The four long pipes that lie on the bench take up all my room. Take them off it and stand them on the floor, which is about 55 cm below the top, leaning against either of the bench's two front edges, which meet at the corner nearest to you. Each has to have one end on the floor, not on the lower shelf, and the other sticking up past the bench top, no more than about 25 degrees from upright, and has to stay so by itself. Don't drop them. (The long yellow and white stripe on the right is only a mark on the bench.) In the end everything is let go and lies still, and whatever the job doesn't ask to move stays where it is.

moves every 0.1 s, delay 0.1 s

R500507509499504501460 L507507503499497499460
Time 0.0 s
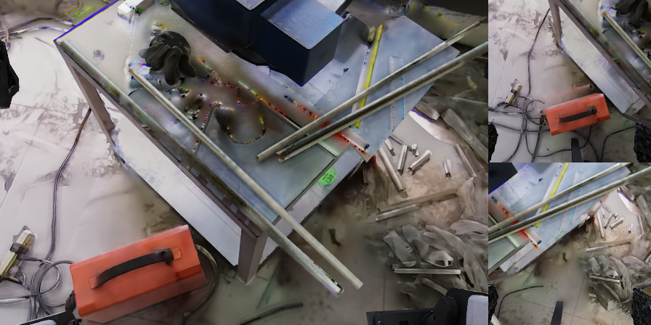C565 R588594331494587549600502509094 L426597321494588547600502509094

R500513518497508501460 L514513506498495498460
R499522530496514502460 L522521510497491497466
R499527537495517502471 L524523513498487497485
R500527537497519502480 L522522514499485497492
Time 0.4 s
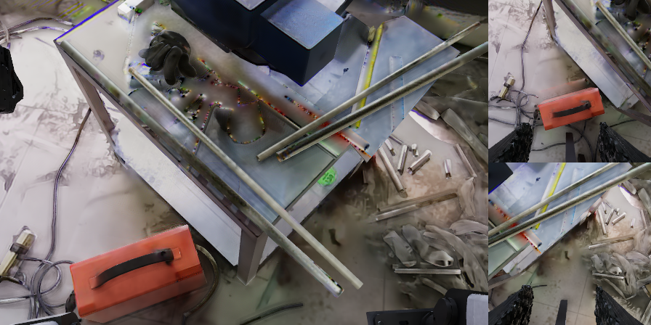C565 R587599335495589546600504504038 L432603322495590543600500510044

R502525538498521501494 L522522515500482497500
R501525538499522501500 L522524517500481498500
R500526537499522501500 L522525517500481498500
R500527536499522501500 L522527517500481498500
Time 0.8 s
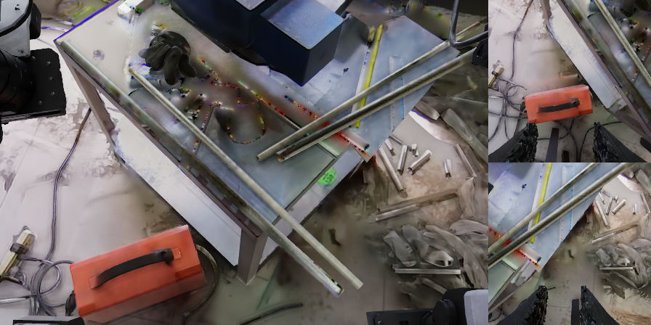C565 R586610347501592540599506484025 L443612326493592537598499522040

R500527535499522501500 L523527516501481498500
R499527535500521500500 L525528515501481498500
R499527535500521500500 L526529514501481498500
R498524535502521500500 L526530514501480498500
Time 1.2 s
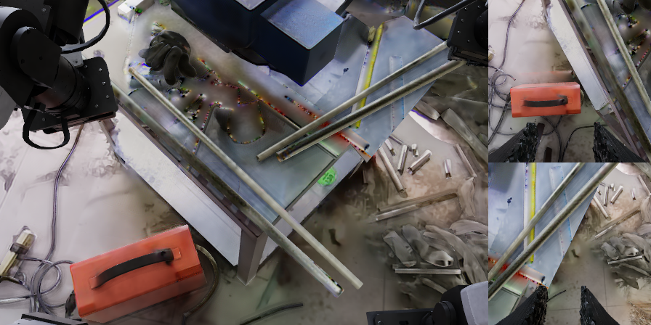C565 R585621356507594534594505466025 L453622328490594533594498534040

R499522535502521500500 L526530513501480498500
R500511529504517499500 L517521511502484498500
R499512529504517499500 L517522510502484499500
R498515529504517499500 L519524509502484499500
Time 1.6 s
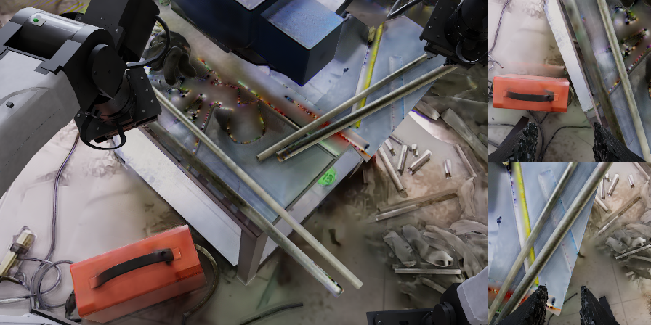C565 R585630364511595530587505451025 L461630331488594531588496546040

R497522533503518499500 L525531508501484499500
R498519526502515499500 L519527506500487500500
R498521525502516499500 L517527506501486500500
R498521526503517498500 L519527507502485499500
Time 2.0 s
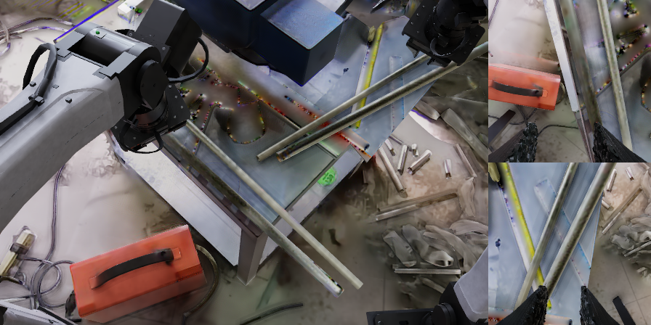C565 R584639370514595527580505440025 L469639332486595528583496556040

R497526530503519498500 L524533506501485499500
R497522524503515498500 L519528504500487500500
R498525521502515498500 L516529504501487500500
R499523520503515498500 L514528503502487500500
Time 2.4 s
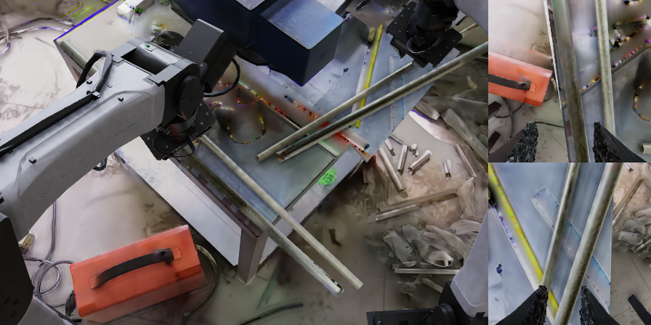C565 R582648376518595524570505429025 L477648333485595526577494564040

R498524522503514498500 L515530502501488501500
R498524518502513498500 L513529501500489501500
R498516514502510498500 L508521502501491502500
R499512511503507498500 L503517502501493502500
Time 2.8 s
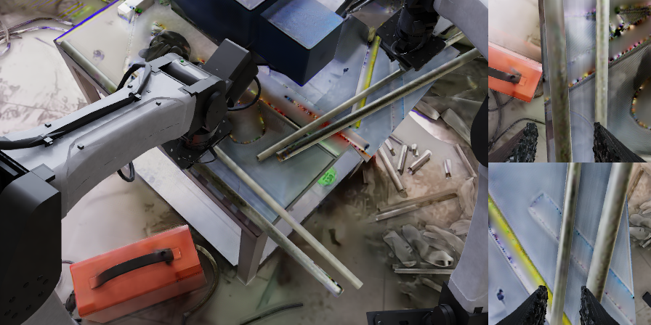C565 R582656380520595522563505422025 L483656333484596525572494570040

R500509509503505497500 L499516500501495502500
R500511507502504497500 L497517499500496503500
R500514504500503497500 L497517498500497503500
R500516501499503497500 L498515499500497503500
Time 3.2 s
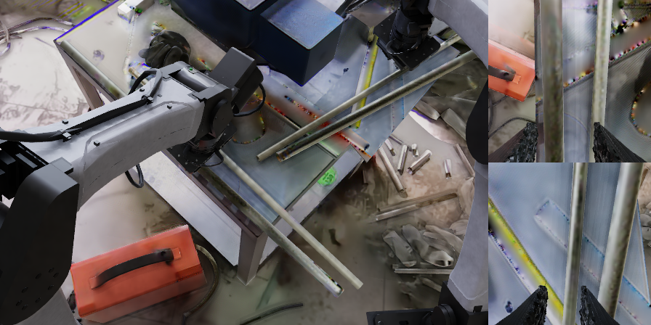C565 R582658383520595525559509420025 L484660334485596525569492572040

R501517500499503497500 L498514499500498503500
R501517499498503496500 L497514499499498504500
R501519497497502496500 L497514498499498504500
R501517496497502496500 L496512497499498504500
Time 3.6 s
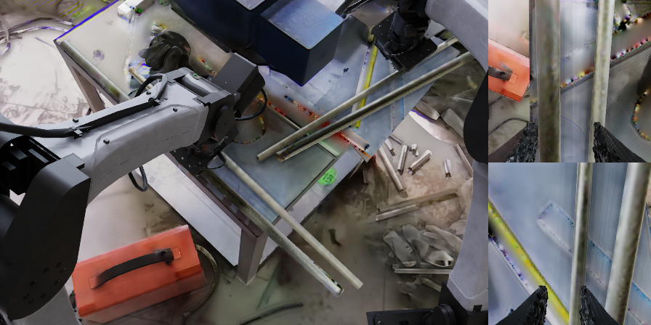C565 R582660384520594526558510419025 L485663334485596525568491573040

R501514496497502497500 L495509497499498504500
R501511495497502497500 L495506497499498504500
R501511495497501497500 L494506497499499504500
R501511495497501496500 L494505497499499504500
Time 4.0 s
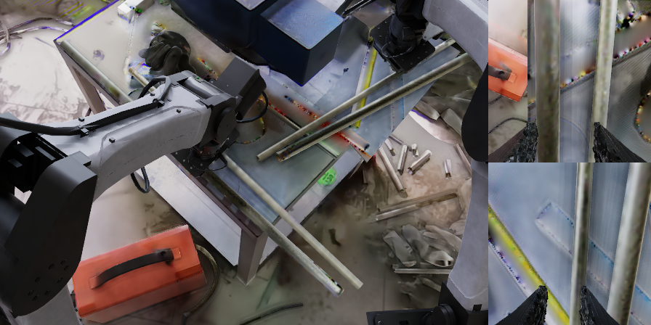C565 R582661384520594526558510419025 L485664334485595525567491573040

R501511495497501496500 L494505497499499504500
R501510495497501497500 L495505497499499504500
R501507496498501498500 L496504497499499503500
R501502498 L497502497
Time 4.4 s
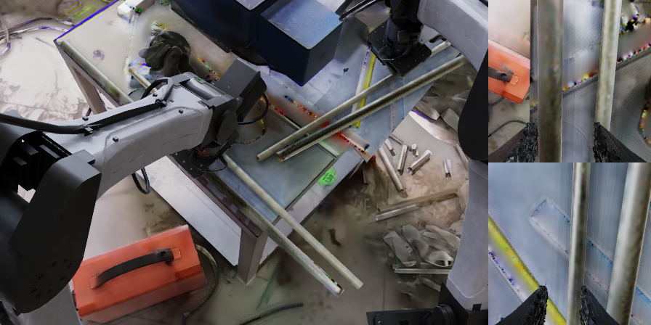C565 R581664384523594524557507418025 L484665334482595525567493574040

L498500498
hold
hold
hold
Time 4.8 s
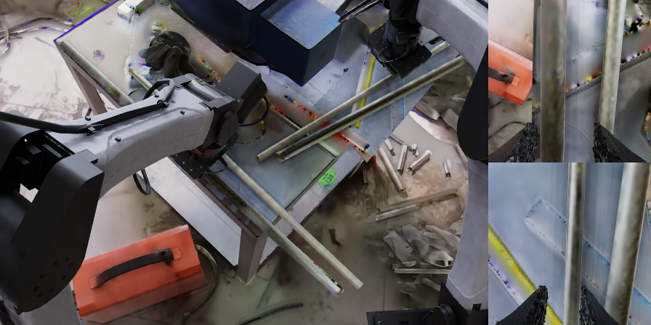C565 R582664383524594523557506418025 L484665334481595525567493574040

R499510497497500500500 L497510496496501502500
R498520495494500500500 L495521493493501504500
R499526493493500499500 L495525491492501505500
R499524494494500500500 L495524491493501505500
R499511498 L497513495496501503500
R500502500 L499505498
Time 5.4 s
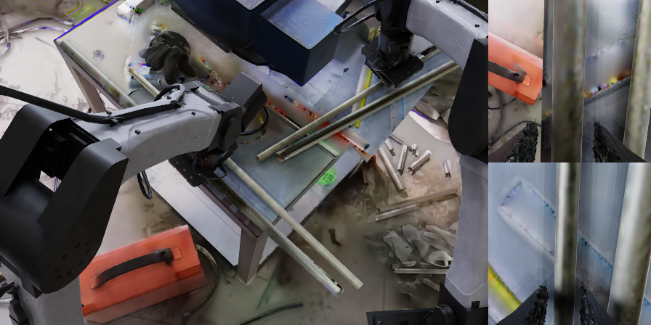C565 R581672382524595517557500418025 L482673331476595519567502574040

hold
hold
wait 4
R500500500500500500474 L500500500500500500460
R500500501500500500474 L500500500500500500460
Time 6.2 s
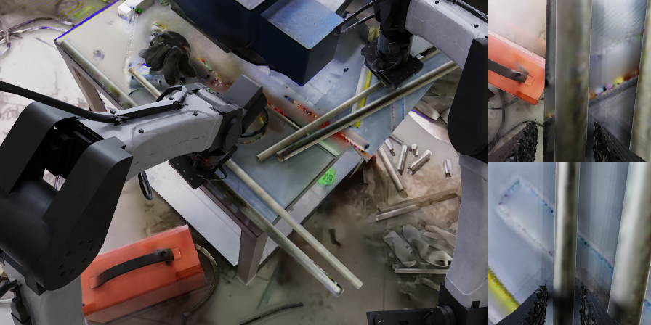C565 R582672382525595517557500418013 L483673332476595519567502574020

R500500500500500500487 L499500499499500500481
R500500501500500500487 L499500499499500500481
R500500501500500500487 L499500499499500500481
R499489503503500501490 L501490501502500498490
R499477506505500501490 L503480504504500496490
R499466508508500501490 L505468506508500494490
R499454510511500501490 L506456509511500492490
R499447505505500501490 L503449504505500496490
R500440501500500500490 L499444500498500501490
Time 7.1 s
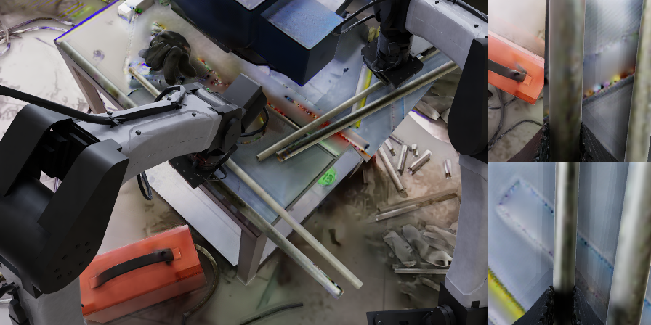C565 R581672382524595517557500418014 L483671331477596519567501574020

R500442501 L499453501
R500457499 L500464502
R501478490 L497478499
R502483489 L497482499
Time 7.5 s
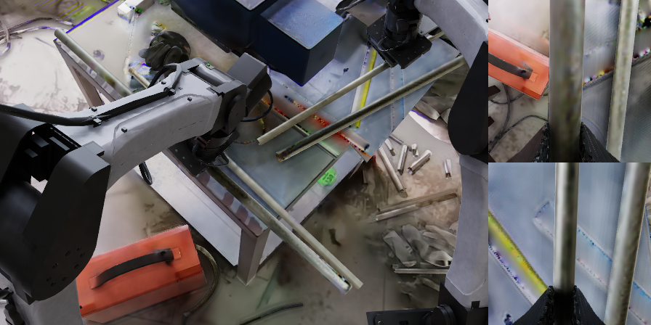C565 R581661384524595517557501418014 L482663331475596515567506574020

R501483494 L500482503504500499490
R501482497 L502482505505500498490
R501482499 L502482506505500498490
R500482501503500500490 L503482507505500497490
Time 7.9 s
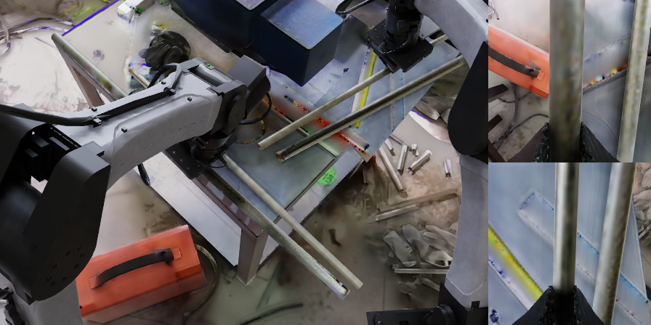C565 R581661381525596514557497418014 L482662330474596513567508574020

R500482503504500500490 L503484507505500498490
R500483504504500501490 L502488505504500498490
R500485505504500501490 L500495503
R500491504
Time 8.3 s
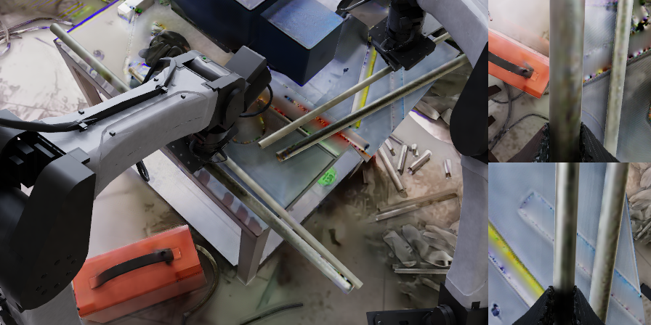C565 R581658382524596515557499418014 L483658331477596517567503574020

R500499501 L499502501
R501504499 L499502501
R501505499 L499502501
R501505499 L499502501
R500504499
R499504499
R499504499
R500504499
R500504499
R499504499
R501497490499502500490 L488496500500498498490
R504489480499505501490 L476490500500496496490
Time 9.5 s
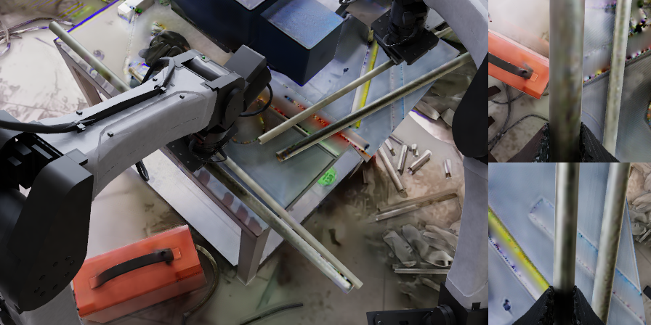C565 R581656382524595517557501418014 L483658331477596518567503574020

R506483469498508503490 L464487499499494492490
R506475465499510506490 L457484499498492488490
R507474461499511508490 L458486498497492484490
R507483468498510506490 L476493497497496486490
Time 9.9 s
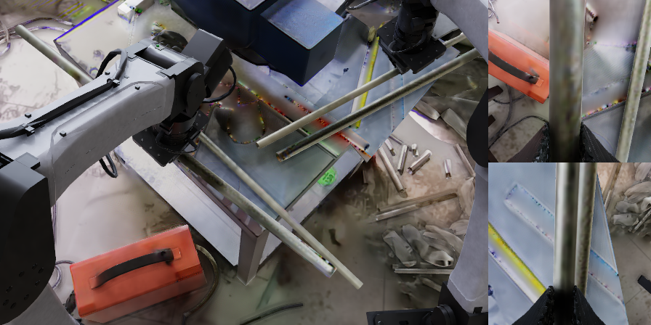C565 R582651372522597515552501414014 L467653333480597516559499581020

R506497465494510509490 L480500495495498484490
R503508461492510512490 L479505495494499480490
R502512459491509513490 L479505495494499478490
R500515460492509515490 L474506499495497476490
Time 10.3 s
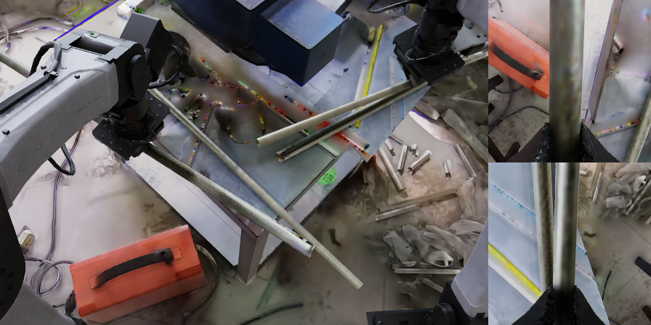C565 R585652361515599506544499410014 L455653332491599508553498585020

R497517464493509517490 L478507501496498475490
R494517471495508516490 L488507501497500476490
R493522475495508517490 L490512503498499475490
R491525477496507518490 L491517506497498474490
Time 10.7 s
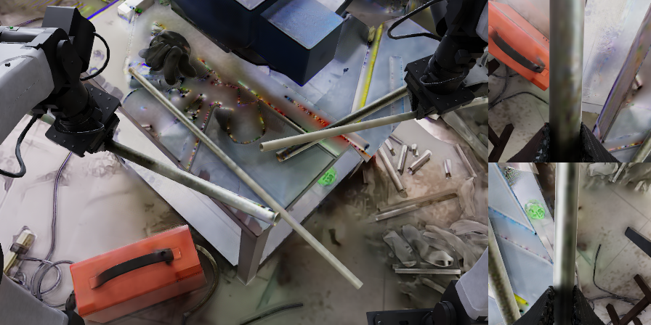C565 R586657349502600497537496407014 L443654333505600506546493588020

R491523479497506517490 L494519507497497475490
R490525477497506518490 L494523512497494475490
R488526478498506519490 L496520519499493474490
R487524479498505519490 L498515524501493475490
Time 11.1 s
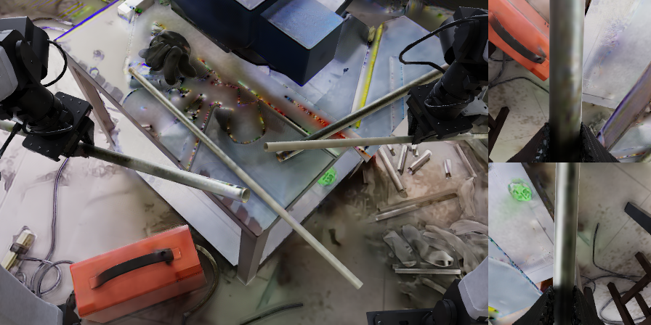C565 R586667340488599491530495405014 L435660332520598500537493592020

R486526478497505519490 L496516528502491476490
R484528479498504520490 L497517529502489476490
R483529478497504520490 L499518528502489476490
R482533477497504521490 L498520529502487476490
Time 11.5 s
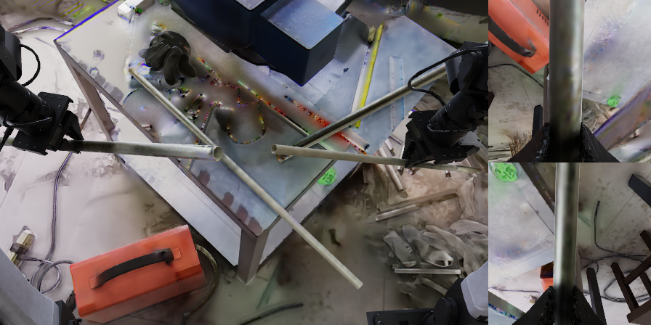C565 R584675331473596488525495403014 L429667338532595500526491596020

R480536478496504521490 L498520529501486476490
R478540476495504521490 L498519530501485476490
R476543474493504522490 L498519531501483476490
R475543474493505522490 L499519529501482476490
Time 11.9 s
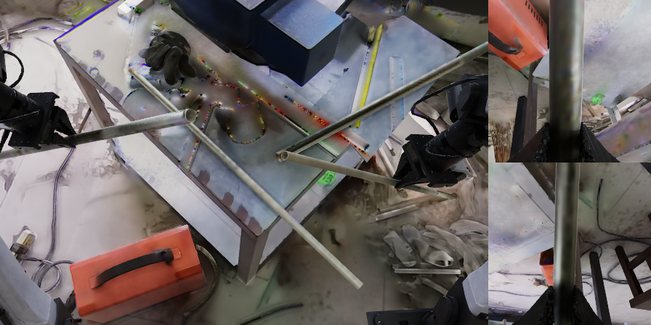C565 R581686325460591487521496402014 L423674345542591503515491598020

R474542475494505523490 L500519529500481475490
R473540474494506522490 L500520529500481475490
R472539473494506522490 L500520529500481475490
R471537473494506522490 L500519528500481474490
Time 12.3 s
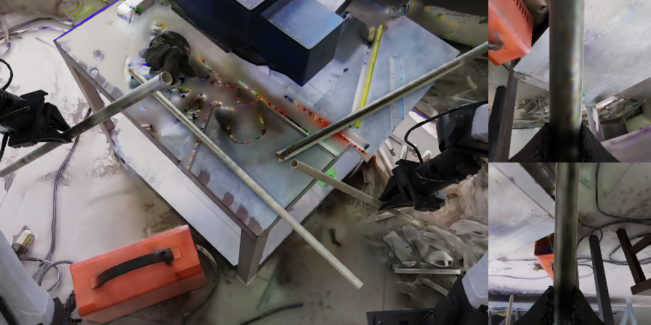C565 R576699318447583485518494402014 L417682352550587507499492600020

R470537473493506522490 L500519528500480474490
R469536472493507522490 L500519528500480473490
R469534470493508522490 L501518526500480473490
R468532469492508522490 L501518526500479473490
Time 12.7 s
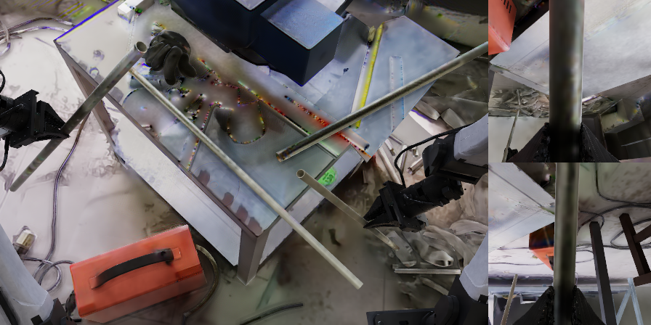C565 R571713312436575484515491401014 L411690359556581514483495598020

R468531469491508521490 L502518525500479472490
R467530469490509521490 L501517526500479472490
R466529472490509519490 L501518527501479472490
R465528474490509518490 L501518527501479472490
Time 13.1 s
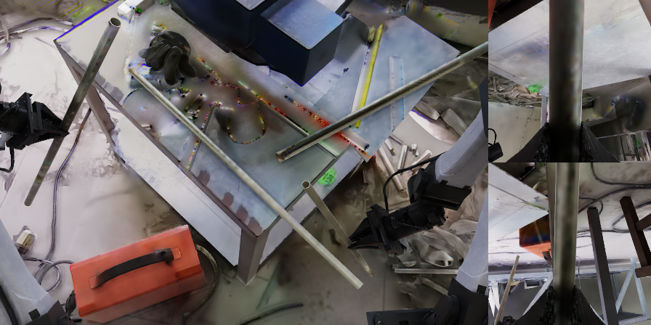C565 R565725304426565483511487402014 L407699365561576521467500595020

R470518478491508516490 L505511521501483474490
R471513478489508515490 L507508520502484475490
R472510478488508514490 L508505519502485475490
R472512481488508513490 L513508519503488477490
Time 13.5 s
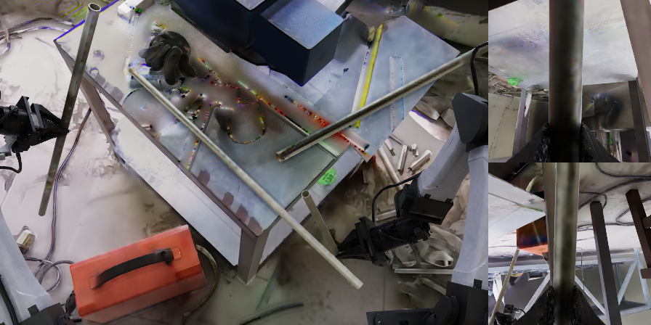C565 R560734303422560484509487401014 L404705370564572528456505590020

R473513484488507511490 L517513518504491479490
R478507487489506510490 L519509512504493481490
R481505490490506510490 L521507510504495482490
R482504487490506510490 L521505510505496482490
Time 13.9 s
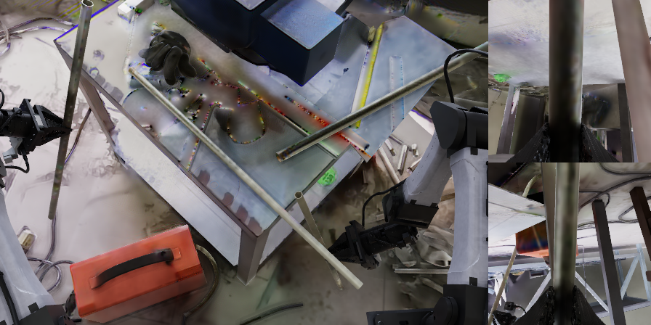C565 R557740304420559484509486401014 L403711372564570531451507587020

R483502482489506509490 L521502510505497482490
R484497478489505509490 L521500509505497482490
R486494478488505509490 L522496507505497482490
R487493478489505509490 L521493506505497482490
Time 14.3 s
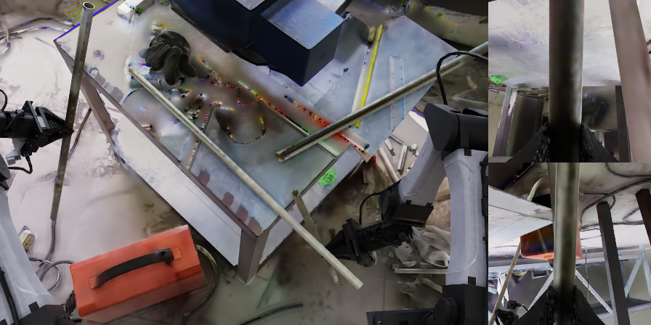C565 R556742305420559485508486401014 L403713373564570531450507587020

R486493478489505510490 L521493506505497483490
R486493478489504510490 L521493505505498483490
R488493480490504509490 L521493504505498483490
R491492487492503507490 L520494502504499484490
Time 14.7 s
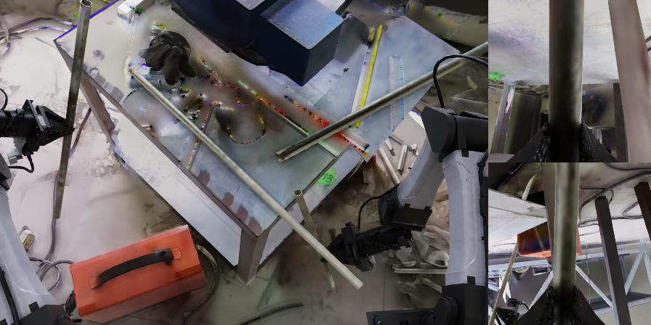C565 R554742301418555484507483402014 L404713374565569533449507586020

R494491494495502505490 L516493502504499486490
R495497498496501503490 L513495504504499489490
R496503500 L510495506504499491490
R497508501 L508497507504500494490
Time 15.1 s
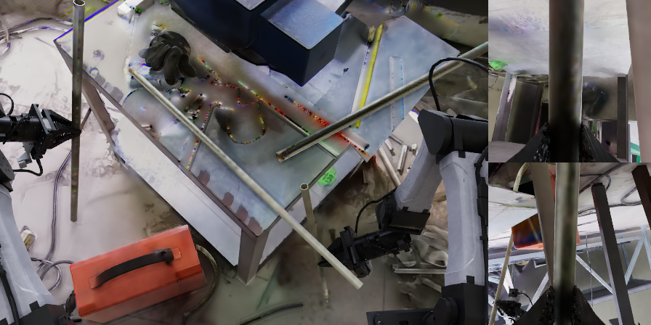C565 R552741300415550484506479402014 L408714374570563534449511585020

R498508500 L507498507504500495490
R498507499 L505497509504500496490
R498508500 L504497511505500497490
R498509501 L505499511505500497490
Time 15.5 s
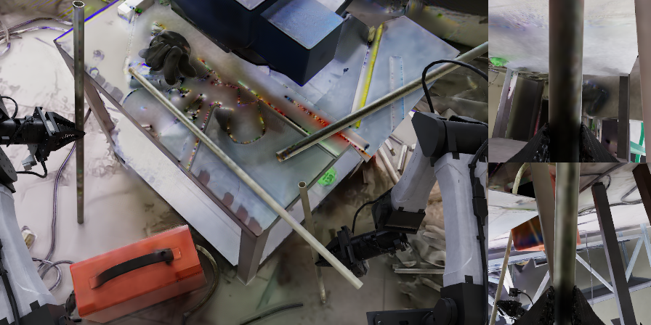C565 R551743300415549483506477403014 L409716374571561534449512585020

R499507502 L505500509504500497490
R501505501 L506500508504501498490
R502505501 L506500508504501498490
R502505501 L506500507504501498490
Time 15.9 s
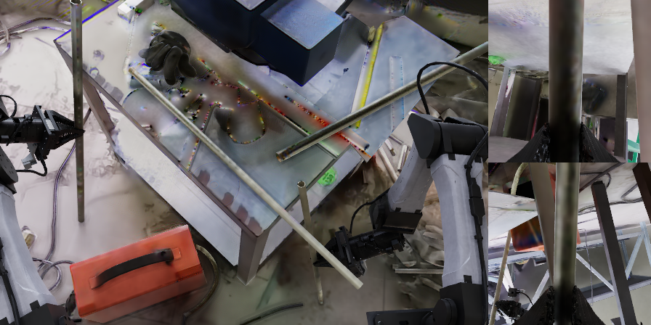C565 R550744300414548483506477403014 L408716374571561534448512585020

R502505501 L506500507504501498490
R502504501 L507500507504501498490
R502504501 L506500506504501498490
R502504501 L507500505503501498490
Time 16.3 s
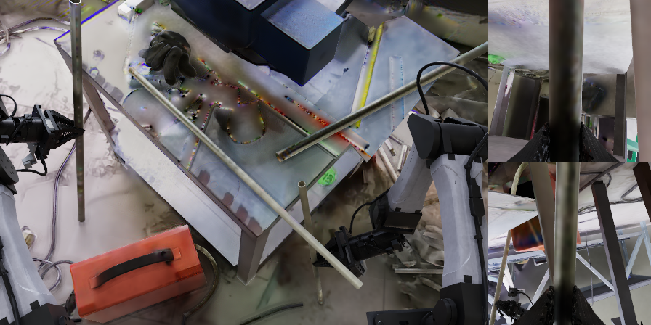C565 R550744300414548483506477403014 L408716375571561535448512585020

R502504501 L506501504503501498490
R502504501 L506501503503502499490
R502504501 L506502502
R502504501 L505502501
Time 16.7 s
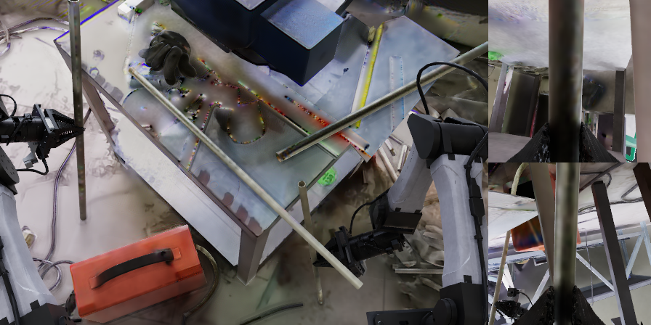C565 R550744300414548483506477403014 L408715376572559536448512584020

R502504501 L505502501
R502504501 L505502501
R502503501 L505502501
R502503500 L505502501
R502503500 L505502501
R502503501 L505502501
R502503501 L505502501
R502503501 L504502501
R501503500 L505502501
R501502500 L504503501
R501502500 L504503500
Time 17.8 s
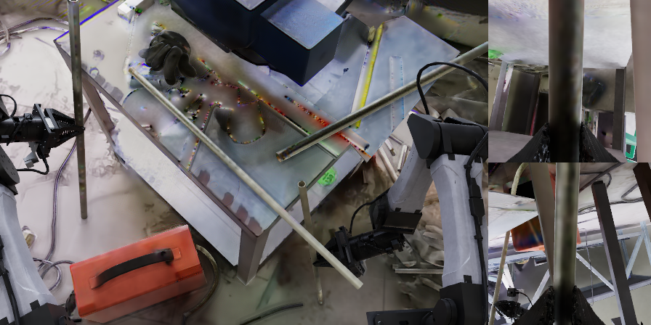C565 R550744300414548483506477403014 L409715376573558537448512585020

R501503501 L504503500
R501503501 L504503500
R501503501 L504503500
R501502501501500499540 L504503500500501501540
R501502501501500499540 L504503500500501501540
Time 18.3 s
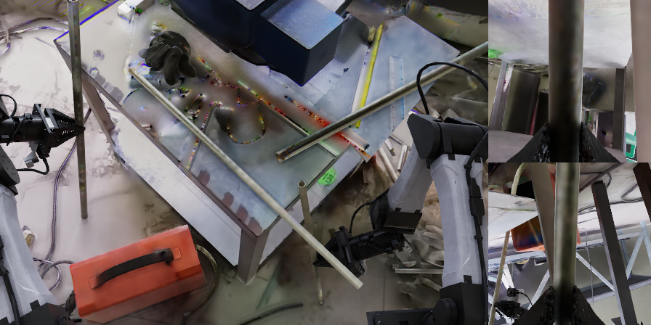C565 R551745300415549483506476403023 L409715377573557537448511585028

R500501501502500500540 L503504498499501502540
R499497499502499502518 L490505490496498502518
R498496498502499502511 L478505486494496502512
R498496498502499503500 L476503488495496503500
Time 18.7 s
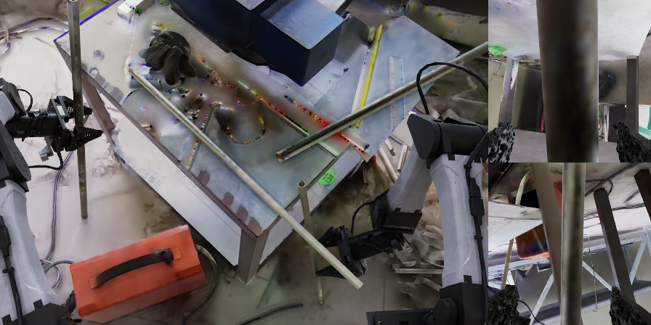C565 R551746301416552483504476403068 L415715379575555536452509587075

R498496497501499503500 L483502492496497503500
R498496498 L495501495496500502500
R498496498 L503500498496501501500
R504492499 L499494496
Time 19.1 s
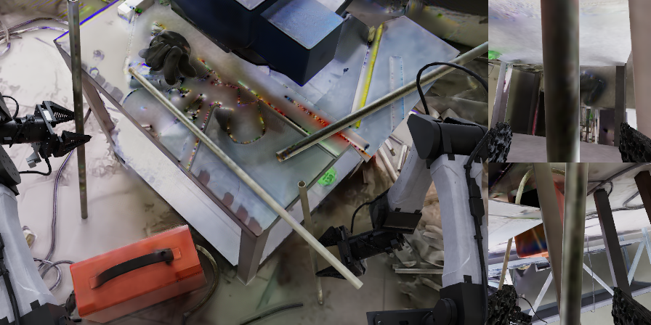C565 R551746301416552483506478403068 L409716376573557537449510585075

R510489500 L494491494
R519484503 L486485490
R527480507 L479478489
R531472513500498497500 L477466488502502502500
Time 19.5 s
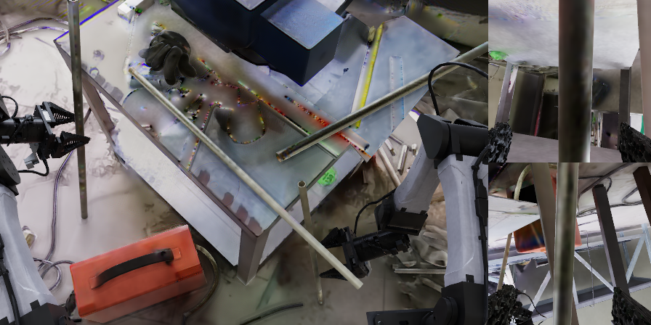C565 R555744300414549485504477403068 L408714374574558535450512586075

R533464518502495494500 L481458485502504504500
R537453527505492489479 L496444483502511507466
R540446527505490486479 L507427485504517510466
R541443523504489483488 L515420487506520512483
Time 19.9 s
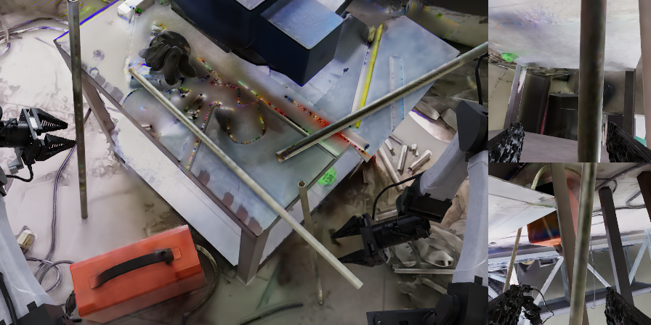C565 R565732310418556487505485401048 L405706367574561529456512589042

R541443520504489481500 L523423486506522512500
R541443518504489479500 L534433484505523512500
R542443517503490478500 L540441483504524512500
R542443517504490478500 L543447482503523512500
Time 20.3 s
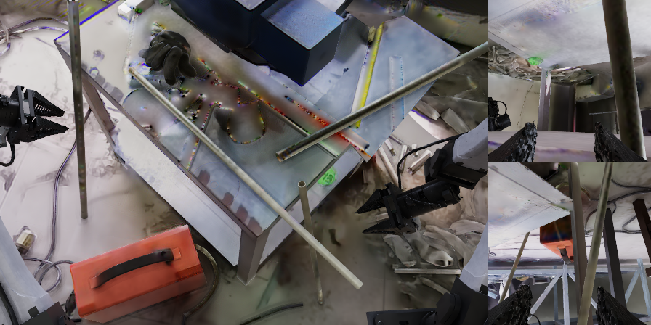C565 R577715320431571487512493401047 L413687363572568516476503597042

R542442516504491478500 L543448484504523512500
R538447514504492479500 L539454487504520511500
R535452515504493480500 L534460489504517510500
R533456516505494481500 L531466489504515509500
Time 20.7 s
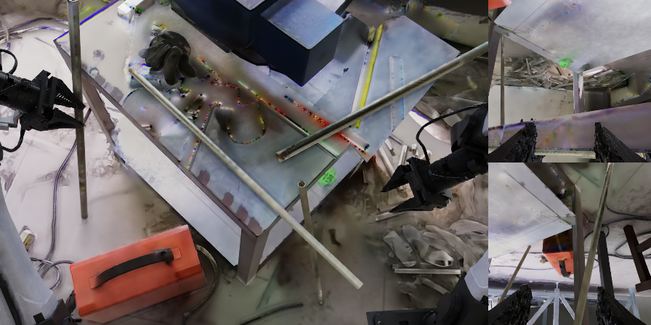C565 R585701325444582488518497402047 L425677360567574503495500600042

R526468511503495485500 L520474491503510506500
R525465513504495485500 L521475492503510506500
R526462516505495484500 L525474492504511507500
R529454522508494482500 L531471490504513508500
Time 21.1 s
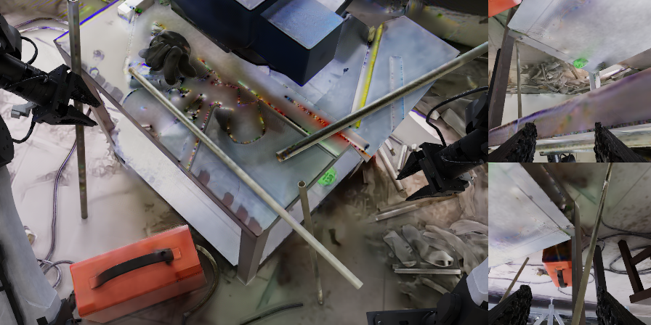C565 R591691329454588488522498402047 L434672358563578495509499600042

R525462520508496485500 L525472493504510507500
R523461520508495484500 L526473494505511507500
R521461520507495482500 L528476492505511507500
R521457524508494481500 L530477490504512508500
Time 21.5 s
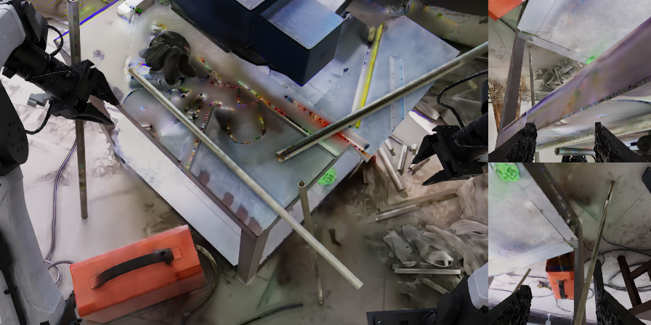C565 R596682334464593492525501403047 L443668356557581489521498598042

R519453533511493479500 L537476490506514508500
R517454536511493478500 L541475491507515509500
R514458534510494479500 L536478491507513508500
R511461537510495479500 L535480493508513508500
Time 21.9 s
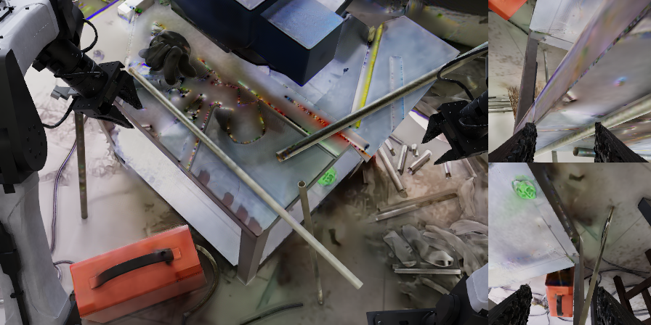C565 R598674342477597497533505406047 L455665353550585483535498594042

R509461540511496478500 L535482493508512508500
R508462542512497478500 L534483495508512508500
R505466546513498478500 L537483495509512508500
R503470547512498478500 L537483495510512508500
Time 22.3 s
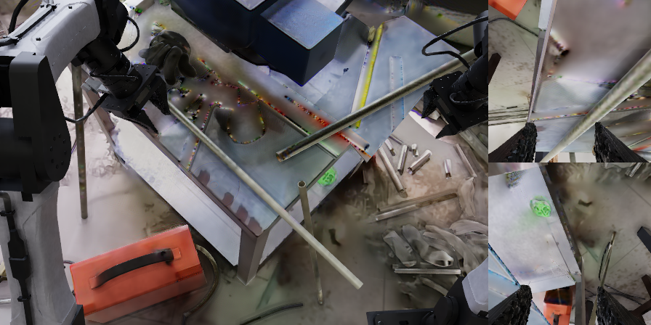C565 R597665354493600505543507410047 L470664348540588476552499585042

R503475546511499479500 L535482496511510508500
R501484546510499479500 L534485497511510508500
R501491541509500480500 L531488498511508507500
R501492538510501482500 L527490500511506506500
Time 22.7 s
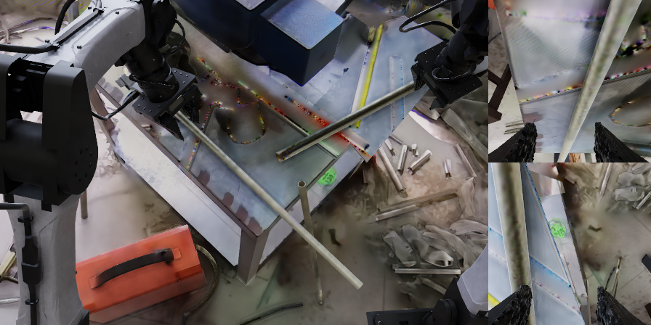C565 R593661365507599511550506413047 L482663344530592474565501576042

R502490537511502483500 L523490502511505505500
R506487534512503486500 L515489505510502503500
R507490532512503488500 L510492507510500502500
R508493530512503490500 L506494508509499501500
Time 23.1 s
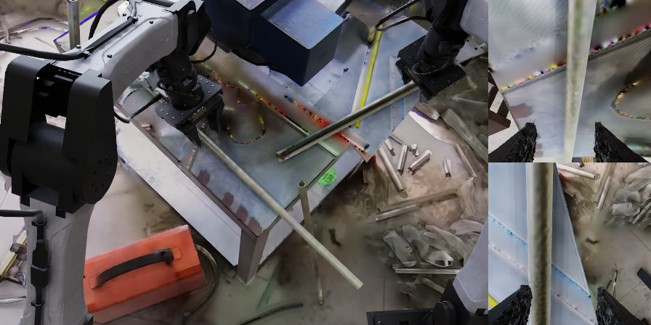C565 R591662369515598512553502415047 L488664341524593474570501571042

R507495529512503490500 L506496508509499500500
R505495530512503491500 L507495508509499500500
R504494529512503491500 L508495508509499500500
R504495529512503492500 L508495508509499500500
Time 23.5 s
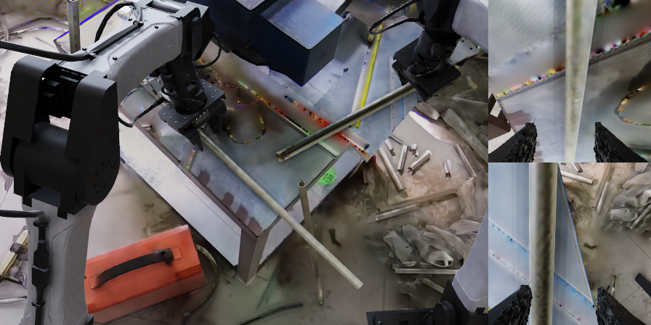C565 R590665370518598512553501415047 L488666341523594474571502570042

R505494529513503492500 L508495509509499500500
R506492529513503492500 L507494509508499500500
R506491526512503493500 L506492509508498499500
R506491523511503493500 L505492509507498499500
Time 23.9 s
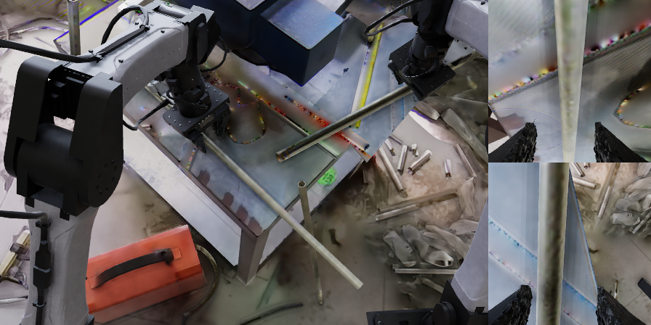C565 R590666372519597514554501416047 L490668341522594475572501569042

R506490522510504494500 L504491509507498499500
R506490521510504494500 L504491509507498499500
R506490521510504494500 L504491509507498499500
R505489520510503495500 L503491509507498499500
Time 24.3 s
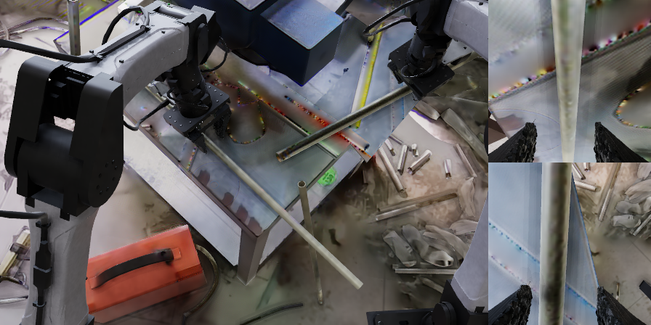C565 R591666373521596516553502415047 L490668341523594476572500569042

R504490517508502496500 L503490507506498499500
R503493511505501497500 L503490506505499500500
R502496506503501499500 L502493504504499500500
L501497502
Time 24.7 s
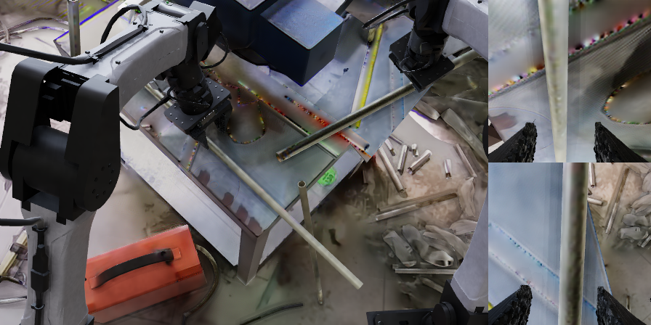C565 R592664378525594522551506414047 L491665343523595481571496570042

hold
R500501498
R500501498
R500501498
R500501498 L499501499
R499501498
R500501498
R500501498
R499501498
R499511495496499500500 L498511496496500501500
R498521492493499500500 L497521493494500502500
R498525491492499500500 L497527491492500503500
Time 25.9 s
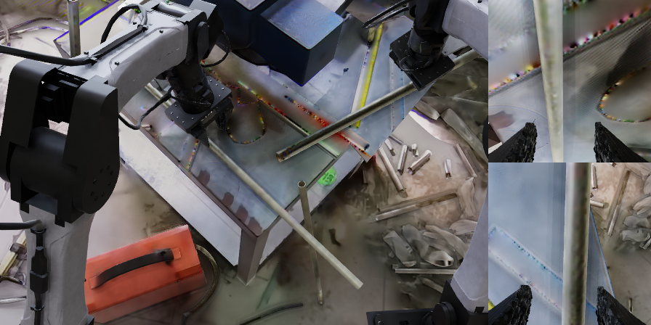C565 R592665378526594522551506414047 L491665343523596482571496571042

R498526490492499500500 L496532490491500503500
R498516493495499500500 L497530493492500503500
R498508495497499500500 L497526494493500502500
R498506495 L498521495494500502500
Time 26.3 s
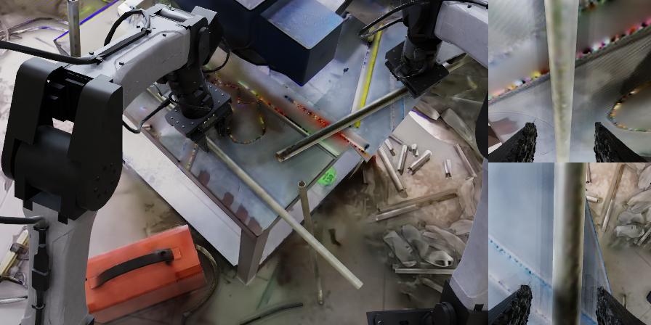C565 R592670377526595517551502414047 L490669341522595479571500571042

R498506495 L499519496495500502500
R498506495497499500500 L499519496495501502500
R498506495497499500500 L498518496495500502500
R498505495 L498516497496500501500
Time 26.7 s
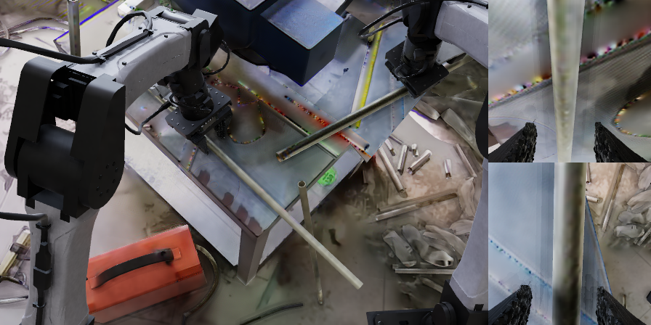C565 R592670377526595517551502414047 L490672341521595476571502571042

R498505496 L500507499
R499503497499499500460 L501502500499501500460
R500502497499500500460 L501502500499501500460
R500502498499500500472 L500502500499500500482
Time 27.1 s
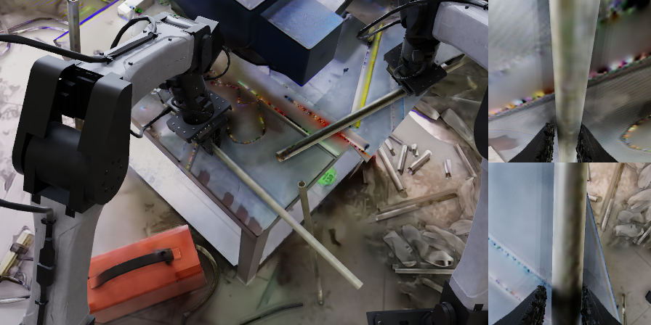C565 R591671376526595516551501414020 L490673341521595475571503571014

R500501498499500501480 L499502499499500500487
R500501499500500501480 L499502499499500500487
R500501499500500501480 L500502499499500501487
R500491501502500501490 L501490502502501499490
R500481503504500501490 L502479505506500498490
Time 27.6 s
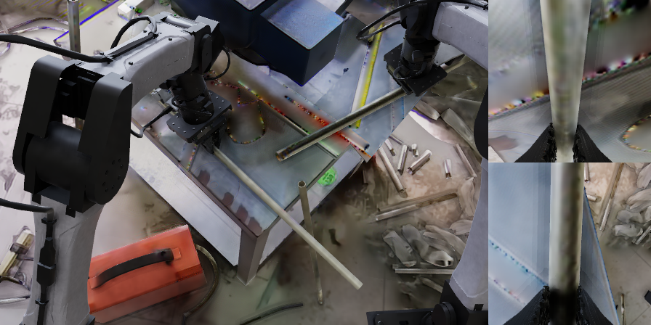C565 R591671376526595516551501414020 L490673341521595475571504571014

R499470506507500501490 L502467507509500497490
R499458508511500501490 L504456509512500496490
R500451503505500501490 L501449504506500498490
R500443499499500500490 L499442499499500500490
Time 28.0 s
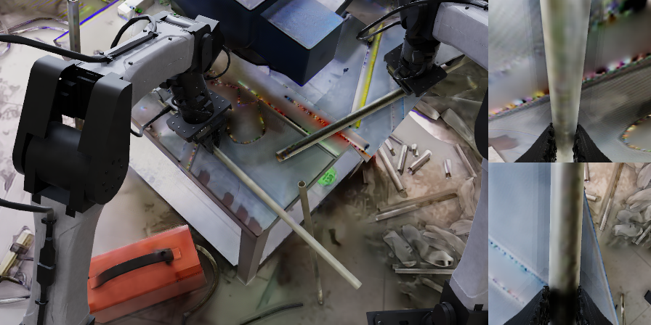C565 R591671376525595516551501414020 L490672341520595476571503571014

R501444503 L500446497
R502451507503500499490 L500460491497500499490
R504466506504500498490 L497479483494500500490
R504472503503500498490 L497483483495500500490
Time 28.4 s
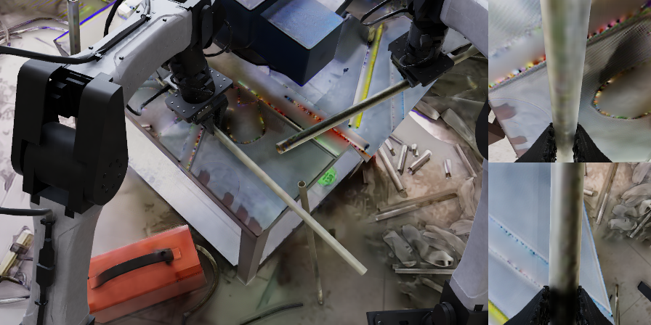C565 R590663375524596512552498414020 L490662344519596478571502571014

R504472506505500498490 L499484488497500499490
R504471510507500498490 L500484490
R504472511507500498490 L501485492
R504475510507500498490 L501485495
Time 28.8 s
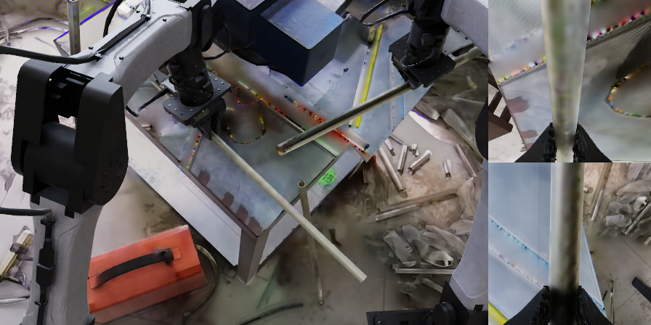C565 R590662374523597511552497414020 L489662342518595474571506570014

R504480506506500498490 L502486497501500497490
R504485502504500498490 L503486499502500497490
R504488501503500498490 L503488500502500497490
R504494501 L503492500502500497490
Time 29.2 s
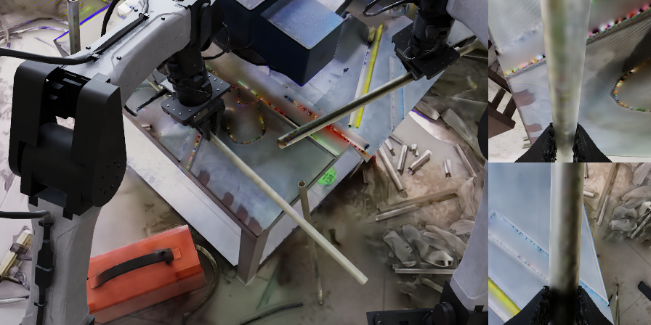C565 R590658376524596515552501415020 L489660341518595474571506571014

R503499500 L502497500
R502502500
R501503500 L500504500
R501503500 L500504501
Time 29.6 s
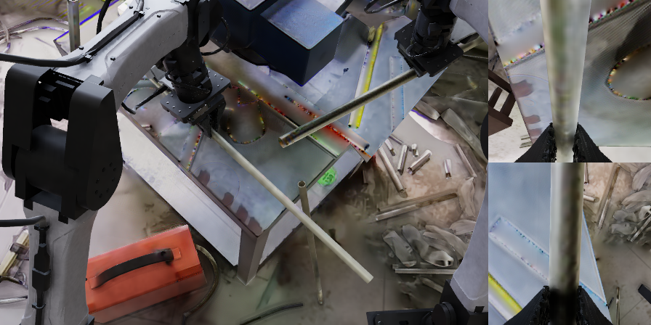C565 R591656376525595516552501415020 L490657341520595475571504571014

R500503500 L500503501
R500503500 L501502502
R500503500 L501502502
R500503500 L501502502
R500503500 L500502503
R500503499 L500502502
R500504493498502503490 L491499504502504500490
R501506487497503505490 L482496505504508500490
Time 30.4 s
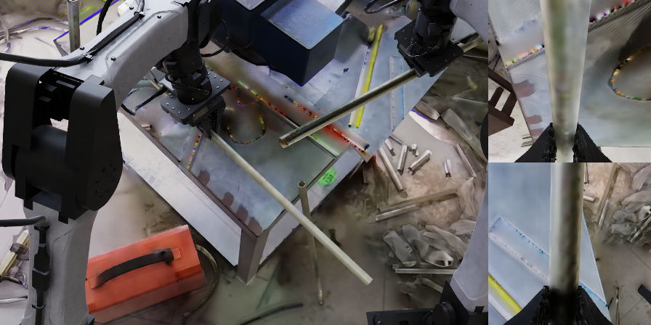C565 R591656376525595516552501415020 L490658340520595474571504570014

R500509476495504510490 L469494507508514501490
R500510468494506514490 L456492509512519502490
R498504476497506513490 L463491509511515503490
R496502478498507515490 L463492514515517504490
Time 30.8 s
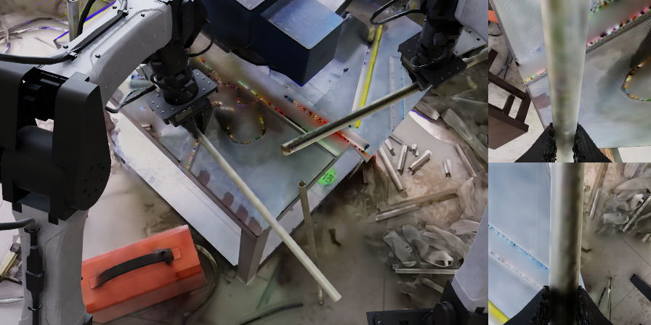C565 R593660368520598508549497413020 L481657341518595476580499560014

R492503475497507517490 L463496516517520505490
R490508468495508520490 L457502518518522507490
R490511466494509521490 L452503523520522509490
R488513466494510521490 L452505529523522510490
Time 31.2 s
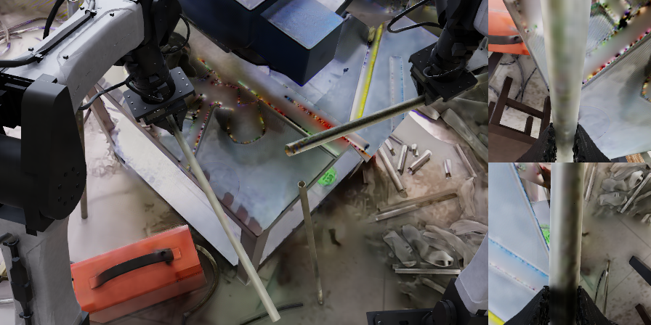C565 R594662360509600503545499411020 L471657342514598485590494544014

R486513466494510522490 L453506531524523511490
R483513468495510523490 L453506534525522512490
R482513470496510523490 L452506536526522512490
R480514472496510523490 L451506537526521513490
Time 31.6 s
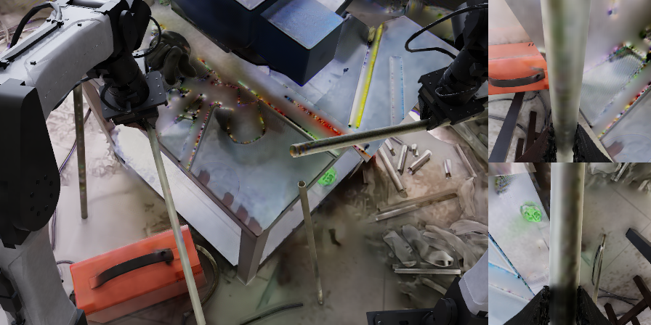C565 R594667349495600495538498407020 L459661346507600500597493523014

R478516472495510524490 L451504538527521514490
R475517473495510524490 L451503538527521515490
R474518473494510525490 L451501537528522515490
R472518473494510525490 L450500536528522515490
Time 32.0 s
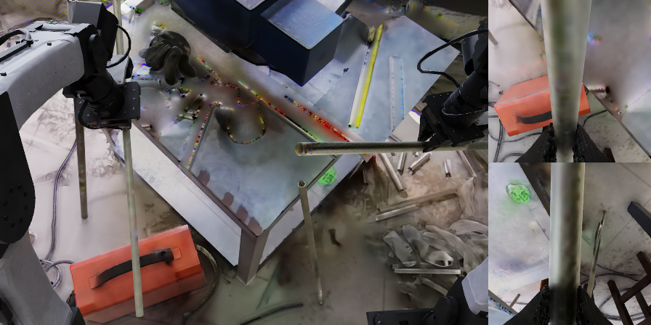C565 R593673340481598490531497405020 L447666349503599516600496502014

R471518474494510526490 L448499535528521516490
R469520474494510526490 L448500534529521516490
R467522473493510527490 L447501532529521516490
R470517480494508523490 L462494531525516513490
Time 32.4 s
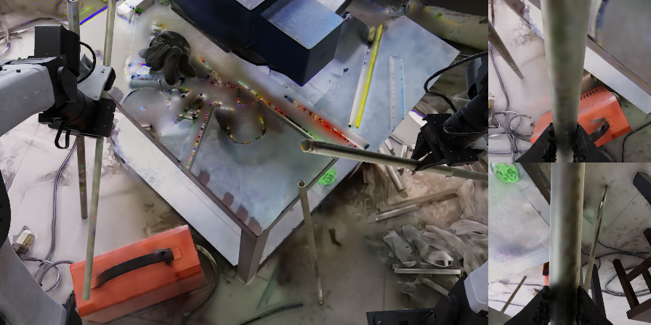C565 R590679333467594490524498403020 L433673350500595531598506482014

R468519480492508523490 L464494531526516512490
R467522478491508524490 L464495531528517511490
R468521478491508523490 L469495528525514510490
R466522473488509525490 L465500525525512509490
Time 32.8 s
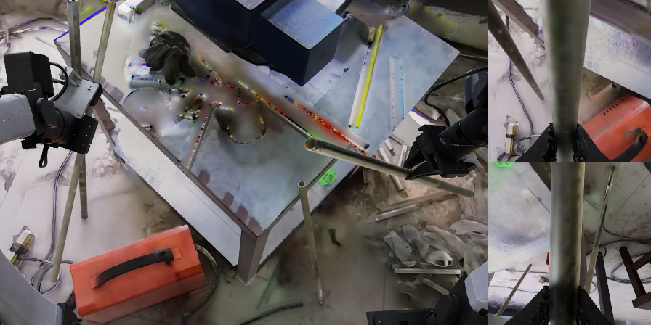C565 R587684330458590489521498402020 L424678349501590543594513469014

R464522474488511526490 L467505526527513508490
R467517478490510524490 L474504525524510506490
R464518476489511525490 L476515520522509504490
R462517476488512527490 L481521518523509501490
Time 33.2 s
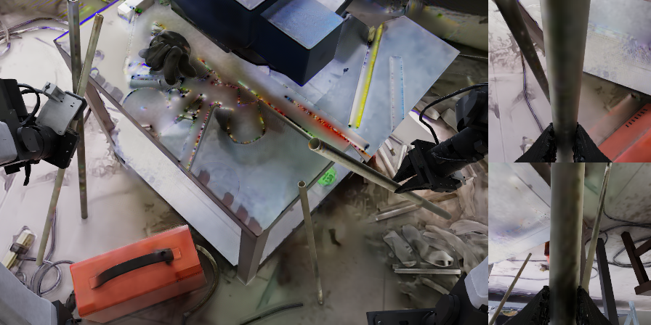C565 R584690327450586488518496402020 L418681350504584554591519464014

R458521477487514529490 L486530515524508498490
R456523475485515530490 L488534511524506495490
R461513478487513526490 L492518516522505498490
R462509481487514525490 L498513519522505498490
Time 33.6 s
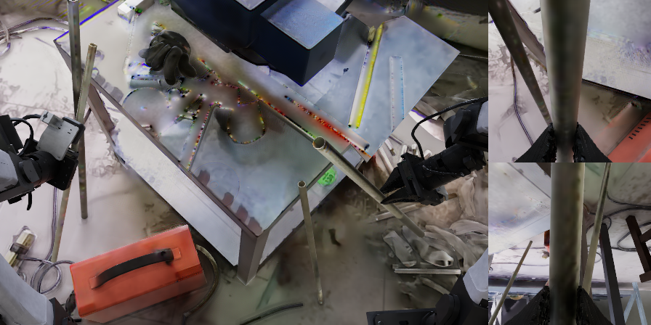C565 R578700323438577486513493401020 L417697346515577562591514460014

R462507483487515525490 L501512521522504497490
R462508482486515526490 L502517517520503496490
R461507480485515526490 L507525510515502495490
R462505481484516526490 L509525509514501495490
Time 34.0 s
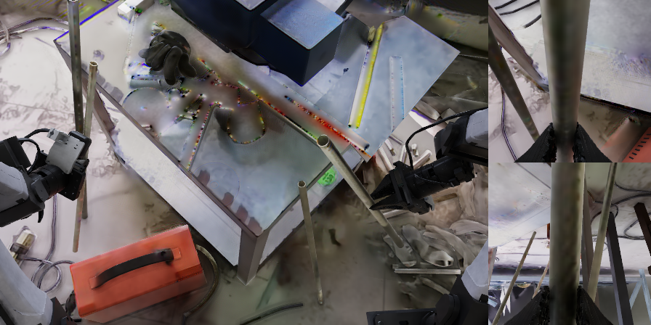C565 R574706322431572488509492401020 L420705347523569568590512458014

R464501484486515524490 L508518511513500496490
R465499484486514524490 L508516513512499496490
R466498485486514523490 L508513515512499497490
R465502489486512522490 L507514521512499499490
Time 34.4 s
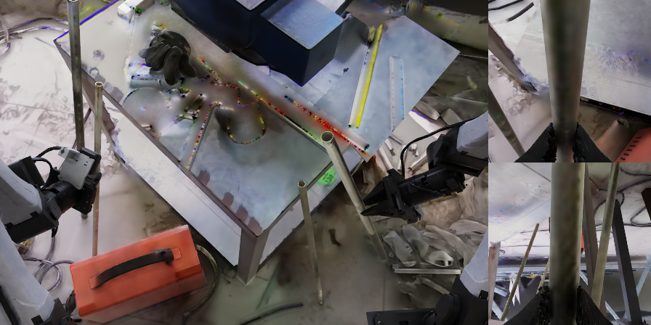C565 R571710322426567490505491401020 L423714344527567569590508458014

R465506492486511520490 L507514523511499500490
R468502493487510518490 L503508521510499501490
R470500493488510517490 L500505520510498501490
R472499492488510517490 L498506518509497502490
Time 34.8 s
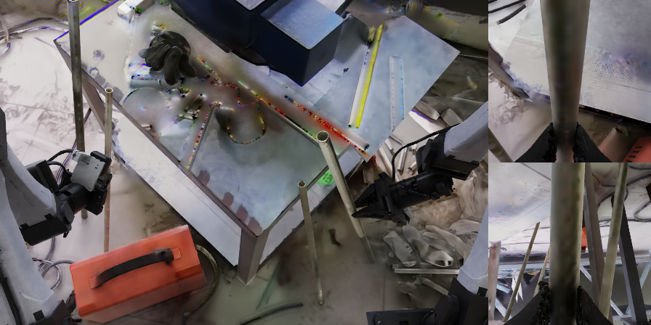C565 R568715323424565491504490401020 L427720347529565571590507457014

R473497489487510518490 L497505515508497501490
R474494486487510518490 L497503512507498501490
R475489484487509518490 L496499510507497502490
R476487484487509518490 L495498511507497502490
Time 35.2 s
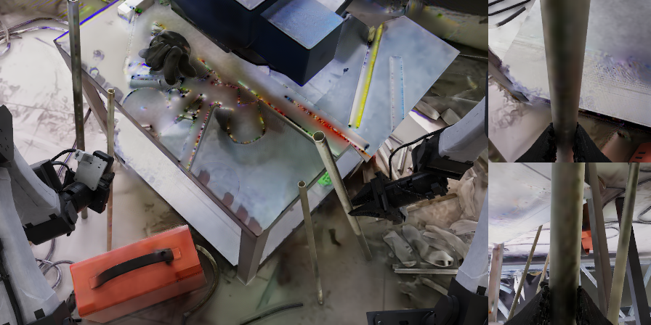C565 R567718324424565492503490400020 L428721348529564571590507457014

R476488483487509518490 L495498510507497502490
R476488483487509517490 L495499510507497502490
R477487485488508516490 L496498509506498502490
R481484489490507515490 L495495509506498502490
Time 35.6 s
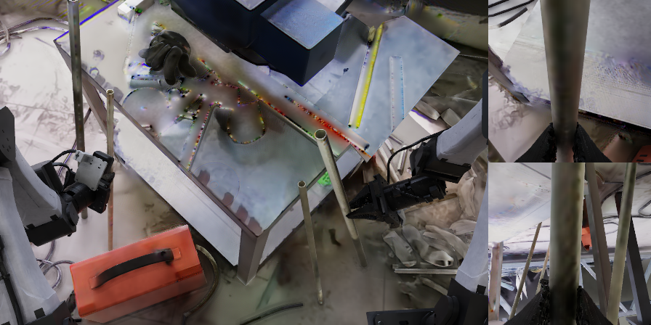C565 R565719322422561490501486401020 L428723348529563572590507458014

R484483493493507513490 L495493510506499503490
R487488496494506511490 L496497510505499503490
R489494499496505509490 L499502508504499502490
R491500502498503506490 L501507504
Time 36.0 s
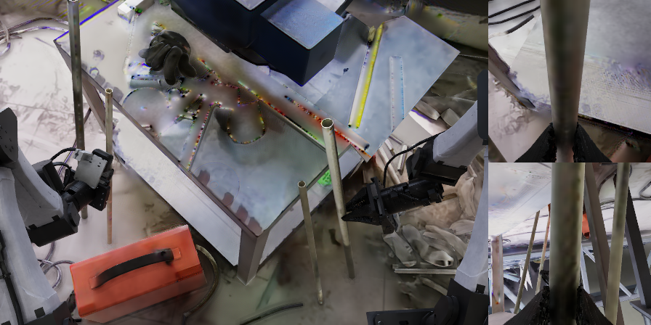C565 R562717321417555490498481402020 L427722351527559576591511459014

R492501502499502505490 L502508501
R494501507501502504490 L502507501
R495502511502502503490 L501506503
R495504513503502503490 L502507504
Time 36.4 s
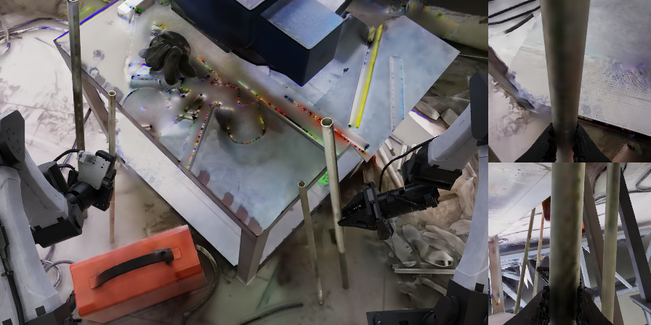C565 R561719319416553489499477403020 L428725352527559576591511459014

R496503512503502502490 L501505503
R497502512503502502490 L500503501
R499502512503502501490 L499502499
R500502512503502500490 L499502499
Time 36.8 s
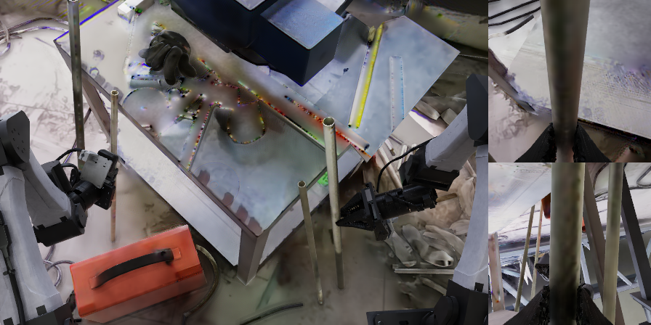C565 R560719319415551489499477403020 L428725353527559576591511460014

R500502513503502500490 L500502499
R500502513503502500490 L500502498
R500502512503502500490 L500502499
R500501510503502500490 L500502499
R500501510503502500490 L500502499
R500501510503502500490 L500502499
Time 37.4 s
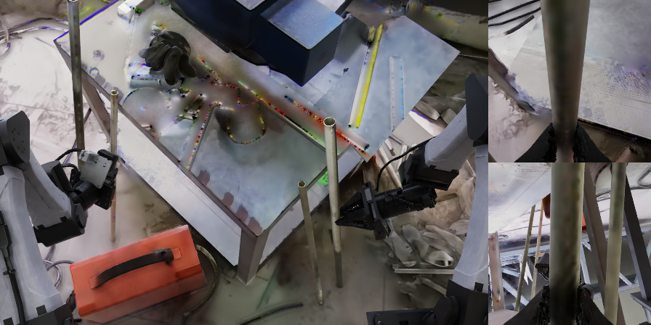C565 R560719319415551489499477403020 L428725353526559576591511460014

R500501510503502500490 L500502499
R500501510 L500502499
R500501510503502500490 L500502498
R500501510503502500490 L500502498
R500501510 L500502498
R500501510 L500502498
R500501510503502500490 L500502498
R500500506503502500540 L500501498499501501540
R500499503503502500540 L500502498499501501540
R507496503504500500540 L498497493499501500540
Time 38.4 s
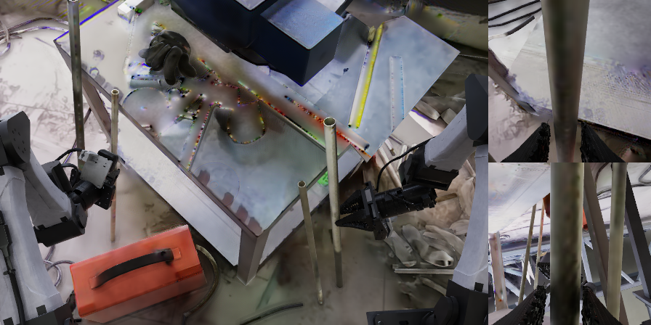C565 R559719320414550491496475403057 L428725353526558577591512459052

R515495499505497498518 L497493487498500499518
R525490499505496497512 L495487478498500499511
R534484498504496497500 L491479472
R537481488504495497500 L485469479
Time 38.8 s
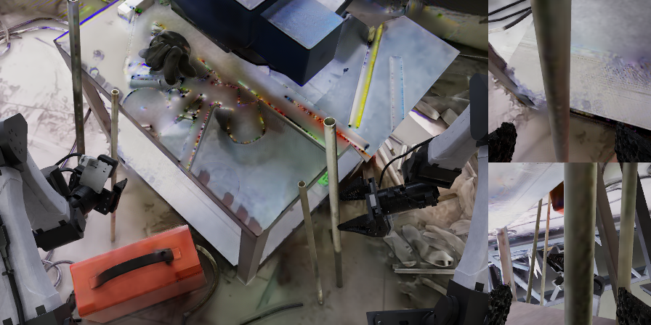C565 R562717323412548495492475403074 L427727346526562574591510459069

R536479477504493495500 L480459492505500500500
R534470478504491495500 L484451494505501500500
R532463483503489495500 L494450486503502499500
R525462490503489496500 L503456480500503497500
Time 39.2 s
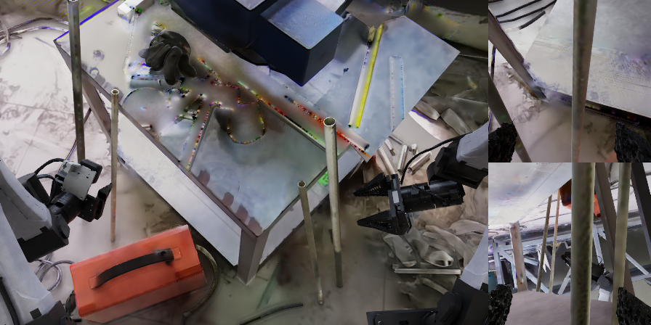C565 R572710323412548499489477403074 L421715343522559578591515462069

R519465494502488496500 L506464480499504496500
R513476493502489496500 L506477486498503496500
R510485489502490496500 L505486491498502495500
R508491484501490496500 L506492493498502495500
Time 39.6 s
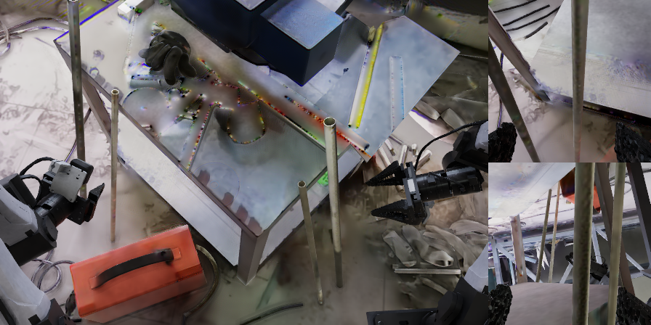C565 R575703326412548498490477403074 L421708339523558578590516460069

R508494484502490496500 L505494494497501495500
R508495485503491496500 L504493494498501496500
R509496487503491495500 L504493495498501496500
R508497488503492496500 L503493496499501496500
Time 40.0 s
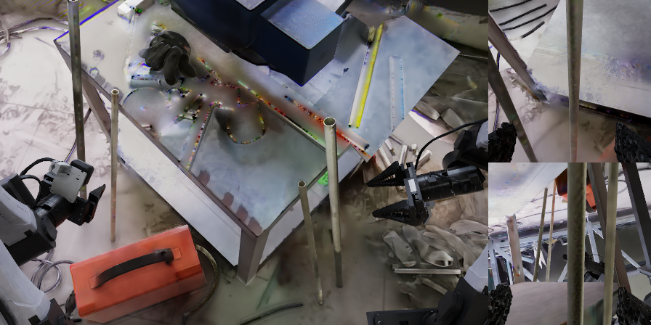C565 R575702324413548495492477403074 L422707338525559577590514460069

R506498489502493497500 L502495498
R503501490501495498500 L502498498
R501502492500496499500 L502500498
R500501495
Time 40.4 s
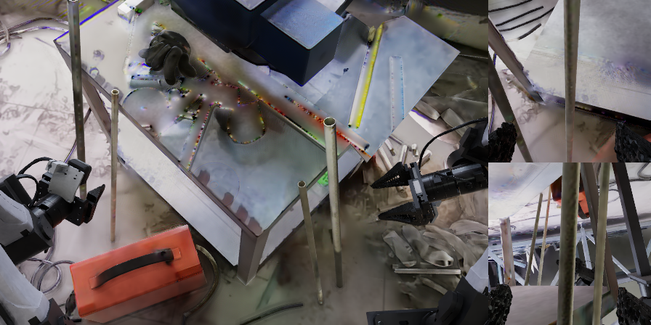C565 R577701323414551492497479402074 L422706338527559576590512459069

hold
hold
hold
hold
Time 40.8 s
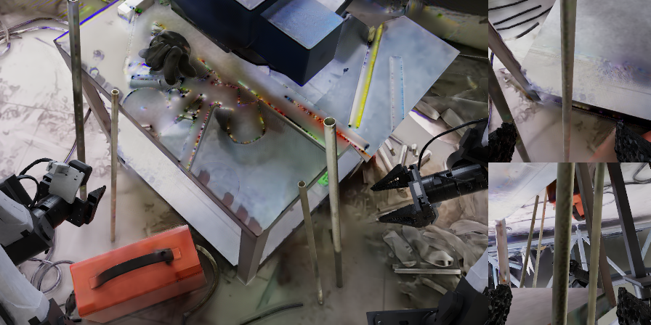C565 R577701322415551490499479402074 L422706337528559576590511459069

hold
hold
hold
hold
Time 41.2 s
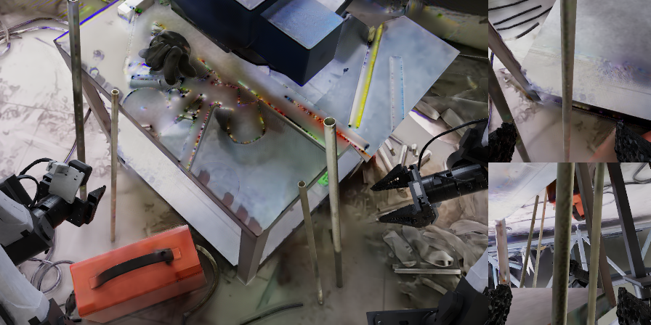C565 R577701322415551490499479402074 L422706337528559576590511459069

hold
hold
hold
hold
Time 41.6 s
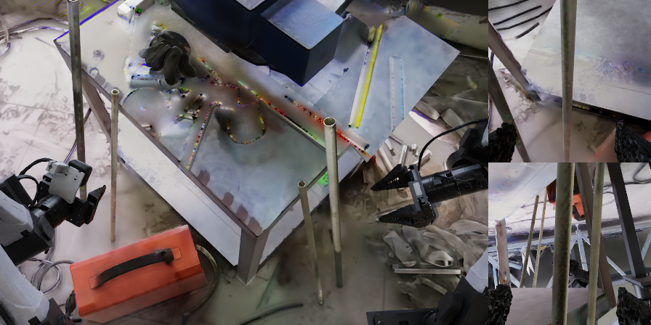C565 R577701322415551490499479402074 L422706337528559576590511459069

hold
hold
hold
hold
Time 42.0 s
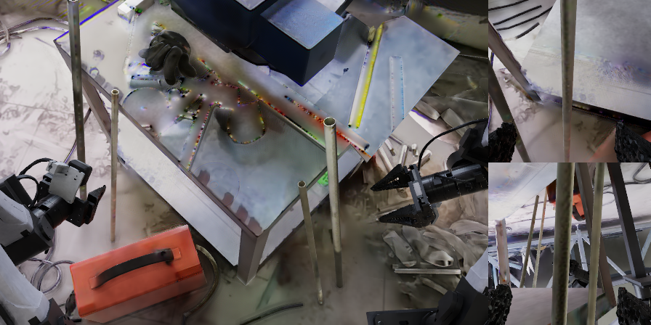C565 R577701322415551490499479402074 L422706337528559576590511459069

done
